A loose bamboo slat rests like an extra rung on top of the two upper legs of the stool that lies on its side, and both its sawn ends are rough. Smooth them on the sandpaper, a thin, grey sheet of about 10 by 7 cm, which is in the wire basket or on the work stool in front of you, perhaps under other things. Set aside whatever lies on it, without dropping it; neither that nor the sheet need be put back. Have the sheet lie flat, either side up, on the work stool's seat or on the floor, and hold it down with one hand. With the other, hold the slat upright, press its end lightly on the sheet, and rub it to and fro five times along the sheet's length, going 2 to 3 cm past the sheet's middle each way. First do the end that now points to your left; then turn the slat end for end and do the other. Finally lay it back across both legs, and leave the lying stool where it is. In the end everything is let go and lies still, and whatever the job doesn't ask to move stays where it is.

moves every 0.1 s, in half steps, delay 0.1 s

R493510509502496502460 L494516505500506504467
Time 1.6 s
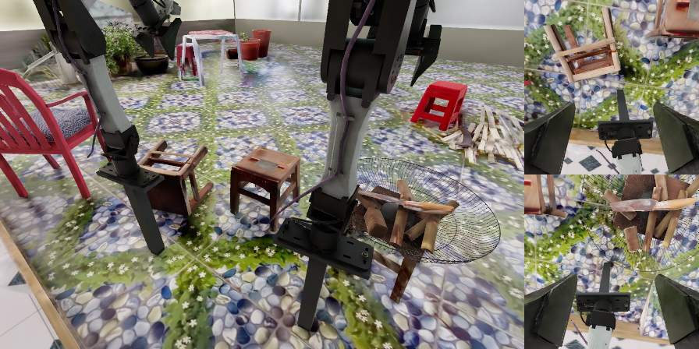C535 R574536401521588543591499458087 L415537475522588541589499455087

R488522517506490501460 L489534507499510510467
R469550537513476505471 L475572516498524522480
R451562557525464506495 L462594524501536530500
R436568581535452505500 L451610531503546536500
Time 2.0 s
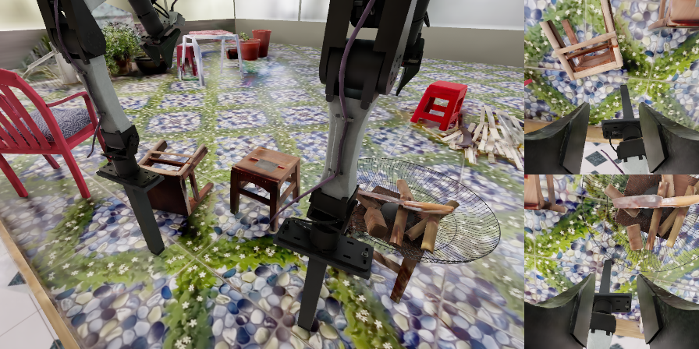C535 R573545403516589542592501462045 L414547476520592534586500449055

R433568597545446506500 L444610540508550539500
R432570609549442505500 L440608546510556539500
R433572615551440507500 L441608552510558539500
R431568617555440507500 L439610554506560538500
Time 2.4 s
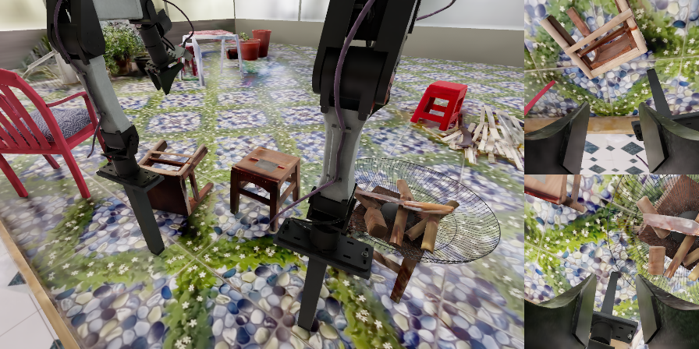C535 R562563412499585552598511484044 L407568479511596525570510429055

R429562619557440507500 L441618556502560538500
R429562619557440507500 L441626556496562539500
R427564622555440509500 L441630552492562537500
R427572618551440509500 L439628552489562535500
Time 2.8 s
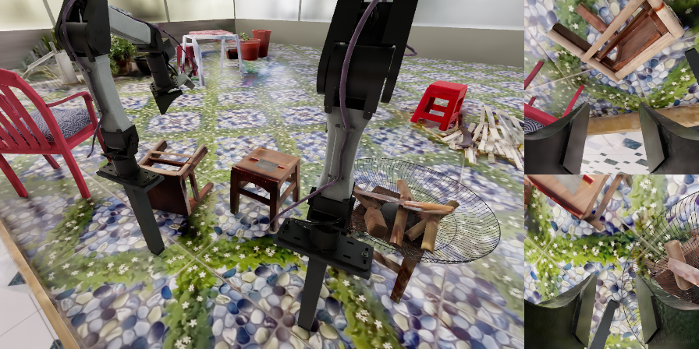C535 R551579425479575563598516513044 L399589485502598519545516412055

R427570614551442509500 L439628550487562533500
R426564610553442511500 L438628548485564532500
R426562608555442511500 L438630546483564530500
R426560602553444511500 L440626542480564526500
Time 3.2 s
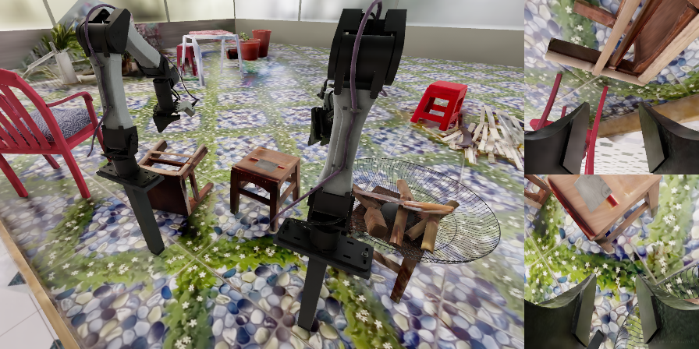C535 R541597439459563566590519538044 L391611492492599511516512402055

R425556594553444511500 L439626538478562524500
R426552588551446511500 L451598529482552520500
R430546587551448511500 L460568526486542517500
R433538593551450511500 L474528525493528511500
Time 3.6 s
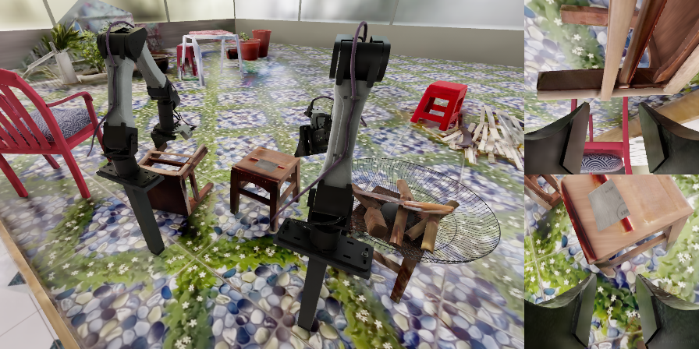C535 R532614449441551563578517560044 L385631496485599502489501401055

R433534591553450511500 L480504522499518508500
R432534583549452511500 L483496512499510506500
R429538571543454510500 L484496504497504506500
R427532559533464509500 L486496497495502507500
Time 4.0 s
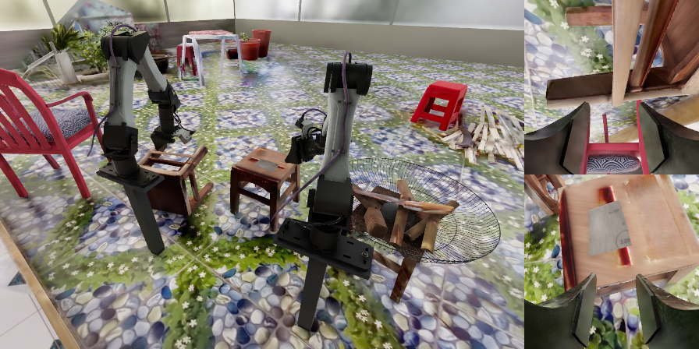C535 R524625462427537558564508576044 L384634499484599504480501402055

R426526549527472507500 L486498497494502505500
R431520539519480506500 L487498495494502505500
R437518534513486507500 L491502491492500503500
R454510523507492507500 L495504486492500503500
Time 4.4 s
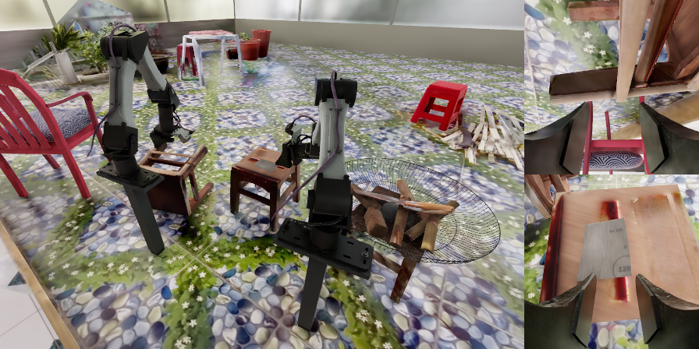C535 R514632469421531553555500583044 L382633500482598505479502402055

R468506517505494506500 L499504486494500501500
R481502512502496504500 L501502488
R489500511 L501500492
R488502505 L501500494
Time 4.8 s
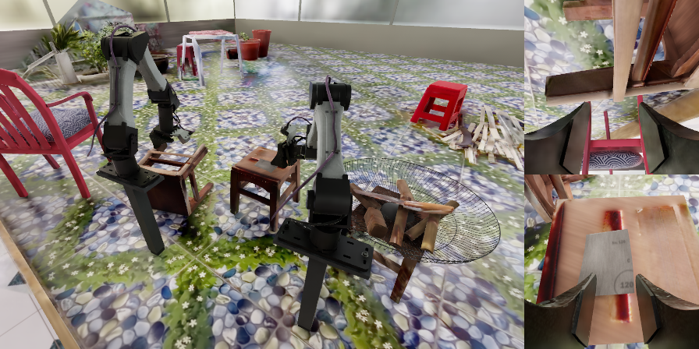C535 R510633471419529552554499584044 L382633499481598503478499402055

R488506503 L501500494
R488506503
R488504503
R490504501
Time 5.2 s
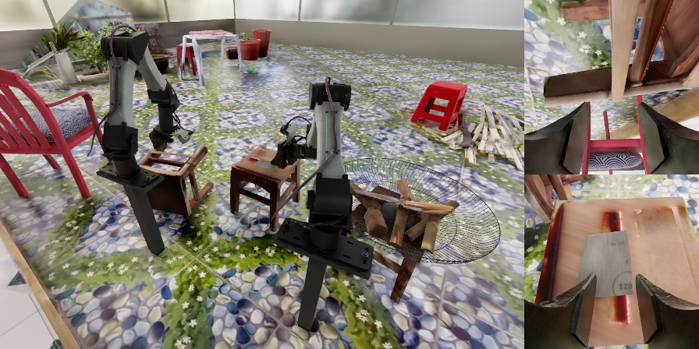C535 R510633472419529552553499584044 L382633499481598503478499402055

R494502501
hold
hold
hold
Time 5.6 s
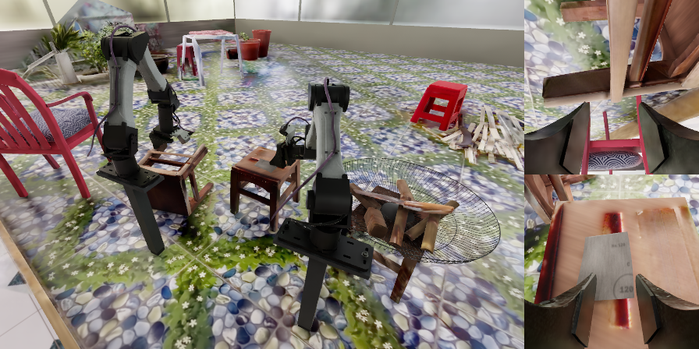C535 R509633472419528551553499585044 L382633499481598502478498402055

hold
L500498504
L500498504
L500498504
L500498504
L500498504
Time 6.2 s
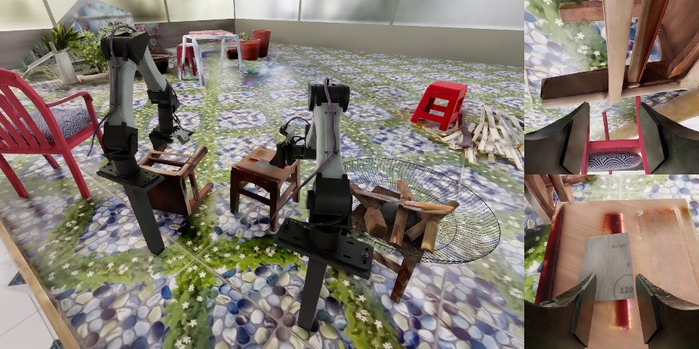C535 R509633472419528551553499585044 L382634498481598502478498402055

L500498504
L500498504
L500498504
L500498504
L500498504
L500498504
L500498504
hold
R498502496 L500504502
R495506492 L502512500
R493508487500498500500 L502526498
R488512481 L501540494500502500500
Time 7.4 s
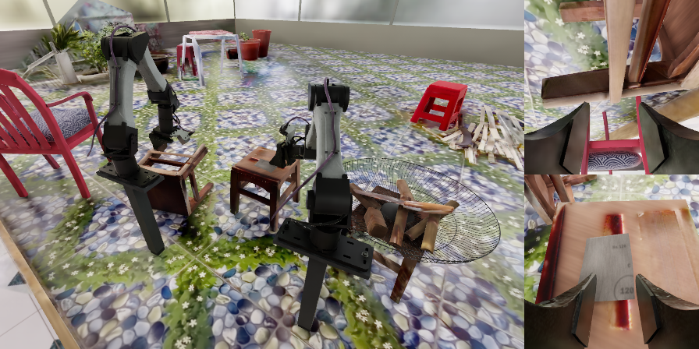C535 R509633472418527551552499585044 L382634498481598503478498402055

R488512479 L501550492
R490514479 L501558492
R490516481 L501562492
R490518481 L501560492
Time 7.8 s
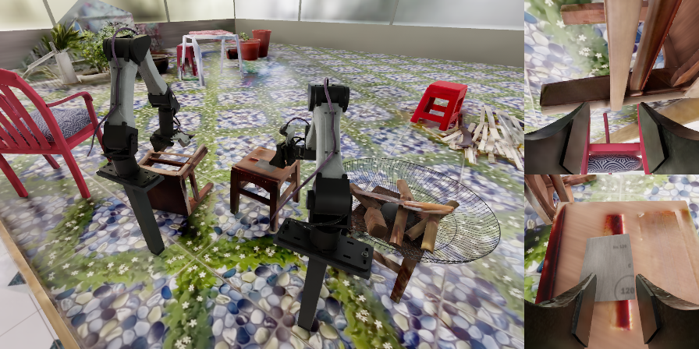C535 R509633472418527551552498585044 L382638498481598504478500402055

R490524483 L501550492
R490530483 L501542492
R490534483 L501532492
R491532487 L501528490
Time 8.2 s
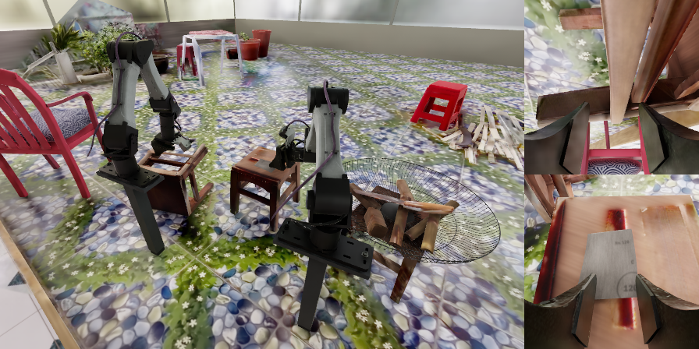C535 R509636471418527551552499585044 L382642499481598504478500402055

R491526493 L501526488
R491532493 L501526488
R493534493 L501526486494502501500
R495536490494502499500 L501526486494502501500
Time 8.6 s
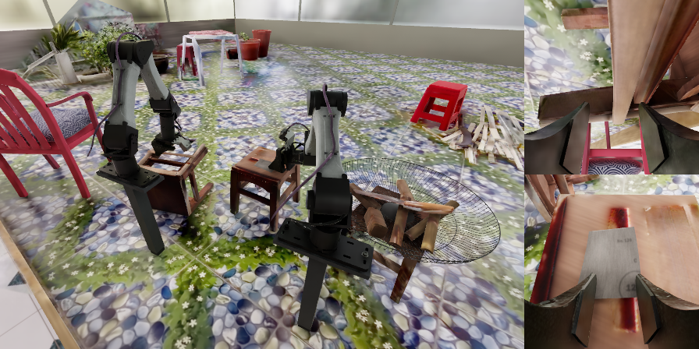C535 R508637471417525550550497586044 L382643499482598505478501402055

R497538488492504497500 L501520488494502501500
R499538486490504497500 L501512492
R499538486488504497500 L502504498
R499538486487506495500
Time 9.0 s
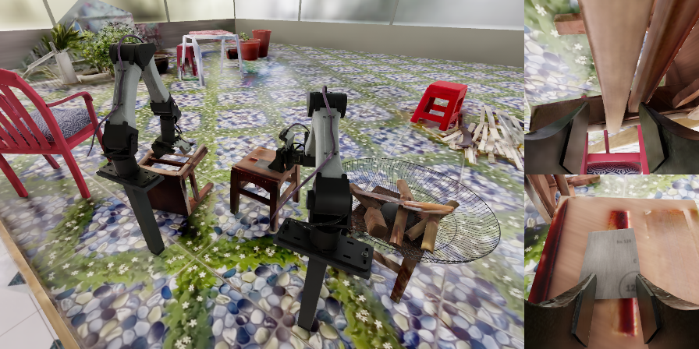C535 R508637471416523549549495587044 L382645497481598502478498402055

R499538486487506495500
R501538486487506495500
R501536486485506495500
R498536484488506497500
R498536484488504497500 L502500500500500500460
R498536484488504497500 L500500500500500500460
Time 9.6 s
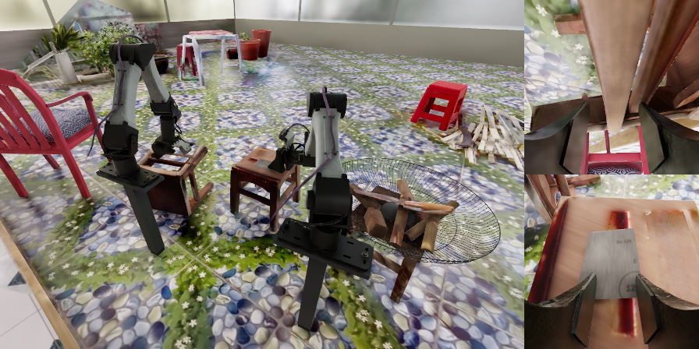C535 R508637471416523549549495587044 L382646498481598503478498402047

R498536484488504497500 L500500500500500500461
R498536484488504497500 L500500500500500500483
R498536484488504497500 L500500500500500500484
R498536484488504497500 L500500500500500500484
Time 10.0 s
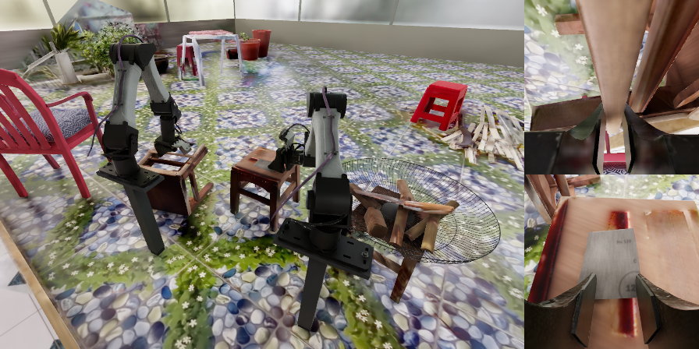C535 R508637471416523549549495587044 L382646497481598503478498403017

R498536484486504497500
R498536484486504497500
R498536484486504497500
R498536484486504497500
R498536484486504497500
R498536484485504495500 L500494500
R498536484486504497500 L500488500
R498536484488504497500 L500466500
R499534486487504495500 L500444500
R498536484485504495500 L502414500
R498536484486504497500 L504384504
R499534486488504497500 L530376503518496498490
R501534486487504495500 L554382499528492499490
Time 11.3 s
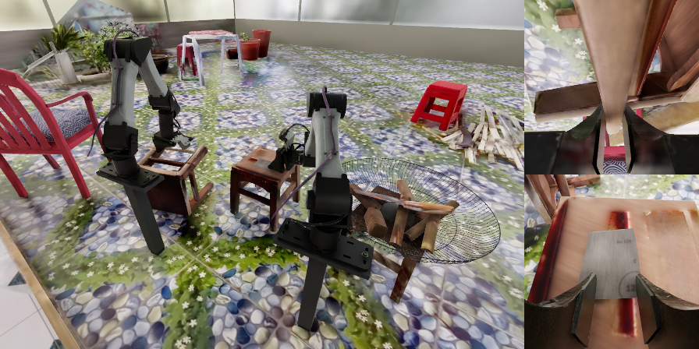C535 R508637471416523549549495587044 L382637497481598503478499403017

R499534486488504497500 L595402489546486494490
R498534484488504497500 L619420484559478490490
R499534486487504495500 L628428494570470479490
R498536484485504495500 L632424515581464468490
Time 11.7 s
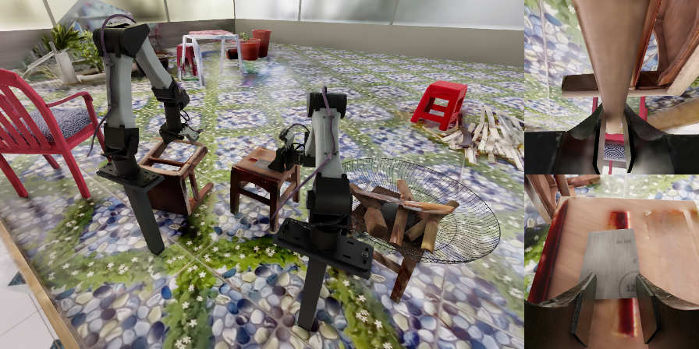C535 R508637471416523549549495587044 L398626492484597519477515404017

R498536484486504497500 L633418529586458451490
R499534486488504497500 L638414535587454439490
R499534486487504495500 L644414534581452424490
R500534484488504497500 L650414534576452412490
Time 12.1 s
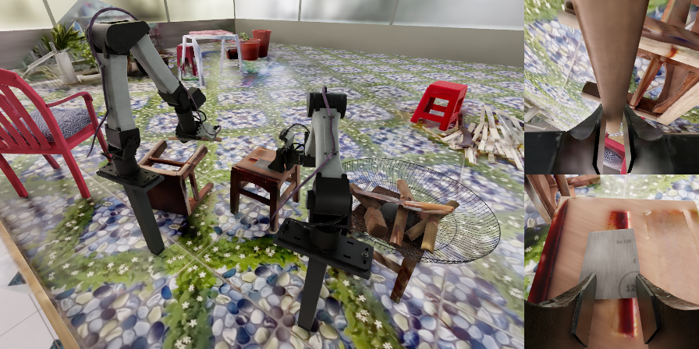C535 R508637471416523549549495587044 L418620488496588546491546412017

R498534484488504497500 L652416531569452401490
R499534486488504497500 L656414529564454391490
R498536484485504495500 L656414529555456384490
R498536484485504495500 L653418527547458381490
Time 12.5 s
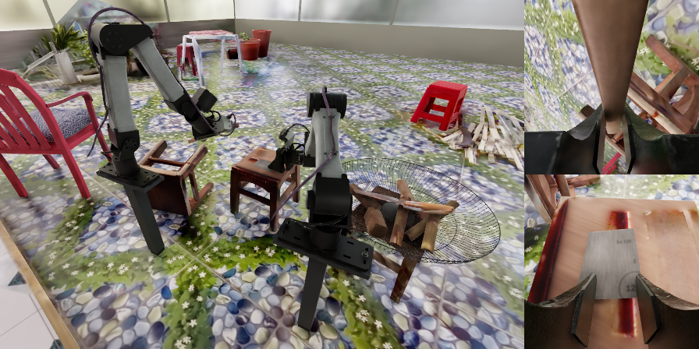C535 R508637471416523549549495587044 L440616486517571568525564427017

R498534484488504497500 L649428524536462378490
R499534486488504497500 L644430518530464376490
R501534486487504495500 L644428516524468371490
R498536484486504497500 L648420516519470366490
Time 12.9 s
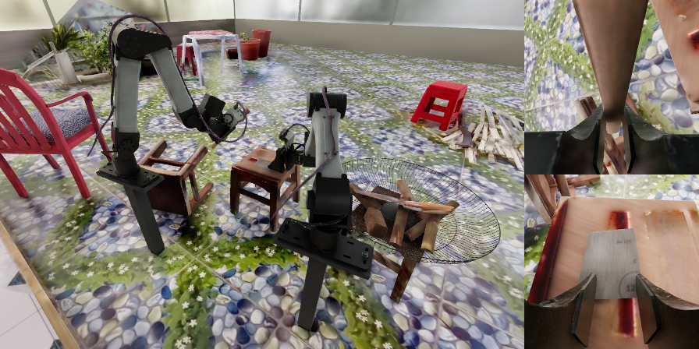C535 R508637471416523549549495587044 L460616485535551579561552440017

R498534484488504497500 L658412517517476366490
R499534486487504495500 L671400518515480368490
R498536484486504497500 L664406512513488390490
R498536484486504497500 L647420508510492413490
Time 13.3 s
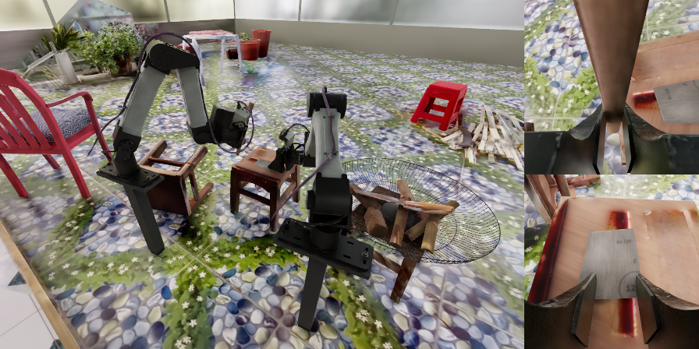C535 R508637471416523549549495587044 L482617483547530583582519446017

R501534486487504495500 L609448503508494437490
R498534484488504497500 L576476501506494455490
R500534484488506497500 L545494504507494465490
R498534484488504497500 L531496507507492469490
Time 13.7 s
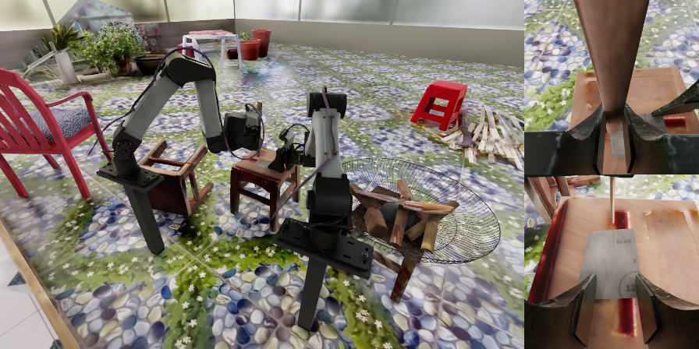C535 R508637471416523549549495587044 L497619482552520583584504446017

R498536484485504495500 L527480511507492469490
R498536484485504495500 L527464511507494469490
R498536484487504495500 L529450511507496469490
R501534486488504497500 L525450510507496471490
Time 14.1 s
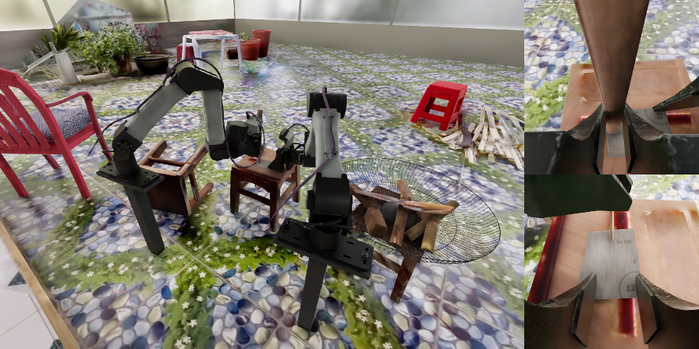C535 R508637471416523549549495587044 L498625482551519584585503448017

R499534486488504497500 L525450510507496473490
R499534486487504495500 L525450510507496473490
R498534484487504495500 L525452510508496475490
R500534484488504497500 L523452510508496475490
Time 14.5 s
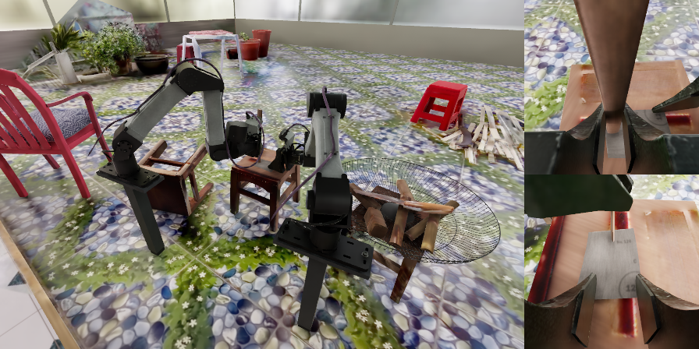C535 R508637471416523549549495587044 L498624482551518584585501448017

R501534486488504497500 L521456508506496477490
R498534484487504495500 L513470505504498483490
R498536484485504495500 L506482503501498490490
R500536484485504495500 L502490502
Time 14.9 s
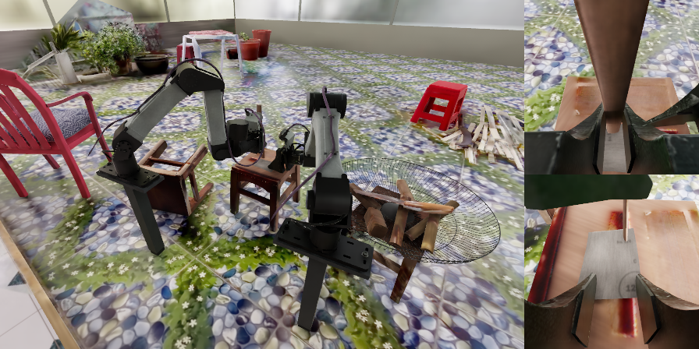C535 R508637471416523549549495587044 L501619483551511585586495449017

R499534486488504497500
R499534486488504497500
R501534486487504495500
R498534484487504495500 L502500500
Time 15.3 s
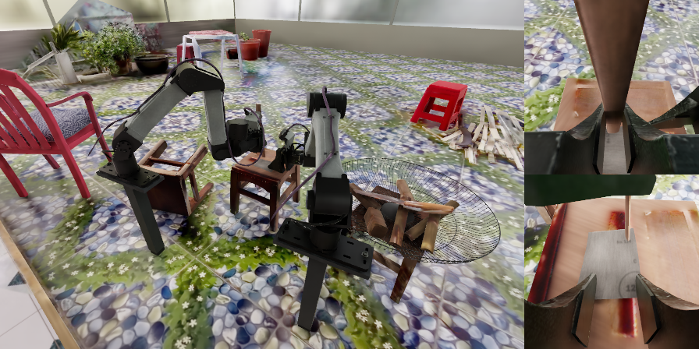C535 R508637471416523549549495587044 L501619483551510586586493450017

R500534484487504495500 L502502500
R501534486487504495500 L504508502
R501534486487504495500 L506512501
R501534486487504495500 L506516501
R501534486487504495500 L502522500
R501534486487504495500 L498520498
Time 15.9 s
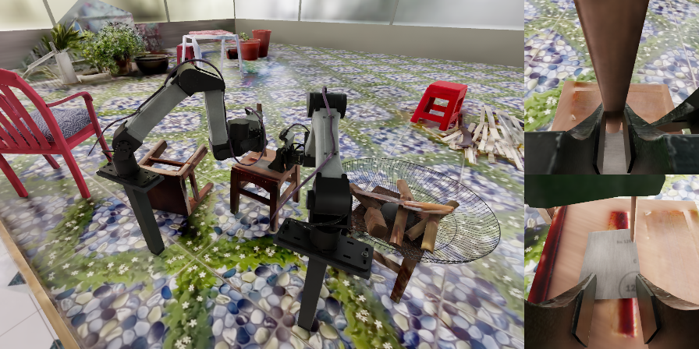C535 R508637471416523549549495587044 L502618483551509586586493450017

R499534486487504495500 L498516498
R499534486487504495500 L498512498
R499534486487504495500 L498512498
R501534486487504495500 L498512498
R501534486487504495500 L498510498
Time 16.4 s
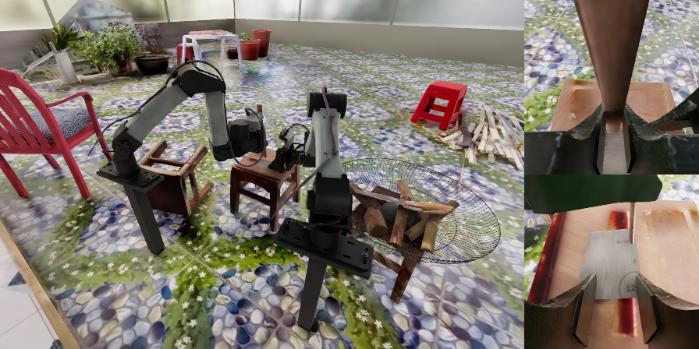C535 R508637471416523549549495587044 L502620483551510586586493450017

R501534486487504495500 L500506498
R501534486487504495500
R499534486487504495500
R501534486487504495500
R499534486488504497500
R501534486488504497500
R499534486487504495500 L494504503500498502490
R500534484487504495500 L490508505498494502490
R500534484487504495500 L484510506496490502490
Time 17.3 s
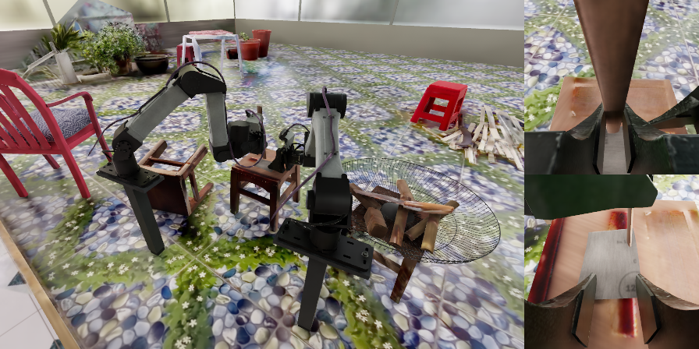C535 R507637471416523549549495587044 L502621483551511586586494450017

R501534486487504495500 L484510506496490502490
R499534486488504497500 L482514506496488504490
R501534486487504495500 L480518506494488505490
R501534486487506495500 L478520506495488507490
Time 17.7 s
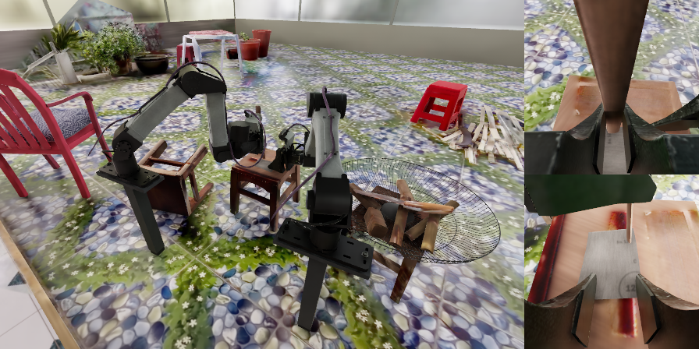C535 R507637471416523549549495587044 L501621484547510588588493453017

R501534486487506495500 L477524506493488507490
R501534486487504495500 L480528504491490509490
R500534484488504497500 L482534500489494511490
R501534486488504497500 L486532499491496511490
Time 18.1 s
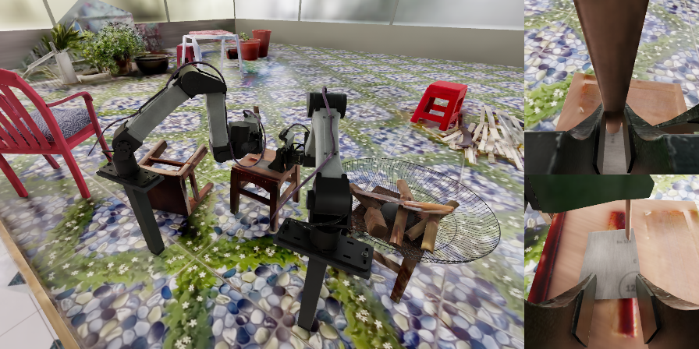C535 R507637471416523549549495587044 L499622485543511589590491457017

R499534486487504495500 L488532497491498511490
R498536484485504495500 L488534497489498511490
R500536484487506495500 L488532497491498511490
R501534486488504497500 L487534495489498513490
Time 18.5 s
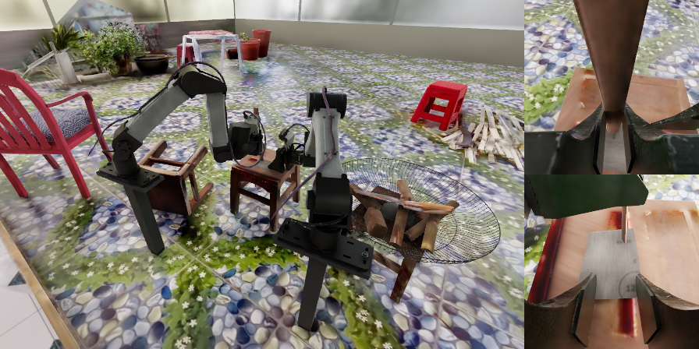C535 R507637471416523549549495587044 L498624484543514589590491458017

R501534486488504497500 L487534495489498511490
R498536484485504495500 L488532497491498511490
R500536484485506495500 L500500500500500500490
R500534484487506495500
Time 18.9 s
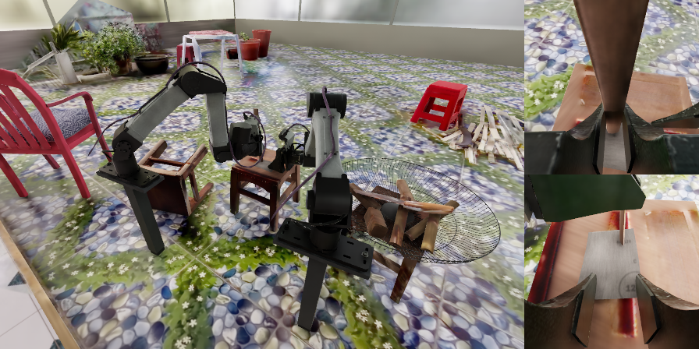C535 R507637471416523549549495587044 L498625484542516589591490459017

R501534486488504497500
R500534484487504495500
R500536484485506495500
R500536484488504497500 L500510498499504508490
R498534484488504497500 L499520494500506516490
R498536484485504495500 L543516464499542514490
R500536484485504495500 L588514433499576512490
R500534484487506495500 L597514418497586510490
R501534486487504495500 L588516413497584510490
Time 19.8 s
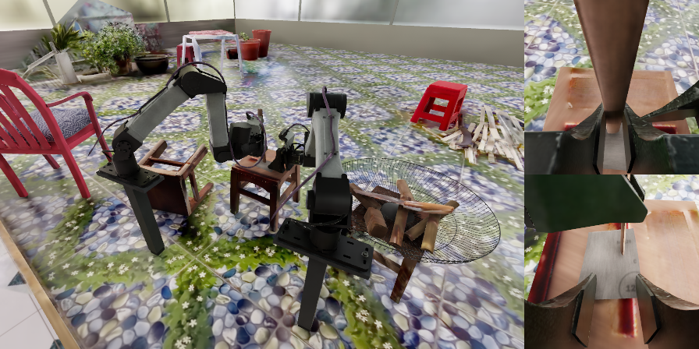C535 R507637471416523549549495587044 L504624481555516582583492445017

R501534486488504497500 L558516434497560510490
R500534484488504497500 L534518453497540508490
R499534486487504495500 L469520513497482510490
R500534484487504495500 L412522563497432510490
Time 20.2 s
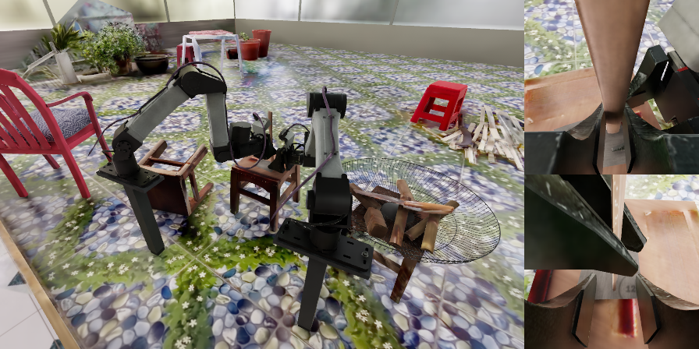C535 R507637471416523549549495587044 L512624474573516566568492427017

R500536484485506495500 L391522573499418510490
R501534486487504495500 L388522567499420510490
R501534486487504495500 L416522544497444510490
R501534486487504495500 L442520526497466508490
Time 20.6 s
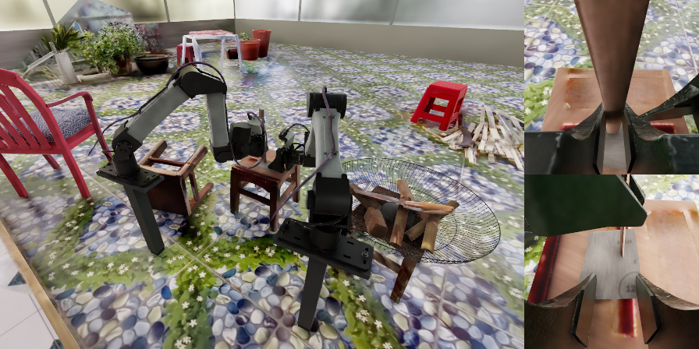C535 R507637471416523549549495587044 L502624482549516586587494451017

R501534486487504495500 L518518478495522509490
R501534486487504495500 L580516436495572509490
R501534486487504495500 L595516420495586509490
R501534486487504495500 L588516415495586509490
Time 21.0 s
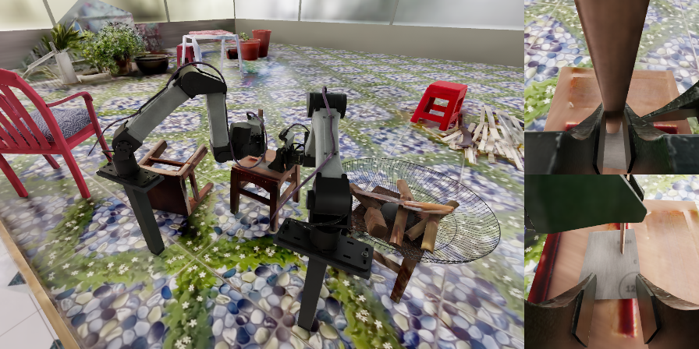C535 R507637471416523549549495587044 L504624481555516582584493446017

R501534486487504495500 L558516434495560509490
R501534486487504495500 L532518455497540508490
R501534486487504495500 L467520515497482508490
R501534486487506495500 L410522567497432510490
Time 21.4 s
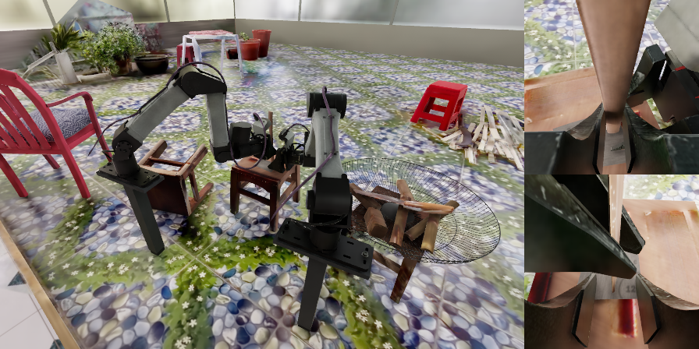C535 R507637471416523549549495587044 L513624474573516566568493427017

R501534486487504495500 L389522577499418510490
R501534486487504495500 L386522569499420508490
R501534486487504495500 L416522542497444508490
R501534486487504495500 L442520524497466508490
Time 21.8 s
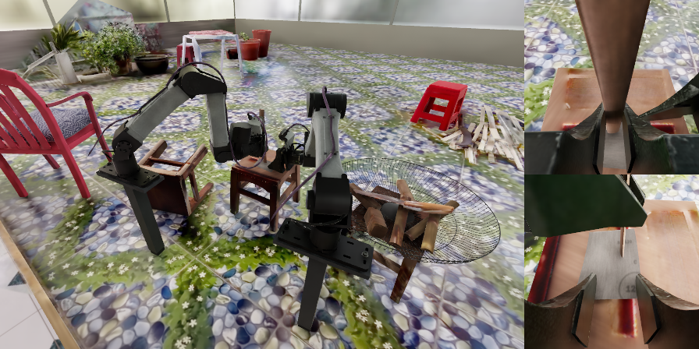C535 R507637471416523549549495587044 L502624482550516585587494451017

R501534486488504497500 L518518478495522509490
R501534486487506495500 L580516438495572509490
R501534486487506495500 L595516420495586509490
R500534484487504495500 L588516415495586509490
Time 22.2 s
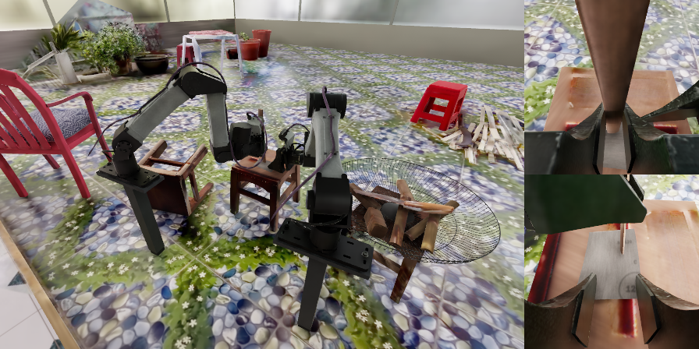C535 R507637471416523549549495587044 L504624481555516582584493446017

R500534484487504495500 L558516434495560509490
R500534484487506495500 L532518455497540508490
R501534486487504495500 L467520515497482508490
R500534484487504495500 L410522567497432510490
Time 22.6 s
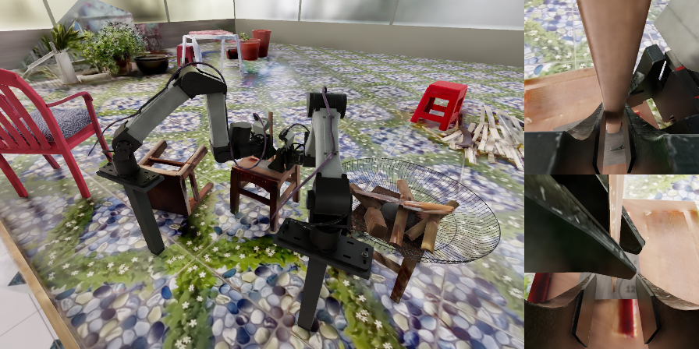C535 R507637471416523549549495587044 L513624474573516566568493427017

R500534484487506495500 L389522577497418510490
R501534486487504495500 L386522569497420510490
R501534486487504495500 L416522542497444510490
R500534484487506495500 L442520524497466510490
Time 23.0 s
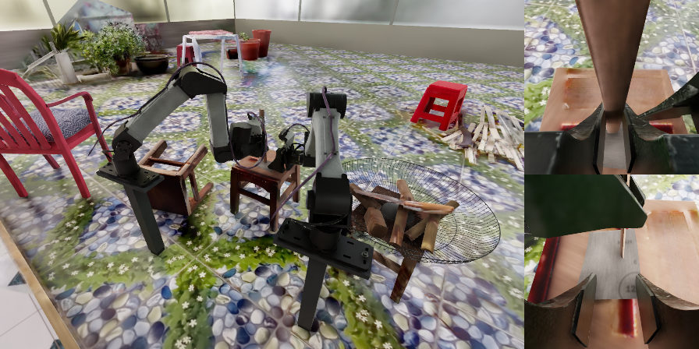C535 R507637471416523549549495587044 L502624482550515585587493451017

R501534486487504495500 L516518478495522511490
R501534486488504497500 L578516438495570509490
R500534484487506495500 L593514421495586509490
R501534486487506495500 L588516415495586509490
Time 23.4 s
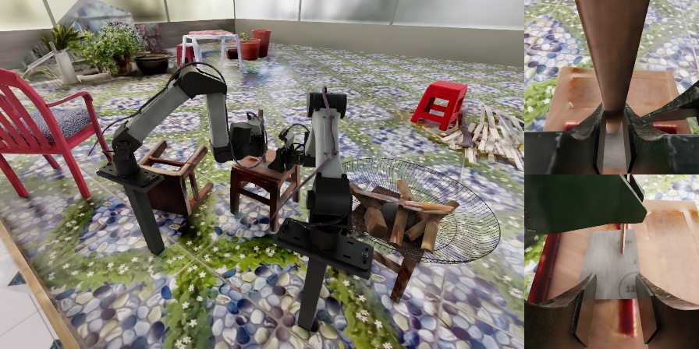C535 R507637471416523549549495587044 L504624481555516582584493446017

R500534484487504495500 L556516434495562509490
R500536484486504497500 L532518455497540508490
R500536484487506495500 L467520515497482510490
R500534484487504495500 L408522567497432510490
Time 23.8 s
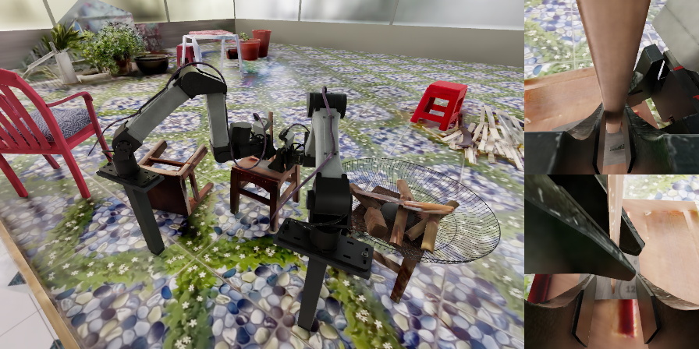C535 R507637471416523549549495587044 L513624473573516566567492427017

R500536484485504495500 L387522579499416510490
R500536484485506495500 L384522570499418510490
R501534486487506495500 L416520542497444510490
R501534486487504495500 L442520526497466508490
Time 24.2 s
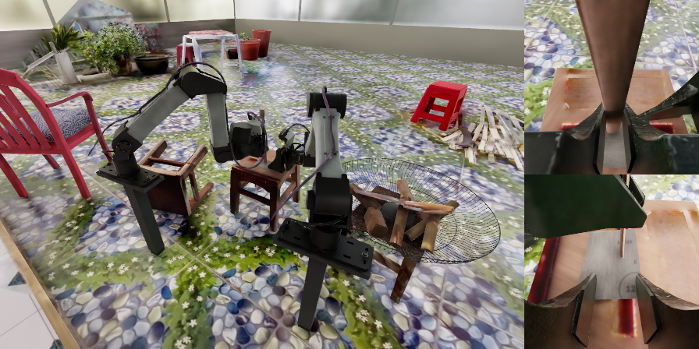C535 R507637471416523549549495587044 L502624482550515585587494451017

R501534486487504495500 L516518478495522509490
R500534484487504495500 L580516436495572509490
R501534486487506495500 L595516420495586509490
R501534486487506495500 L586516415495586509490
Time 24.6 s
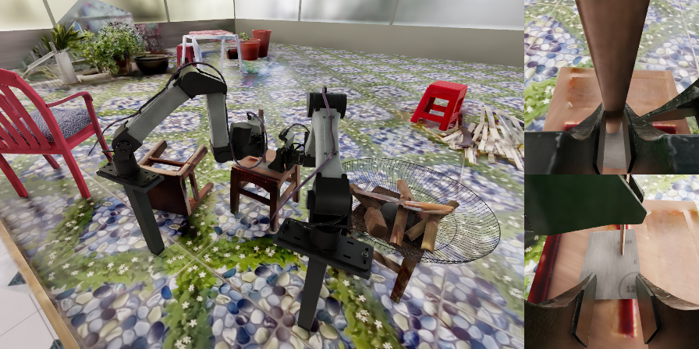C535 R507637471416523549549495587044 L504624480555516582584493445017

R501534486488504497500 L556516436495560509490
R501534486487506495500 L532518455497540508490
R500534484487506495500 L467520515497482508490
R500536484485504495500 L410522567497432510490
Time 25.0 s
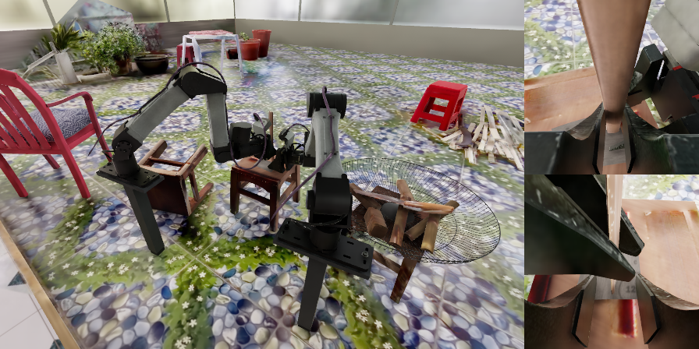C535 R507637471416523549549495587044 L513624473574516566567493427017

R500536484486504497500 L401516574499424508490
R500534484487506495500 L411510561498436504490
R501534486487504495500 L439510536498460504490
R500534484487504495500 L460510520498476504490
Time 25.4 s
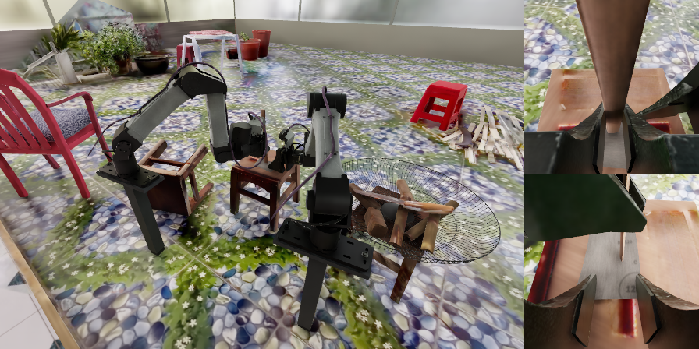C535 R507637471416523549549495587044 L504624481553515583585493447017

R500536484487506495500 L473512511499486506490
R501534486487504495500 L481512508497490506490
R500534484487504495500 L482512506497494506490
R500534484487506495500 L484512506497494506490
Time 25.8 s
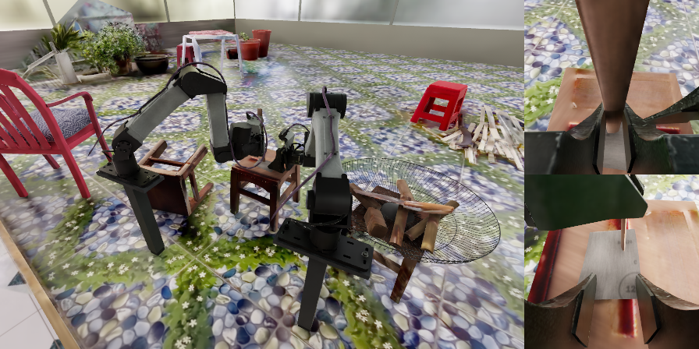C535 R507637471416523549549495587044 L501624483548515587588494453017

R501534486488506497500 L488512503496496504490
R500534484488504497500 L490510503
R500536484485504495500 L492508501
R500536484485504495500 L492508501
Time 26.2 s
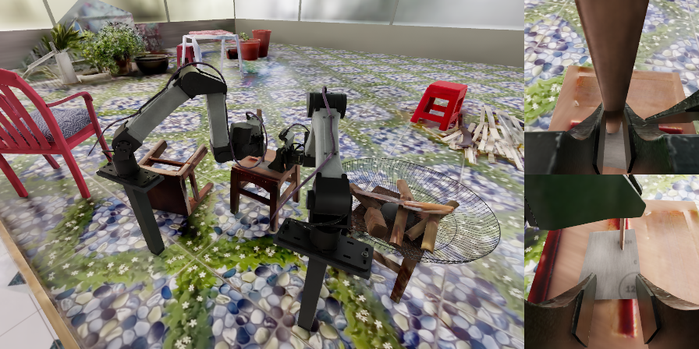C535 R507637471416523549549495587044 L500624483546516587589493454017

R500534484487506495500 L492508501
R501534486487506495500 L494506501
R501534486487506495500 L494506501
R500536484485504495500 L494506501
R500536484485506495500 L494506501
R500534484488506497500 L494506501
R501534486487504495500 L494506501
R500536484485504495500 L494506501
R500536484485504495500 L494504501
R501534486487506495500 L494506501
R501534486487506495500 L496504500
R501534486487506495500 L496502500
R500534484487504495500
R500534484487504495500
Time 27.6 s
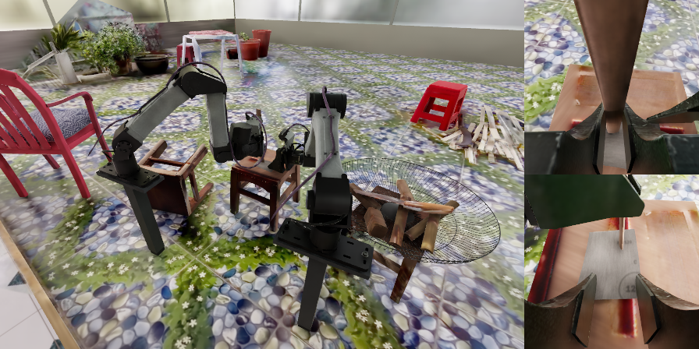C535 R507637471416523549549495587044 L500625483546516588589493455017

R500534484487506495500
R501534486487504495500
R500534484487504495500
R500534484487506495500 L502498500502500500490
R501534486487506495500 L504492500502500498490
R500534484488504497500 L506478501505500491490
R500536484485506495500 L510464503507500485490
R500536484485506495500 L507442505509500485490
R500536484485506495500 L507418507508502483490
R500536484487504495500 L491400511510502495490
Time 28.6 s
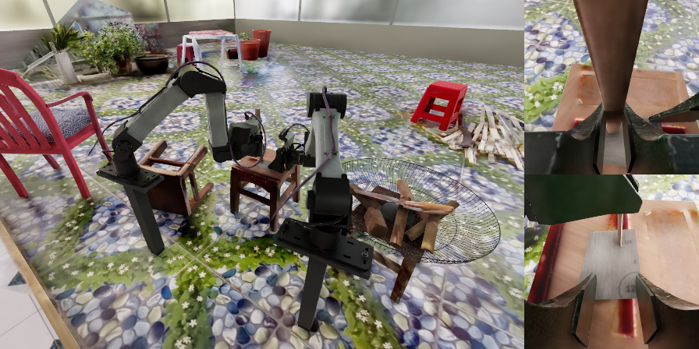C535 R507637471416523549549495587044 L498625483545517588589494455017

R500536484487504495500 L485380515510504501490
R500534484487506495500 L460384518513510527490
R500534484487506495500 L435404518513514549490
R500534484487504495500 L411436517509520571490
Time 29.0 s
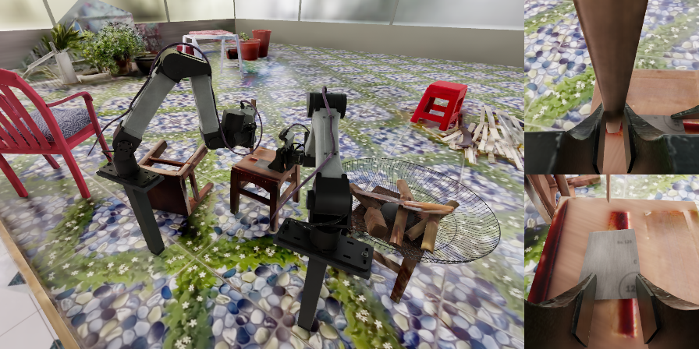C535 R507637471416523549549495587044 L487615485541523588590508456017

R500536484485504495500 L403458515506524586490
R500536484485506495500 L399468514501528590490
R501534486487506495500 L399472514497530591490
R501534486488504497500 L397480514491532589490
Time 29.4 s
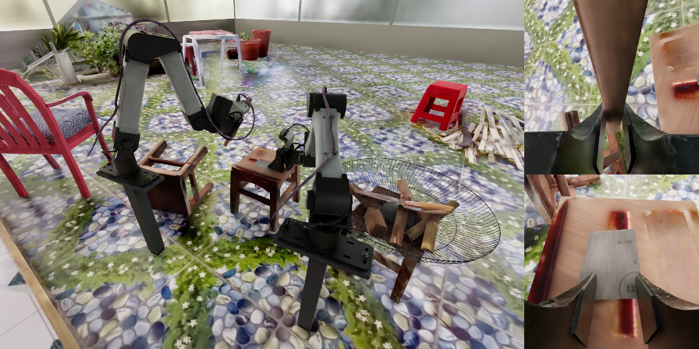C535 R507637471416523549549495587044 L465611488531543585573546450017

R500534484487506495500 L393486514486534588490
R500534484487506495500 L389496515478536585490
R500536484485504495500 L387500515472536581490
R500536484485504495500 L389504517467536574490
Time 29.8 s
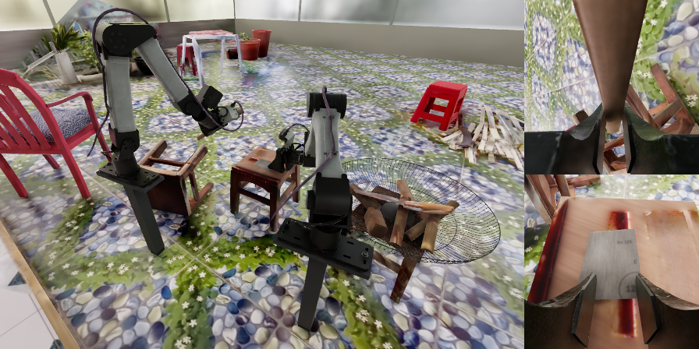C535 R507637471416523549549495587044 L442611490513565575539566436017

R500534484487506495500 L396502522462538566490
R501534486487506495500 L405500531459538554490
R501534486488504497500 L412496541458536546490
R500534484485504495500 L412506543455536537490
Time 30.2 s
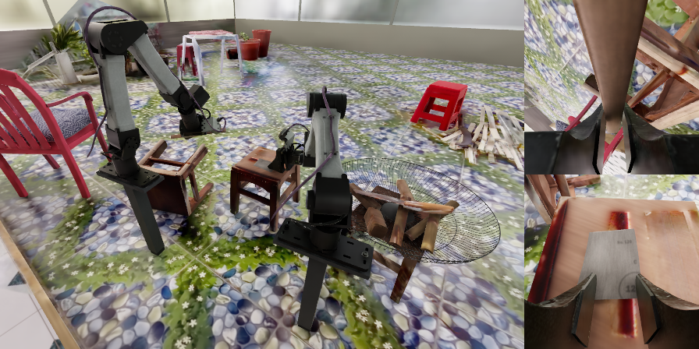C535 R507637471416523549549495587044 L416616490491584554507555416017

R500534484485504495500 L407522539449536531490
R500534484487506495500 L401536536442534522490
R501534486487506495500 L401540536441534514490
R501534486487504495500 L413542539446532503490
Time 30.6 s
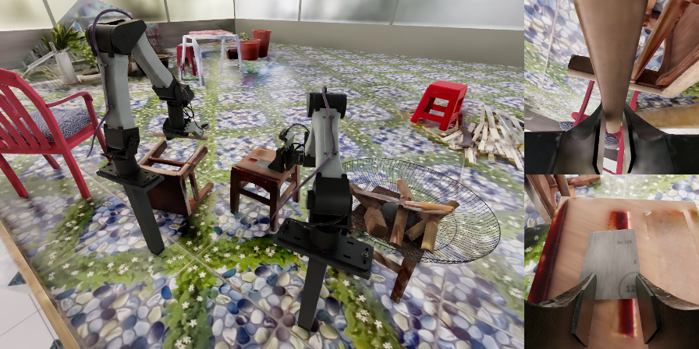C535 R507637471416523549549495587044 L395621493478594527492526404017

R500534484487504495500 L423546538449530497490
R500534484487506495500 L457552532465526493490
R501534486487506495500 L485556530479522492490
R500534484487504495500 L508556525493518493490
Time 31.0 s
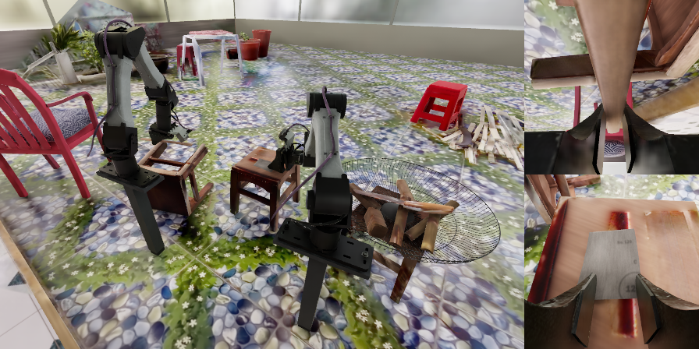C535 R507637471416523549549495587044 L379629494477597502484499401017

R500536484486504497500 L517556532501512494490
R500534484487506495500 L520548544510508495490
R501534486487506495500 L519544552516506494490
R500536484485506495500 L520536556518504494490
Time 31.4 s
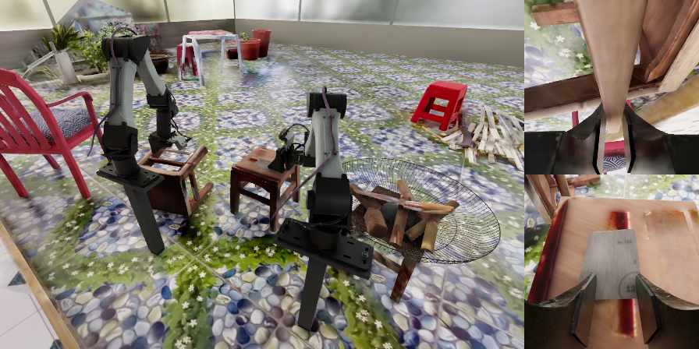C535 R507637471416523549549495587044 L379638491478597494480489403017

R500536484485504495500 L518534557520504494490
R500536484485504495500 L519528554520504494490
R500534484487506495500 L517524553518504494490
R501534486487506495500 L517516549518502494490
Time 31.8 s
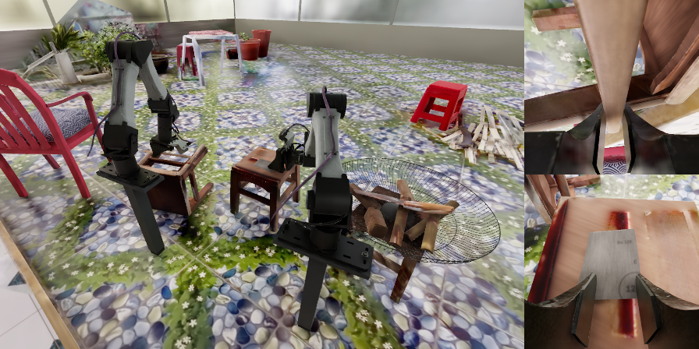C535 R507637471416523549549495587044 L379642492478597495479491403017

R501534486487506495500 L519512546516502494490
R500534484488506497500 L518508544516502494490
R500534484487504495500 L516508545514502495490
R500536484485504495500 L516508543514502495490
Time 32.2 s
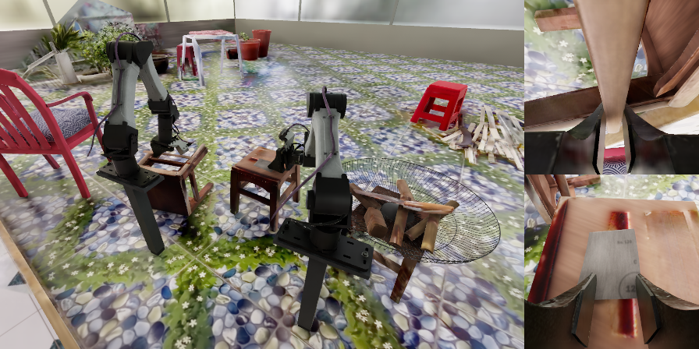C535 R507637471416523549549495587044 L379643492478598496479491403017

R500536484485506495500 L516508543514502495490
R500534484487506495500 L516506541514502497490
R501534486487504495500 L513500535512502497490
R500534484487504495500 L508498523508502499490
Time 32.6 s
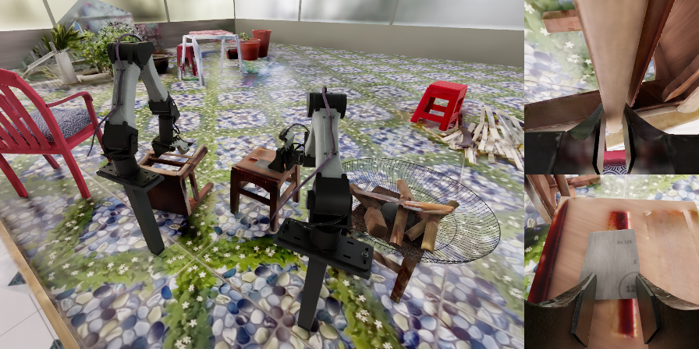C535 R507637471416523549549495587044 L380644495480598499479495402017

R500534484487504495500 L507500511
R501534486487504495500 L504500504
R501534486487504495500
R501534486487506495500
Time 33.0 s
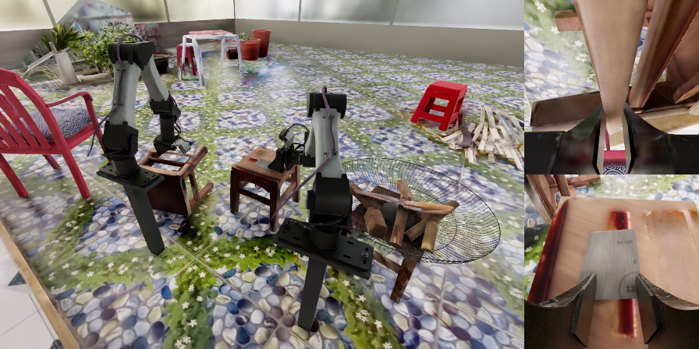C535 R507637472416523549549495587044 L381644498480598502478498402017

R501534486487506495500
R501534486487504495500 L500500496500500500538
R500534484487504495500 L500500496500500500538
R500534484487506495500 L500500496500500500531
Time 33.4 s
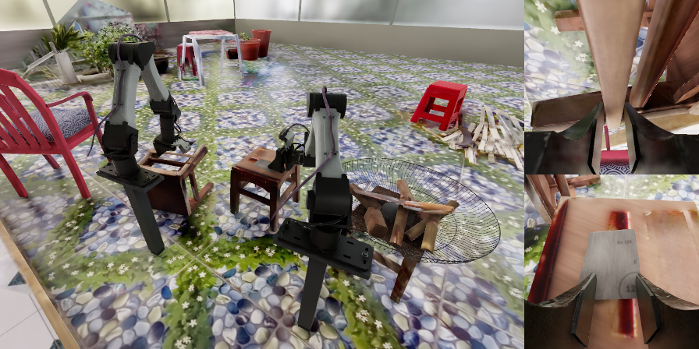C535 R507637472416523549549495587044 L381644498480598503478498402038

R501534486487506495500
R501534486487506495500
R500534484487504495500
R500534484485506495500
R500534484485506495500 L500500496
R500534484487504495500 L500500496
R500534484487504495500 L499490494
R501534486487506495500 L500480496
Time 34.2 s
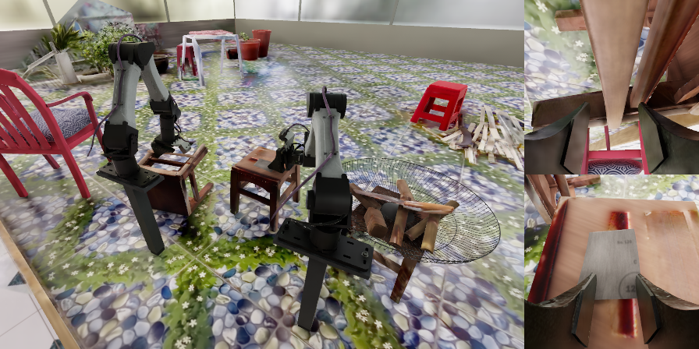C535 R507637471416523549549495587044 L381644498480598503478498402054

R501534486487506495500 L500454498
R501534486487506495500 L500426500
R500534484487506495500 L504410500502486498500
R500534484487506495500 L508406499504474496500
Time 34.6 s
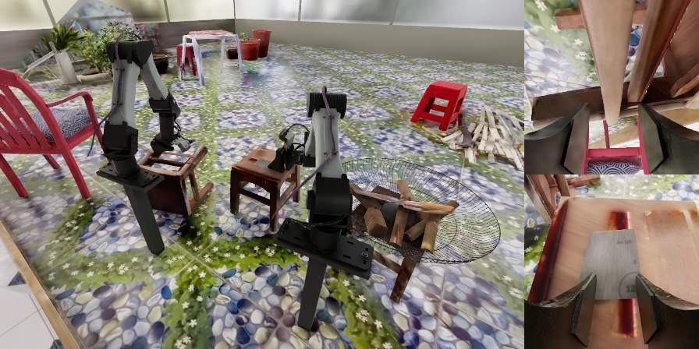C535 R507637471416523549549495587044 L381640498480598503478498402054

R500536484485506495500 L518428494505438491500
R500536484485506495500 L525444492507408485500
R500536484485506495500 L533456491510380483500
R500536484485504495500 L537466484510362481500
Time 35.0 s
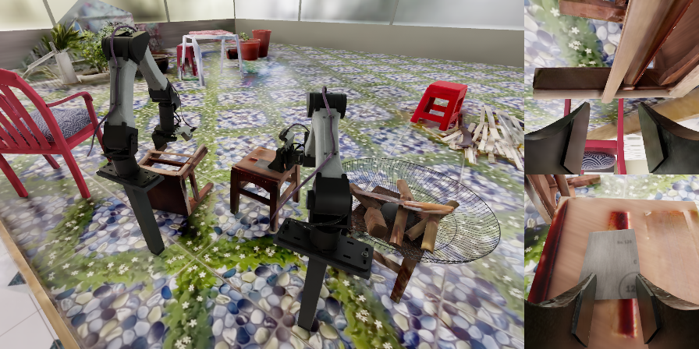C535 R507637472416523549549495587044 L383632498484599502505503400054

R500534484485506495500 L538474480506352481500
R500534484487504495500 L542482476502348480500
R501534486487506495500 L542492474496344480500
R501534486488504497500 L541500470492342481500
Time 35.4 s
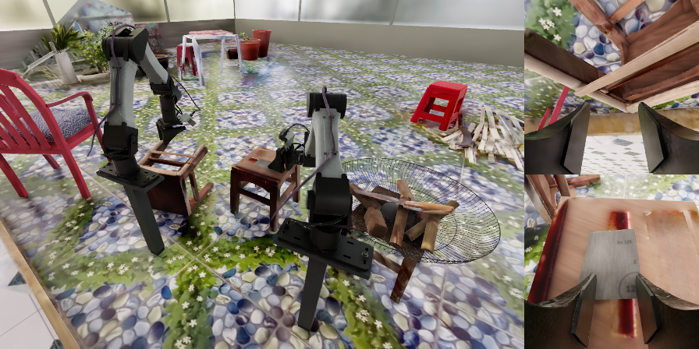C535 R507637472416523549549495587044 L388628497492600502566507425054

R501534486487504495500 L537502472490340481500
R500534484487506495500 L534502477488340483500
R500534484487506495500 L536502482488340485500
R501534486487506495500 L539504488487340485500
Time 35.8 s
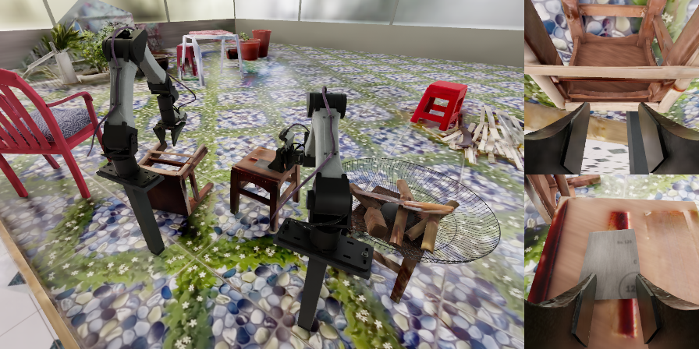C535 R507637472416523549549495587044 L394630492501600498599499489054

R500536484485506495500 L539506490485340485500
R500536484485504495500 L539510486480340484500
R500536484485504495500 L539514484477344486500
R500534484488504497500 L538514494479348486500
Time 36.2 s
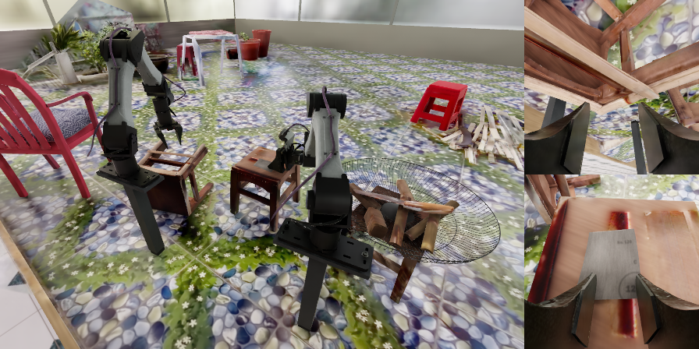C535 R507637472416523549549495587044 L401631489509599495581496559054

R501534486487506495500 L531508507485374489500
R501534486487506495500 L523502512489398493500
R500536484485506495500 L512494519495432494500
R500534484485504495500 L504490520500458496500
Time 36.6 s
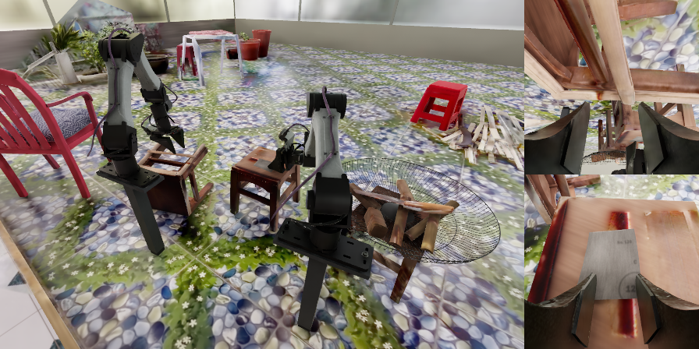C535 R507637472416523549549495587044 L407634487516598492537502593054

R500534484485506495500 L498486518502474498500
R500534484487506495500 L495486515504484498500
R501534486488504497500 L495486511504488498500
R500534484487506495500 L495486511504490498500
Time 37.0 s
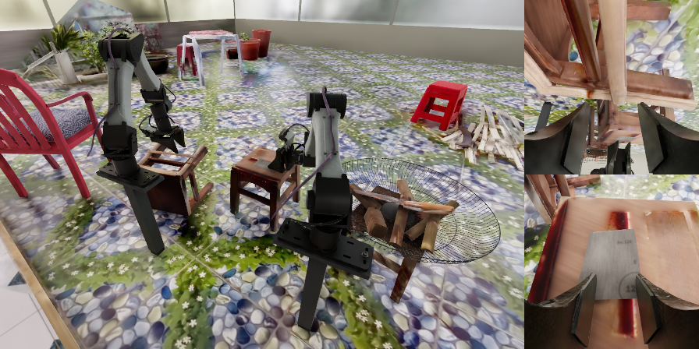C535 R507637472416523549549495587044 L408634489517598493526502596054

R500534484485506495500 L495488509502492498500
R500536484485506495500 L497486508
R500536484485506495500 L499488506
R500536484487506495500 L500490504
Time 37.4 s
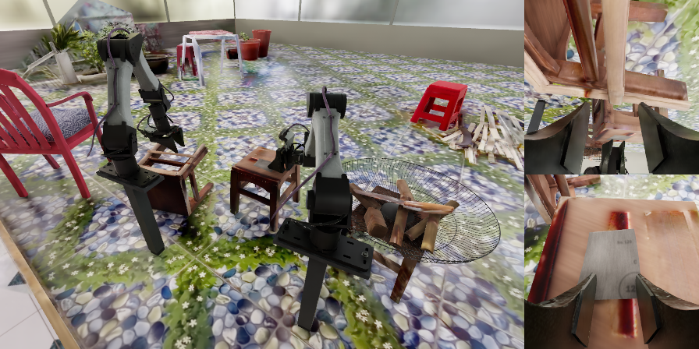C535 R507637472416523549549495587044 L408634489518598494522502597054

R500534484487506495500 L500494502
R500536484485506495500
R500536484485506495500
R500536484485506495500
R500536484485506495500 L500506498
R500534484487506495500 L502514498500498500500
R500534484488504497500 L502530496500496500500
R500536484485506495500 L502544496500494500500
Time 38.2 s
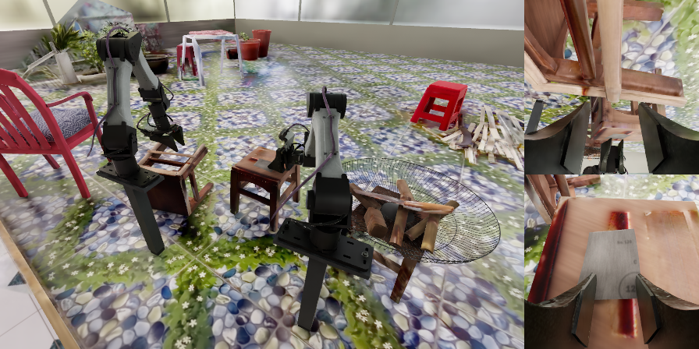C535 R507637472416523549549495587044 L408633490518598496522500598054

R500536484485506495500 L501556494
R500536484486506497500 L501564494
R500536484485504495500 L503572490
R500536484485506495500 L503572486
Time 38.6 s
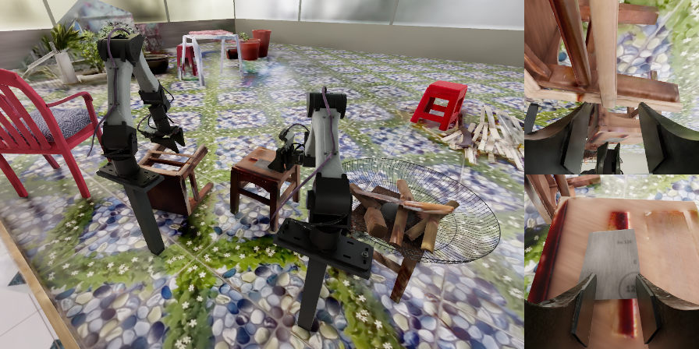C535 R507637472416523549549495587044 L408636491518598498520498598054

R500536484485506495500 L503564486
R501534486487504495500 L501554488
R500534484487506495500 L501544488
R501534486487506495500 L503538486
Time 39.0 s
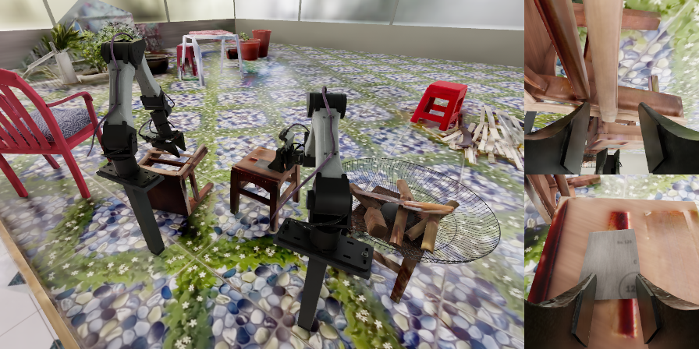C535 R507637472416523549549495587044 L408641491518598498519498598054

R500534484487504495500 L502536484494500501500
R500534484487504495500 L502534482494500501500
R500534484487506495500 L502534482492500501500
R501534486487506495500 L502534482492500501500
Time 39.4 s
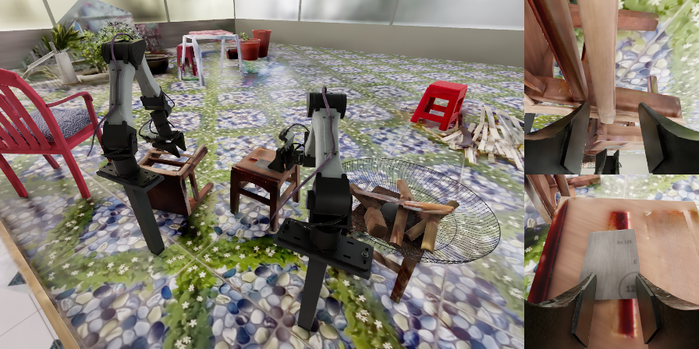C535 R507637472416523549549495587044 L408641492518598499519498598054

R500534484487506495500 L502530482494500501500
R500536484485506495500 L501518490
R500536484485506495500 L500506498
R500536484485506495500
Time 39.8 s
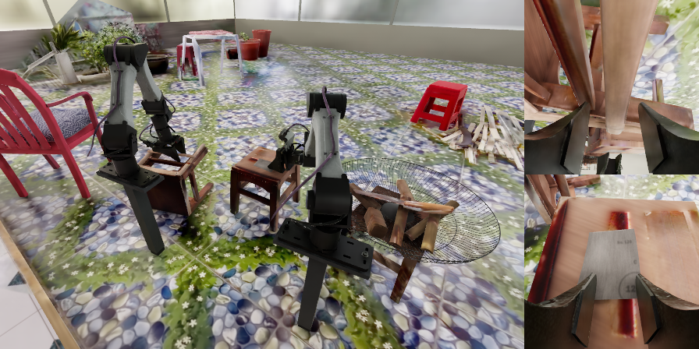C535 R507637472416523549549495587044 L408645489518598496519501598054

R500534484486506497500
R500536484486506497500
R500536484485506495500
R500536484485504495500 L500500498498500500460
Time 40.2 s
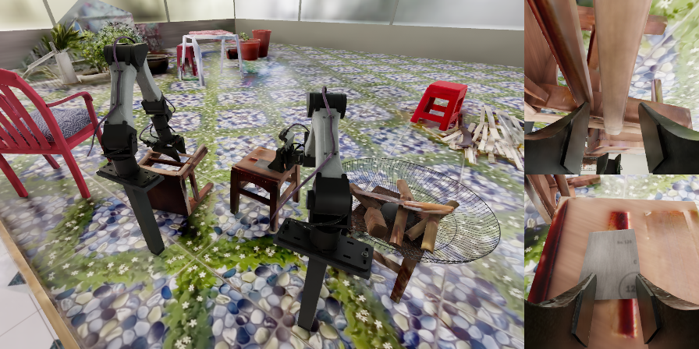C535 R507637472416523549549495587044 L408645490518598496519500598054

R500536484485506495500 L500500498498500500460
R500534484487506495500 L500500500498500500461
R501534486487506495500 L500500500500500500480
R500534484487506495500 L500498500500500500480
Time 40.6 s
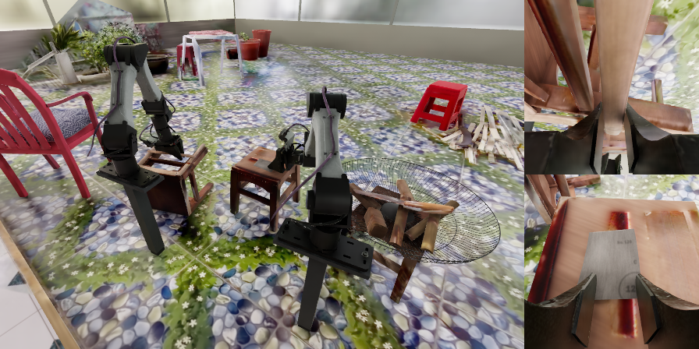C535 R507637472416523549549495587044 L408645489518598496519500598020

R500536484485506495500 L500498500500500500480
R500536484485506495500
R500536484485504495500
R500536484485506495500
R500534484487506495500
R501534486487506495500 L500492500
R500534484487506495500 L500486500
R500536484485506495500 L500466500
R500536484485504495500 L500446500
R500536484485506495500 L502414502
R500534484487506495500 L503386508
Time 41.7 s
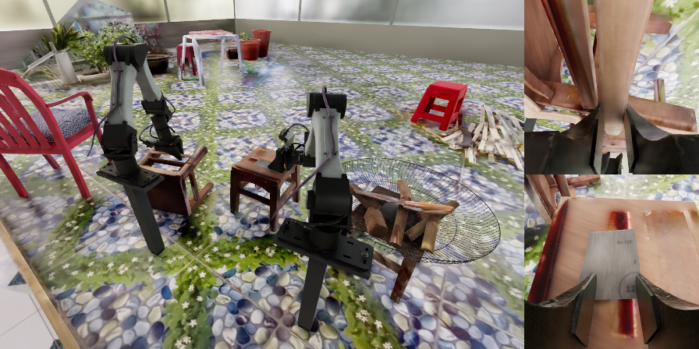C535 R507637472416523549549495587044 L408644488518598494519503598020

R501534486487506495500 L519378512517516506490
R500534484487504495500 L535386509523532512490
R500536484485504495500 L568406501538558520490
R500536484485506495500 L588424491549576527490
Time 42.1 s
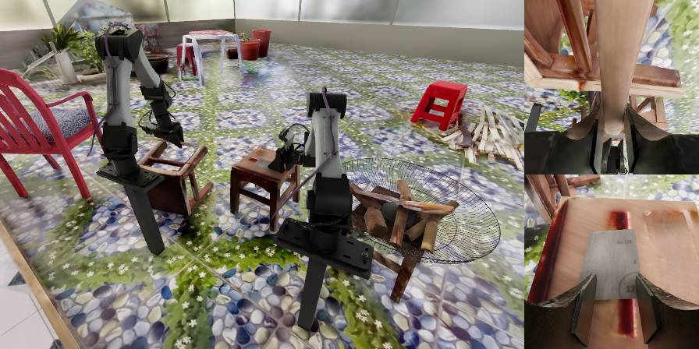C535 R507637472416523549549495587044 L412629490516599501526495596020

R501534486487506495500 L595438489559586532490
R501534486487506495500 L593440509572588533490
R500534484487506495500 L595438529583586530490
R500534484487506495500 L600434538591584527490
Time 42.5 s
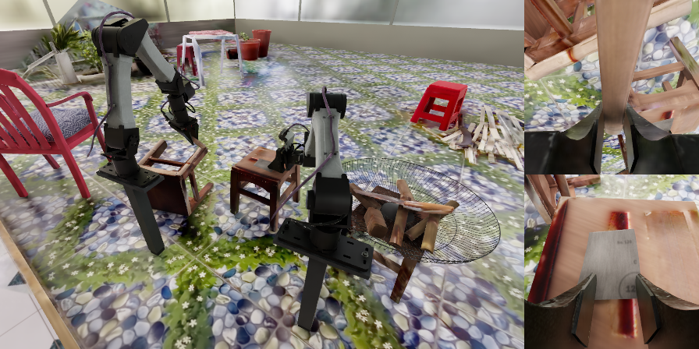C535 R507637472416523549549495587044 L429622483507598517567482573020

R500536484485504495500 L609432544597578523490
R500536484485506495500 L613428549598574521490
R500534484487506495500 L616426555600562514490
R501534486487506495500 L616422559599554506490
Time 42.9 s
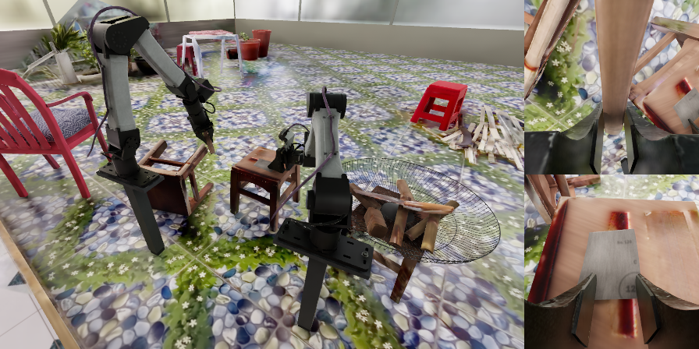C535 R507637472416523549549495587044 L445620480511588546592474528020

R500534484487506495500 L612420557595542501490
R500536484485506495500 L612418555592534495490
R500536484485506495500 L610426552586526494490
R500536484485506495500 L605436542580520492490
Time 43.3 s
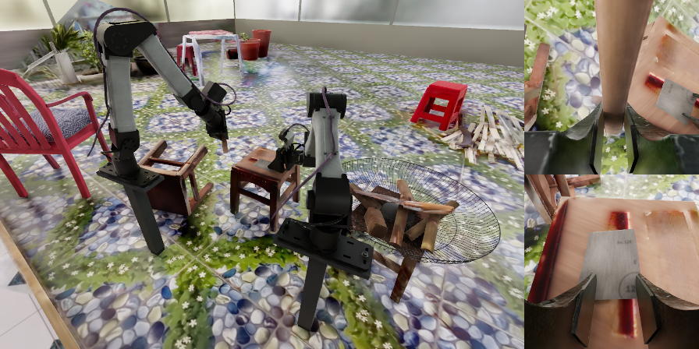C535 R507637472416523549549495587044 L462616483525568569596473491020

R500536484485506495500 L602436538577514488490
R500536484485506495500 L604430536577510482490
R500534484487504495500 L612426531572506479490
R500534484487504495500 L622416530568502475490
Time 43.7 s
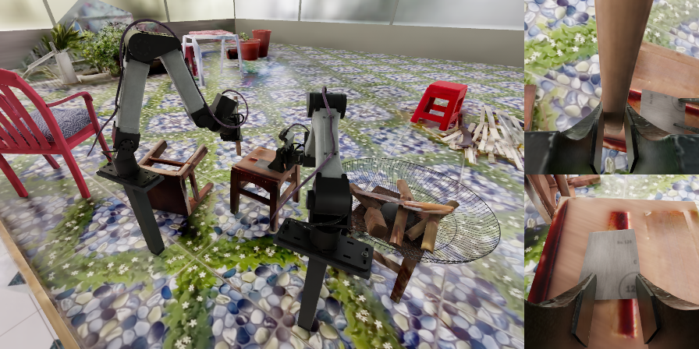C535 R507637472416523549549495587044 L477618483534548581594481471020

R500534484488504497500 L629414530557500470490
R501534486487506495500 L625420524547500469490
R500534484487506495500 L588450518534496475490
R500536484485506495500 L559480510524494482490
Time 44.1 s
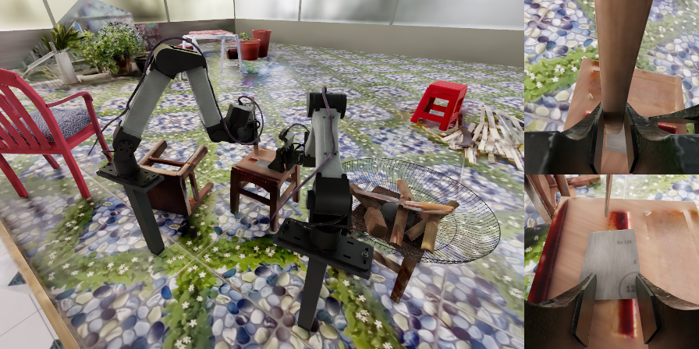C535 R507637472416523549549495587044 L495617484542530586591483462020

R500536484485506495500 L531494511519494484490
R500536484485506495500 L521496512517494484490
R500536484485506495500 L517480514514494483490
R500536484485506495500 L519468514516494480490
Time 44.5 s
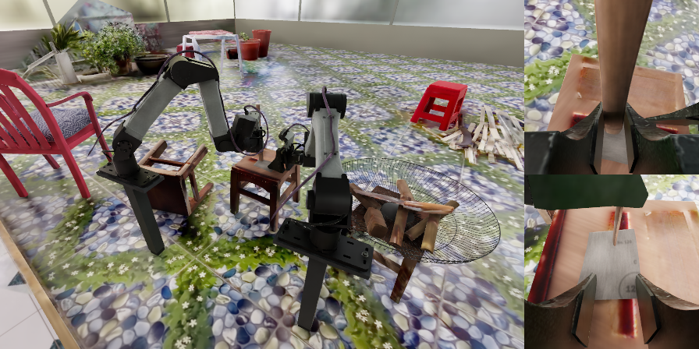C535 R507637472416523549549495587044 L499625484541528587591485462020

R500534484487504495500 L521454514516494478490
R500534484487506495500 L519450514514496481490
R500534484487506495500 L517450512514496483490
R500534484487506495500 L517450512512496483490
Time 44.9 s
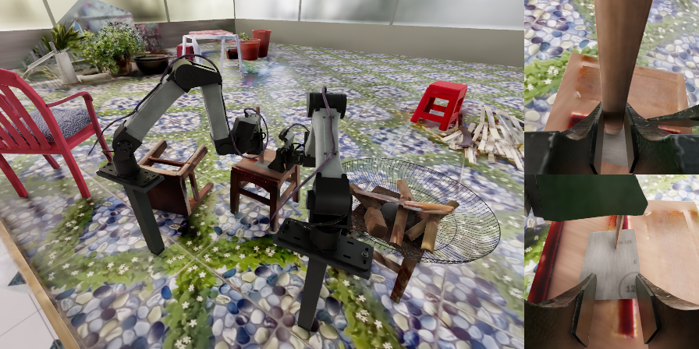C535 R507637472416523549549495587044 L499626484541526587591484462020

R500536484485506495500 L517450512512496483490
R500536484485504495500 L517452512512496483490
R500536484485506495500 L515456511513496485490
R500534484487506495500 L513464507509498487490
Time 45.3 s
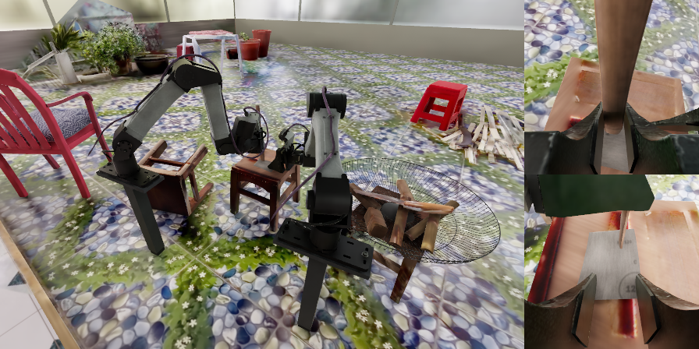C535 R507637472416523549549495587044 L500624485541523588591482463020

R501534486487506495500 L508474503507500491490
R500534484487506495500 L504486502503500494490
R500536484485506495500 L502492502
R500536484485506495500
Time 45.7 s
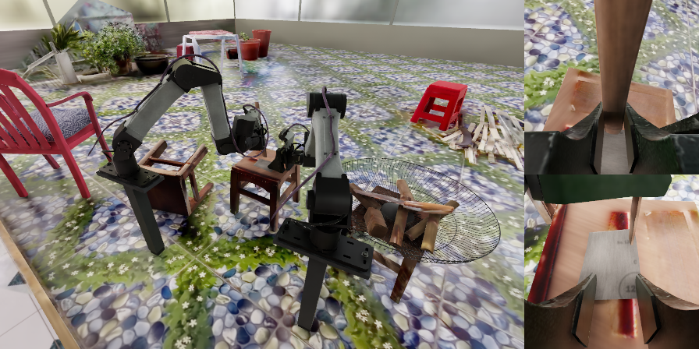C535 R507637472416523549549495587044 L501620486541518589591480463020

R500536484485506495500
R500536484485506495500
R500536484485506495500
R500534484487504495500 L496506500498498502490
R500534484487506495500 L490508501496494502490
R500534484487506495500 L486512503496492502490
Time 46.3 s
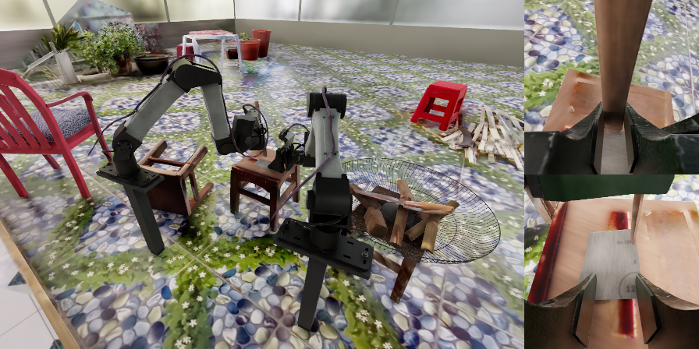C535 R507637472416523549549495587044 L501620486541518590591479463020

R500534484487504495500 L484514504494490503490
R500536484485506495500 L482518502492490503490
R500536484485506495500 L480522502492488505490
R500534484487506495500 L478524502492488505490
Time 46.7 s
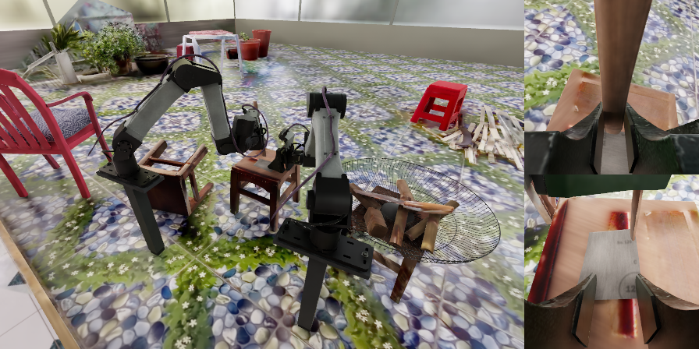C535 R507637472416523549549495587044 L500620486537518591592479466020

R500534484487506495500 L480522502492488505490
R500534484485506495500 L482526498490492505490
R500536484485506495500 L485530495488494505490
R500536484485506495500 L487528495488496505490
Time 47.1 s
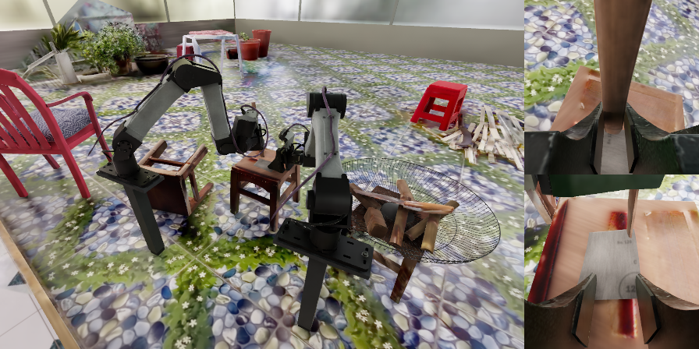C535 R507637472416523549549495587044 L498621487534519592593479470020

R500536484485506495500 L487530493488496505490
R500536484487506495500 L487532493488496505490
R500534484487506495500 L489528493488496505490
R500534484485506495500 L487530493488496505490
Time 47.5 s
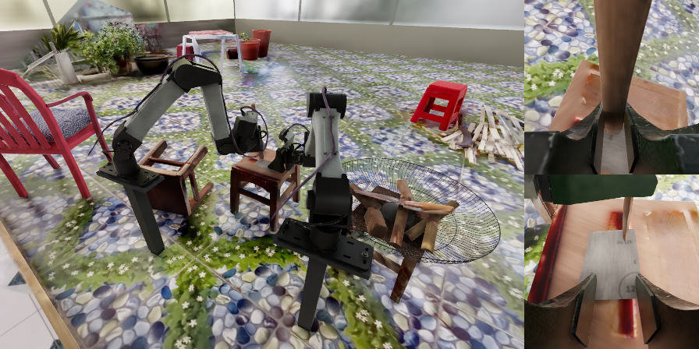C535 R507637472416523549549495587044 L497623486533522592594479472020

R500536484485506495500 L487532493489496507490
R500536484485506495500 L489528493488498505490
R500534484487506495500 L489530493488498505490
R500534484487506495500 L489532491486498505490
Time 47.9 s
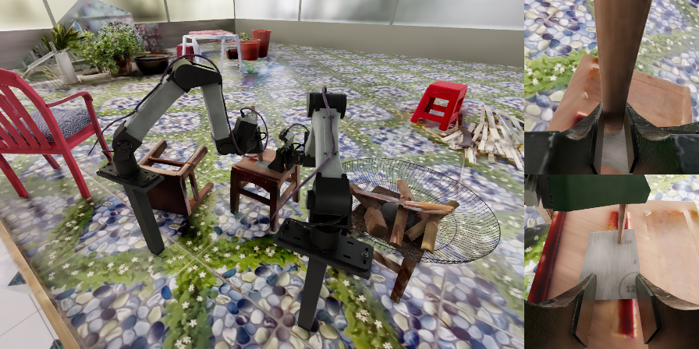C535 R507637472416523549549495587044 L496625485532525591594479473020

R500536484485506495500 L489530491488498505490
R500536484485506495500 L489532491487498507490
R500536484485506495500 L487536489487498507490
R500534484485506495500 L500500500500500500490
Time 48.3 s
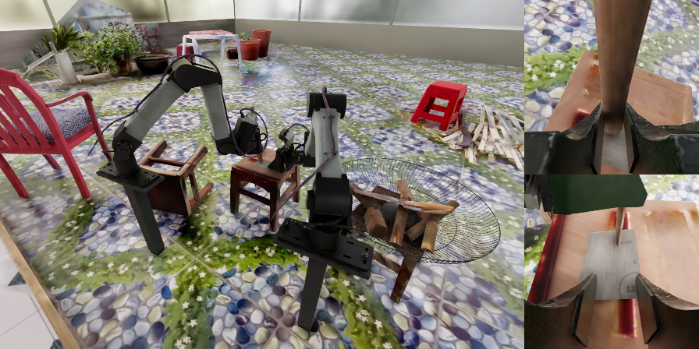C535 R507637472416523549549495587044 L496626485531527591594477475020

R500534484485506495500
R500534484487506495500
R500534484487504495500
R500534484487506495500
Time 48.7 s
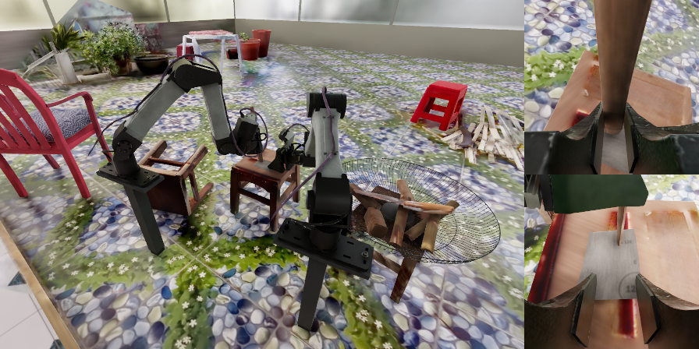C535 R507637472416523549549495587044 L496626485531526591594477475020

R500536484485506495500 L500504498
R500534484485506495500 L496512496497502506490
R500536484485506495500 L493520493495504513490
R500536484485506495500 L543518466493542513490
R500534484487506495500 L590516437491578511490
R500534484487506495500 L603516422491590509490
R500534484487506495500 L598518414491590509490
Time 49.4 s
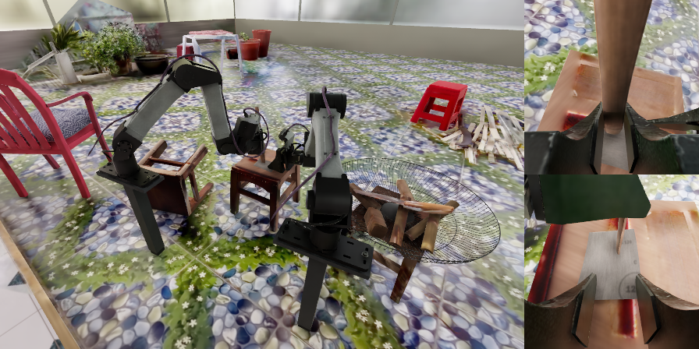C535 R507637472416523549549495587044 L502626483544528586590480461020

R500536484485506495500 L568518431491566507490
R500536484486506497500 L541518450491544507490
R500536484485506495500 L466520505495482507490
R500536484485506495500 L403522556496426504490
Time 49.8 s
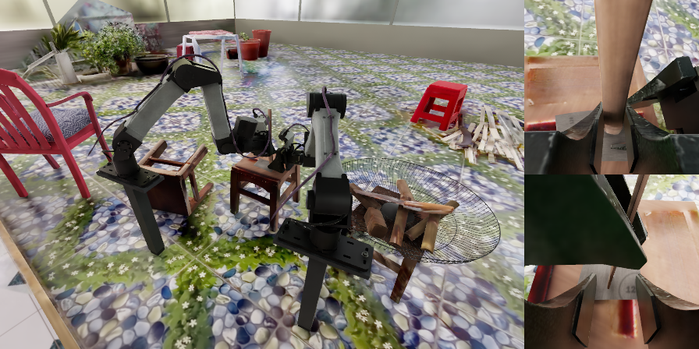C535 R507637472416523549549495587044 L511626476564529571577480439020

R500536484485506495500 L382522566498410504490
R500536484485506495500 L375522560501412506490
R500536484486506497500 L407520537499440508490
R500534484486506497500 L436520520499462508490
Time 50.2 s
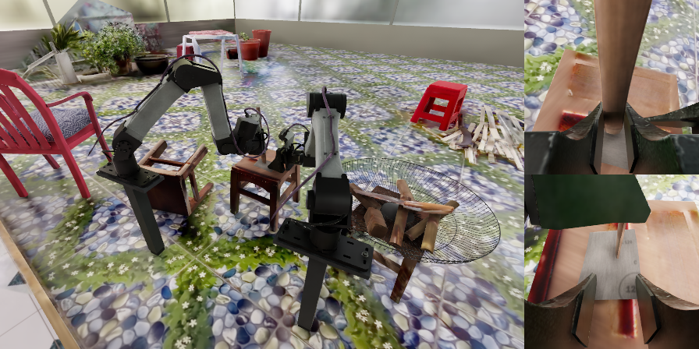C535 R507637472416523549549495587044 L500626484538527588592479467020

R500536484485506495500 L518518476493522509490
R500536484485504495500 L587516439489574507490
R500536484485506495500 L603516424489592507490
R500534484487506495500 L600518414489594507490
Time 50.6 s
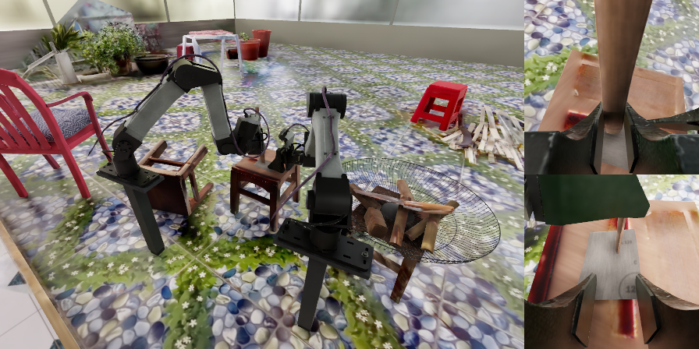C535 R507637472416523549549495587044 L502626483543527586590480461020

R501534486487506495500 L566518433491568507490
R500534484487506495500 L540520452491544507490
R500536484485506495500 L465522509494480505490
R500536484485506495500 L401522560496424504490
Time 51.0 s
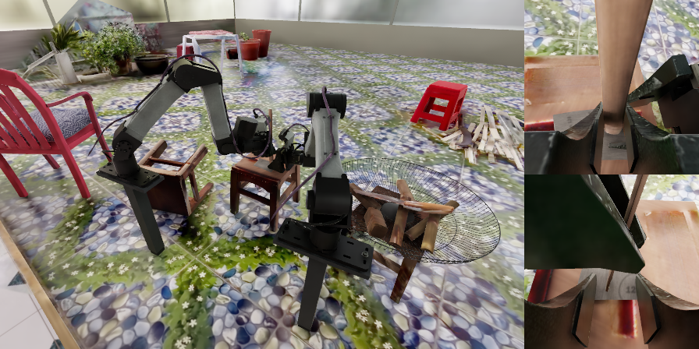C535 R507637472416523549549495587044 L511626476565529571576480438020

R500536484486506497500 L378522570498408504490
R500536484485506495500 L375522562501412506490
R500536484485506495500 L407522537499440506490
R500536484485506495500 L436520520497462508490
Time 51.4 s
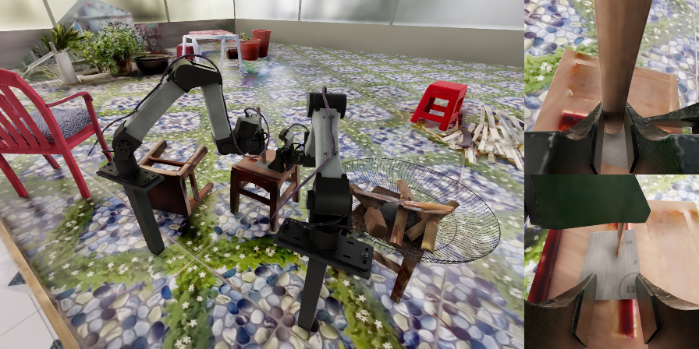C535 R507637472416523549549495587044 L500626484538527588592479467020

R500536484485506495500 L518518476493522509490
R500534484485506495500 L587516439491576509490
R500534484485506495500 L603516424489592507490
R500534484487506495500 L598518414489592507490
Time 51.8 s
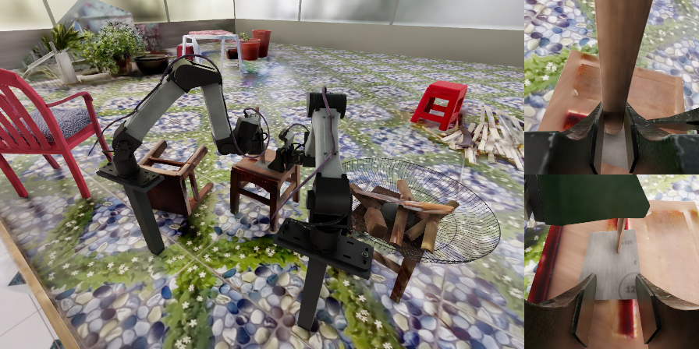C535 R507637472416523549549495587044 L502626482543527586590480461020

R500534484487506495500 L566518431491566507490
R500534484487506495500 L538520452491544507490
R500536484485506495500 L465522511494480505490
R500536484485506495500 L401522560496424504490
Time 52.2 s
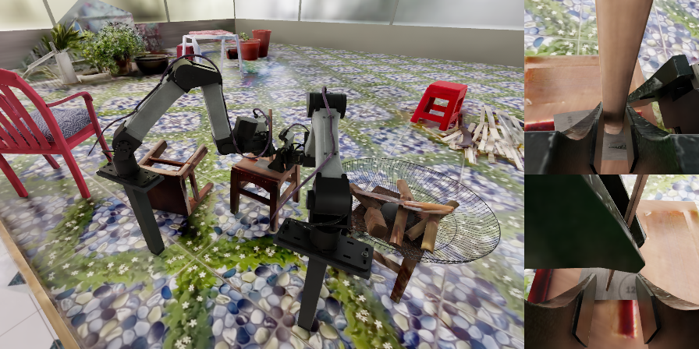C535 R507637472416523549549495587044 L511626476564529571576480439020

R500536484485506495500 L378522568498410504490
R500536484486506497500 L375522562501412506490
R500534484485506495500 L407522537499440508490
R500536484485506495500 L436520520497462508490
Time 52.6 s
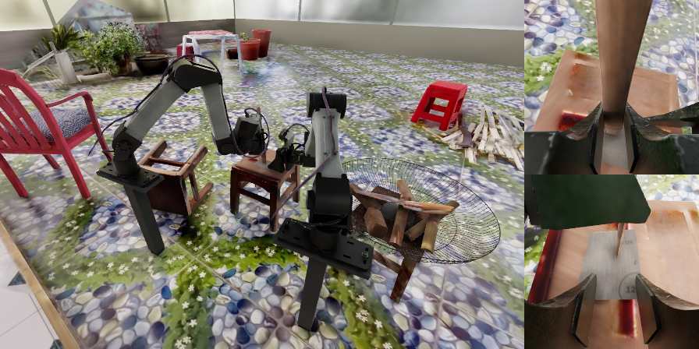C535 R507637472416523549549495587044 L500626484538527588592479467020

R500536484485506495500 L516518476493522509490
R500534484486506497500 L587518439489574509490
R500534484487506495500 L603516424489592507490
R500536484485506495500 L600518416489594507490
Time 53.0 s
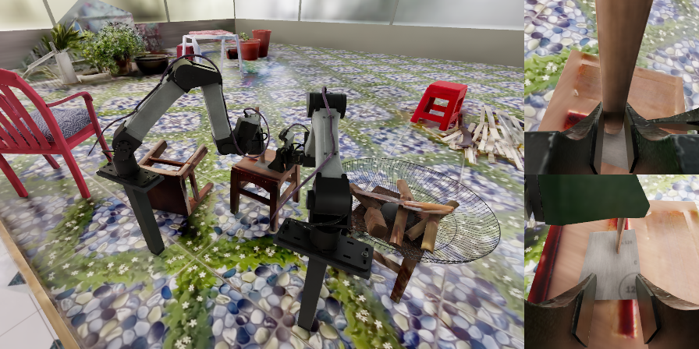C535 R507637472416523549549495587044 L502626483543527586590480461020

R500536484485506495500 L568518431489568507490
R500536484485506495500 L539520450491544507490
R500536484485506495500 L465522509494480505490
R500536484485506495500 L399522560496424504490
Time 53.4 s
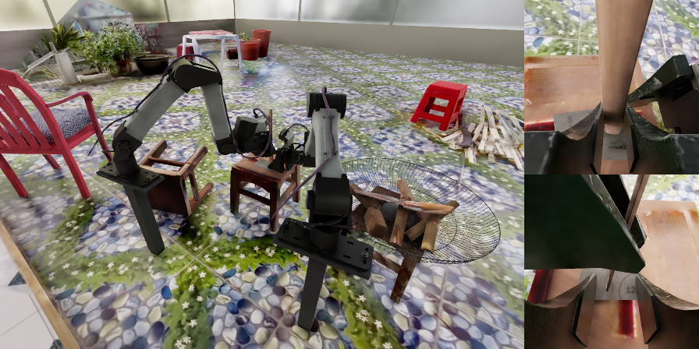C535 R507637472416523549549495587044 L511626476564529571576480439020

R500534484486506497500 L378522570498410504490
R500534484487506495500 L375522560501412506490
R500536484485506495500 L407520535499440506490
R500536484485506495500 L435520518497462508490
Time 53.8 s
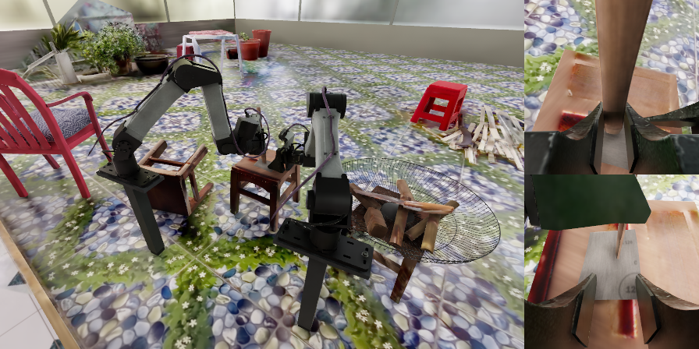C535 R507637472416523549549495587044 L500626484538527588592479466020

R500536484486506497500 L516518478493522509490
R500536484485506495500 L587518439491576509490
R500536484485506495500 L603516424489592507490
R500536484485504495500 L598518416489592507490
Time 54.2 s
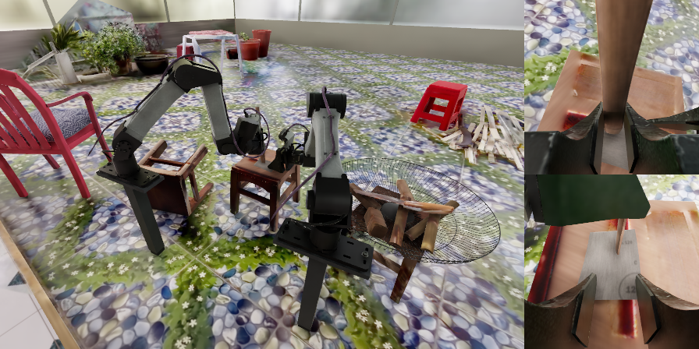C535 R507637472416523549549495587044 L502626482543527586590480461020

R500536484485506495500 L564518433491566507490
R500534484488506497500 L538520452491544507490
R501534486487506495500 L463522510494480505490
R500536484485506495500 L399522560496424504490
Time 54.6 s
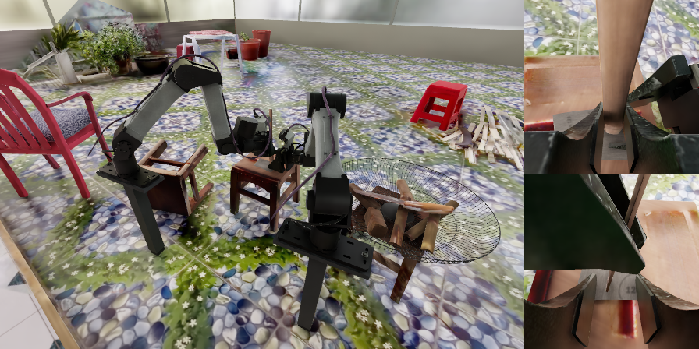C535 R507637472416523549549495587044 L511626476565529570576480438020

R500536484485506495500 L392516565498418502490
R500536484485504495500 L405512555500430500490
R500534484485506495500 L435510530500456502490
R500534484488506497500 L457512516498472502490
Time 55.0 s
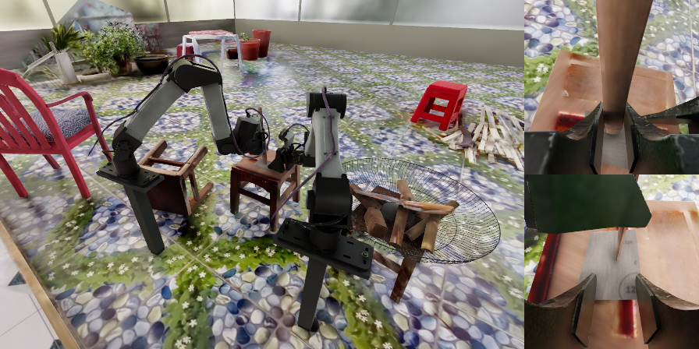C535 R507637472416523549549495587044 L501626483542527587590480463020

R500534484487504495500 L471514509496482502490
R500536484485506495500 L476516504496488504490
R500536484485506495500 L480514504496492504490
R500534484487506495500 L484514502496494502490
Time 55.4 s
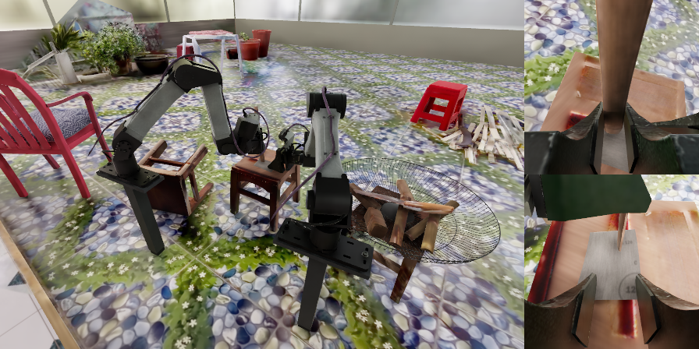C535 R507637472416523549549495587044 L499625484536526590593480469020

R500534484487506495500 L486514501496496502490
R500536484485506495500 L490512501
R500536484486506497500 L492510501
R500536484485506495500 L492508501
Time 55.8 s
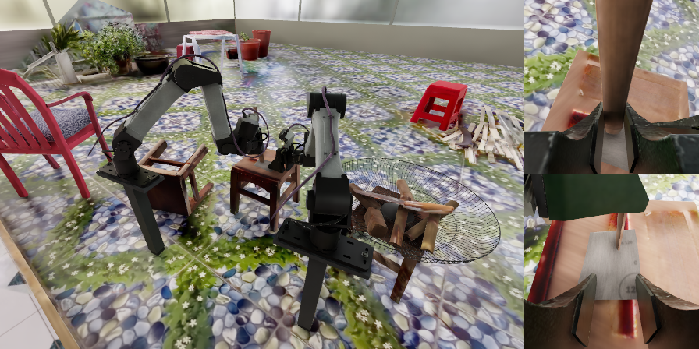C535 R507637472416523549549495587044 L498626484534527590593479471020

R500536484485506495500 L492508501
R500536484485506495500 L492508501
R500536484485506495500 L494508501
R500534484485506495500 L494508499
R500534484485506495500 L494506501
R500534484487506495500 L494506501
R500534484487506495500 L494506501
R500534484487504495500 L496506498
R500536484485504495500 L496506498
R500536484485506495500 L496506498
R500534484487506495500 L496506498
R500534484487506495500 L498506498
R500534484487504495500 L498504498
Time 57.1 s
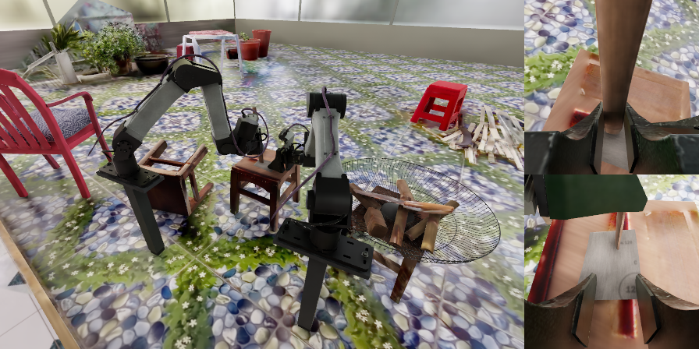C535 R507637472416523549549495587044 L497626484533527590594479472020

R500536484485506495500 L498504498
R500534484485506495500 L498504498
R500534484488504497500 L500500500500500500490
R500534484487504495500 L502494502500500498490
R500534484487506495500 L508482503503500492490
R500536484485506495500 L513468505505500485490
R500536484485506495500 L511444509507500485490
R500536484485504495500 L511420511506500483490
R500536484485506495500 L495400515501500486490
R500534484487506495500 L485384515497500486490
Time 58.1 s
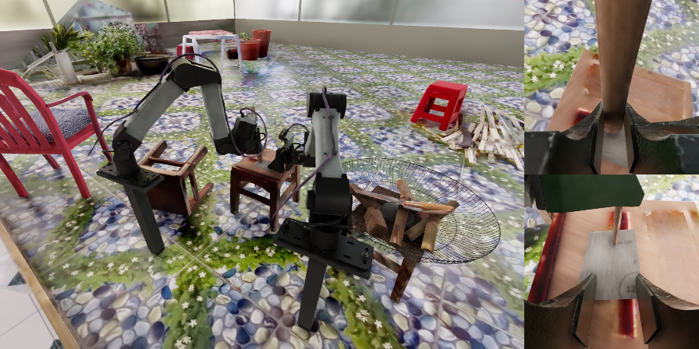C535 R507637472416523549549495587044 L495626485532528590594480472020

R501534486487506495500 L466386517486500483490
R500534484487506495500 L449402515474500484490
R500528484485506495500 L431432511463496488490
R501520486485506495500 L424452505457494488490
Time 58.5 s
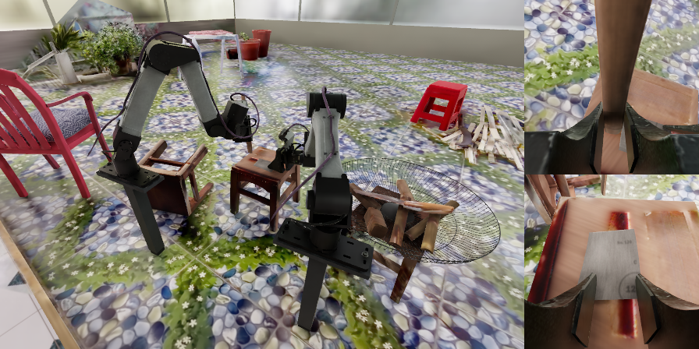C535 R507637472416523549549495587044 L483615488528537589595479478020

R499500488485506495500 L424466499450490487490
R497478494487504495500 L423476493448488487490
R496456496487506495500 L419480492444480485490
R494434501490504497500 L415484490442474484490
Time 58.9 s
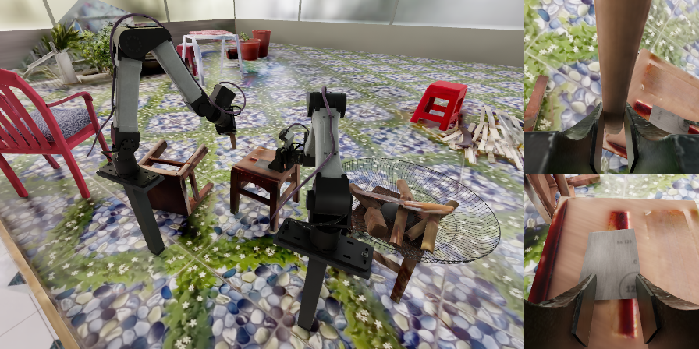C535 R507637471416524549550497587044 L465613489519558579597476494020

R498416502494502497500 L409488493438464478490
R507396509 L409484499435454472490
R526384501506502497500 L410482507436442466490
R543380492508502497500 L410486507436434462490
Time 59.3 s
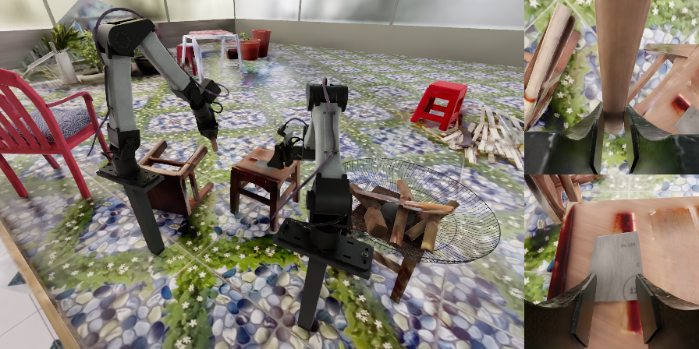C535 R507632470417528548551504586044 L444618488504582557594478526021

R545398486508500499500 L410496505436426460490
R545414486508500499500 L412512503436420458490
R527434487508496501500 L415528498436416458490
R509444487508494501500 L417532496437414456490
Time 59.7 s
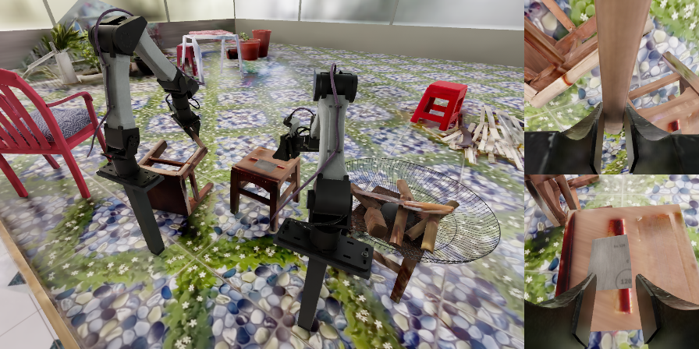C535 R513624469419530550553503585044 L423622489499596527570481569021

R501444494510494501500 L432528503448418457490
R502442496510494501500 L441524512456422458490
R502440500512494501500 L473526515471446467490
R502438502512494501500 L498530516484464475490
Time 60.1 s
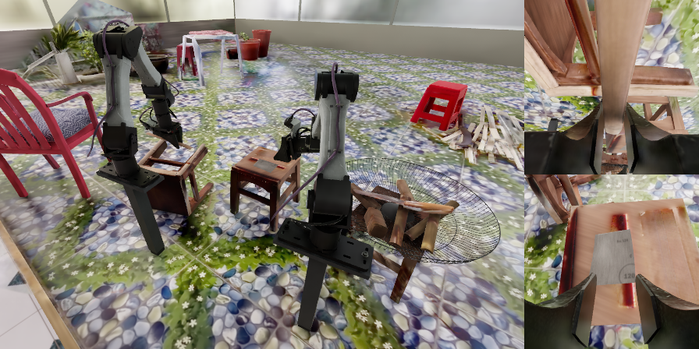C535 R513625467419531549553504585044 L407631487509600499530498595021

R503440506512496501500 L518532518494482482490
R503456506510498501500 L524532524501492488490
R502476502 L521528534509496491490
R502496498 L518524540513498493490
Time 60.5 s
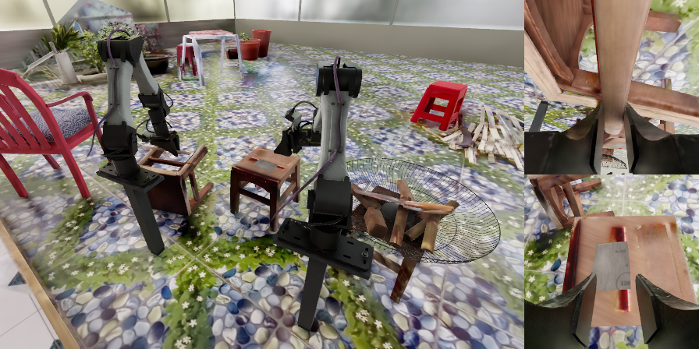C535 R513617468417528549551500586044 L406639484515598490520507598021

L516520543513498493490
L516520539512498495490
L515514535512498495490
L516506537512498495490
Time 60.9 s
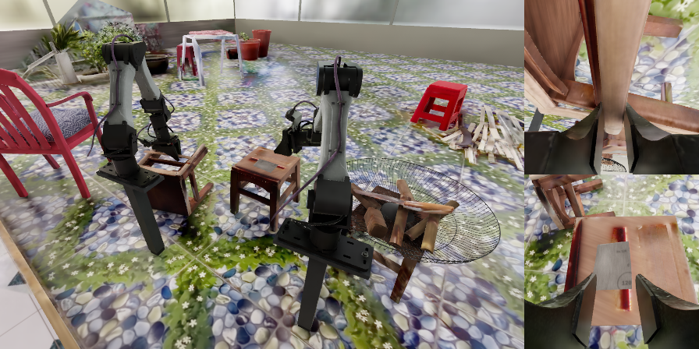C535 R513617467417528549551500586044 L406644485515598490520507598021

L516496537512498495490
L515494533510498495490
L515492533510498495490
L515492533510498495490
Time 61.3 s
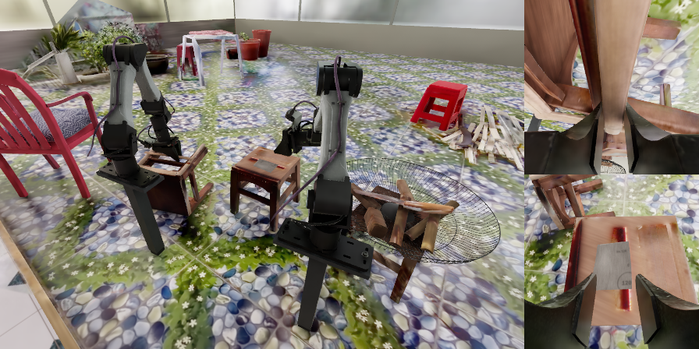C535 R513617467417528549551500586044 L406645485515598491520506598021

L515492533510498495490
L515492533510498495490
L513492531510498495490
L510492525508500495490
L508494515
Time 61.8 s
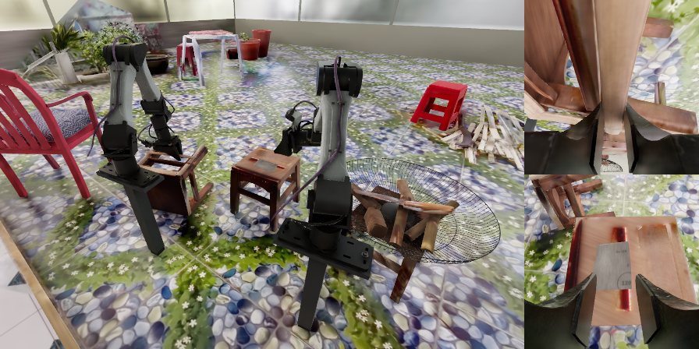C535 R513617467417527549551500586044 L407645488517598494518503598021

L507496505
L504498500
hold
hold
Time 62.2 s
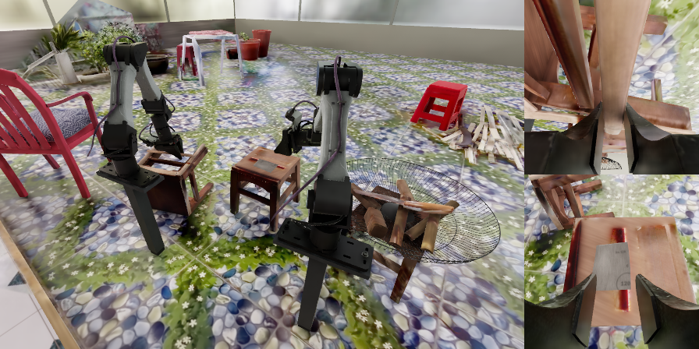C535 R513617468417527549551499586044 L408644490518598496519501598021

L500500498500500500534
L500500498500500500534
L500500498500500500529
hold
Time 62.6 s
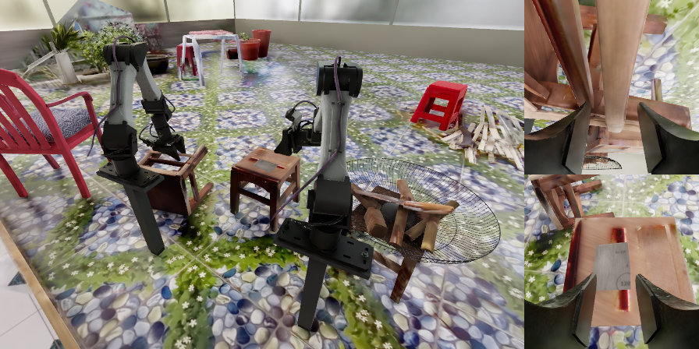C535 R513617468417527549551499586044 L408644490518598496519501598053

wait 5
L500492498
L500484498
L500466498
L500448498
L500424498
L500406498
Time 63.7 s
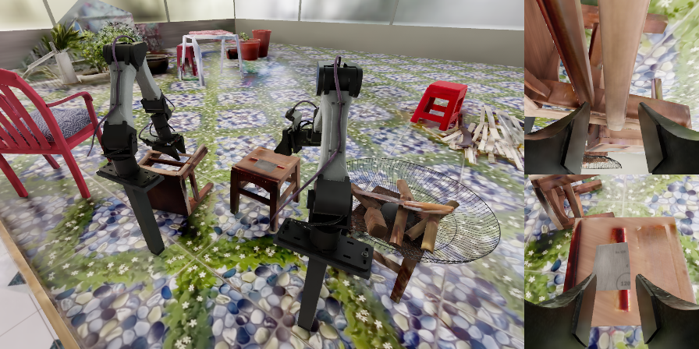C535 R513617468417527549551499586044 L408643489518598496519501598053

L500394498
L500392496
L500406496
L499420494
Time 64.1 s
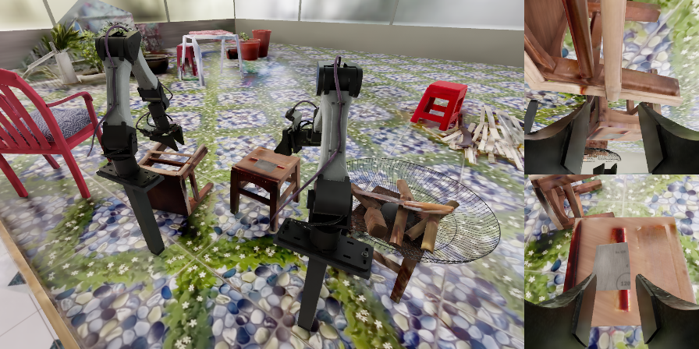C535 R513617468417527549551499586044 L408631491518598497519499598053

L501444490
L501460490
L500468496
L500470500
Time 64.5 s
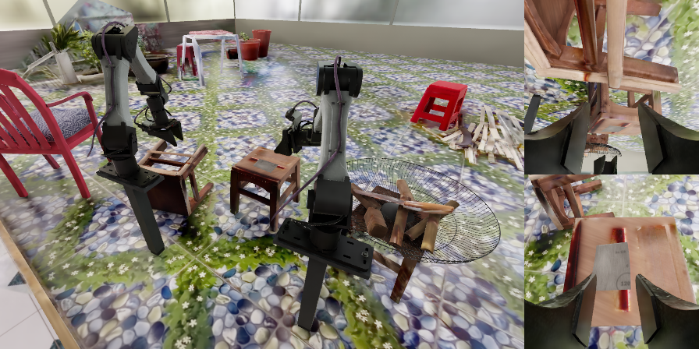C535 R513617468417527549551500586044 L408626489518598495519501598053

L500470502
L500474504
L500482504
L500492502
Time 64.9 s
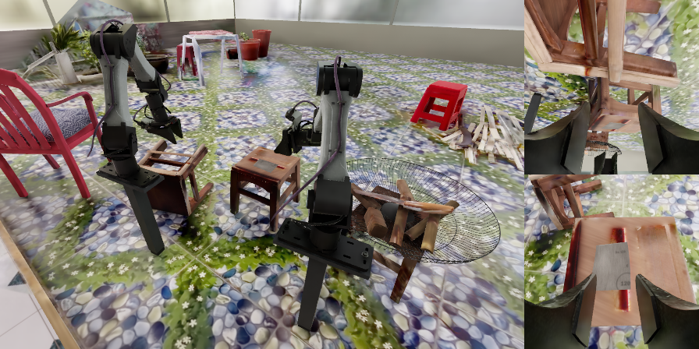C535 R513617468417527549551500586044 L408623490518598496519501598053

hold
hold
hold
hold
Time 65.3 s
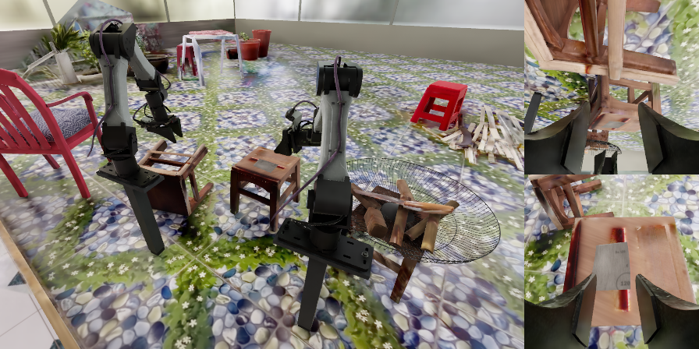C535 R513617468417527549551500586044 L408622490518598495519501598053

hold
hold
hold
hold
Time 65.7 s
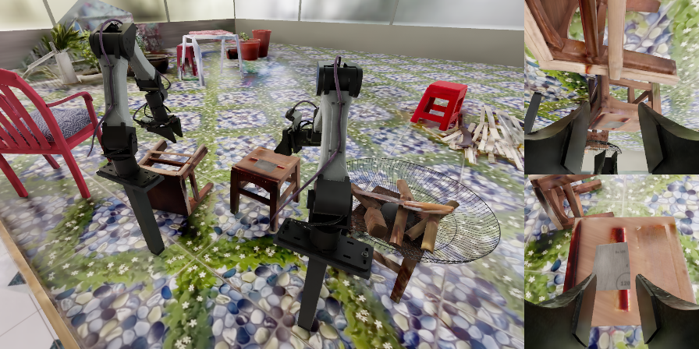C535 R513617468417527549551500586044 L408622490518598495519501598053

hold
hold
hold
hold
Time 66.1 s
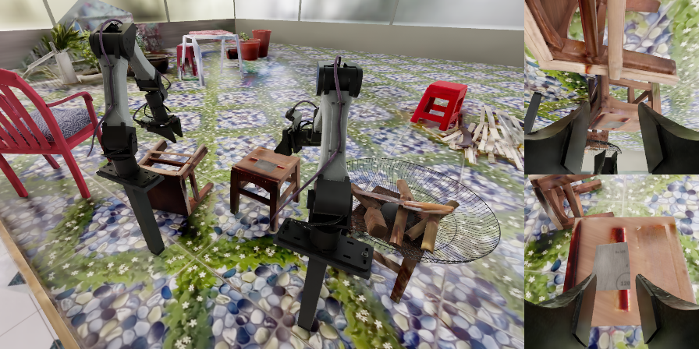C535 R513617468417527549551500586044 L408622490518598495519501598053

hold
hold
hold
hold
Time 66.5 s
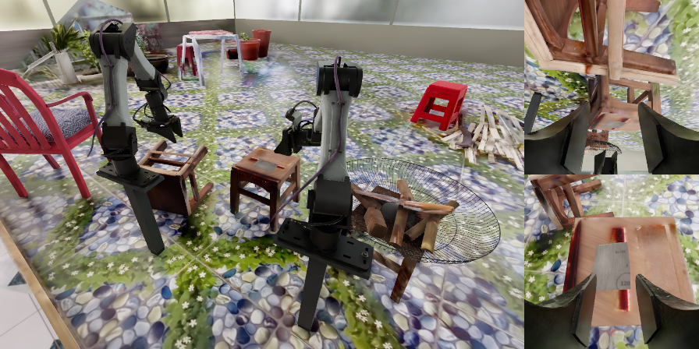C535 R513617468417527549551500586044 L408622490518598495519501598053

done
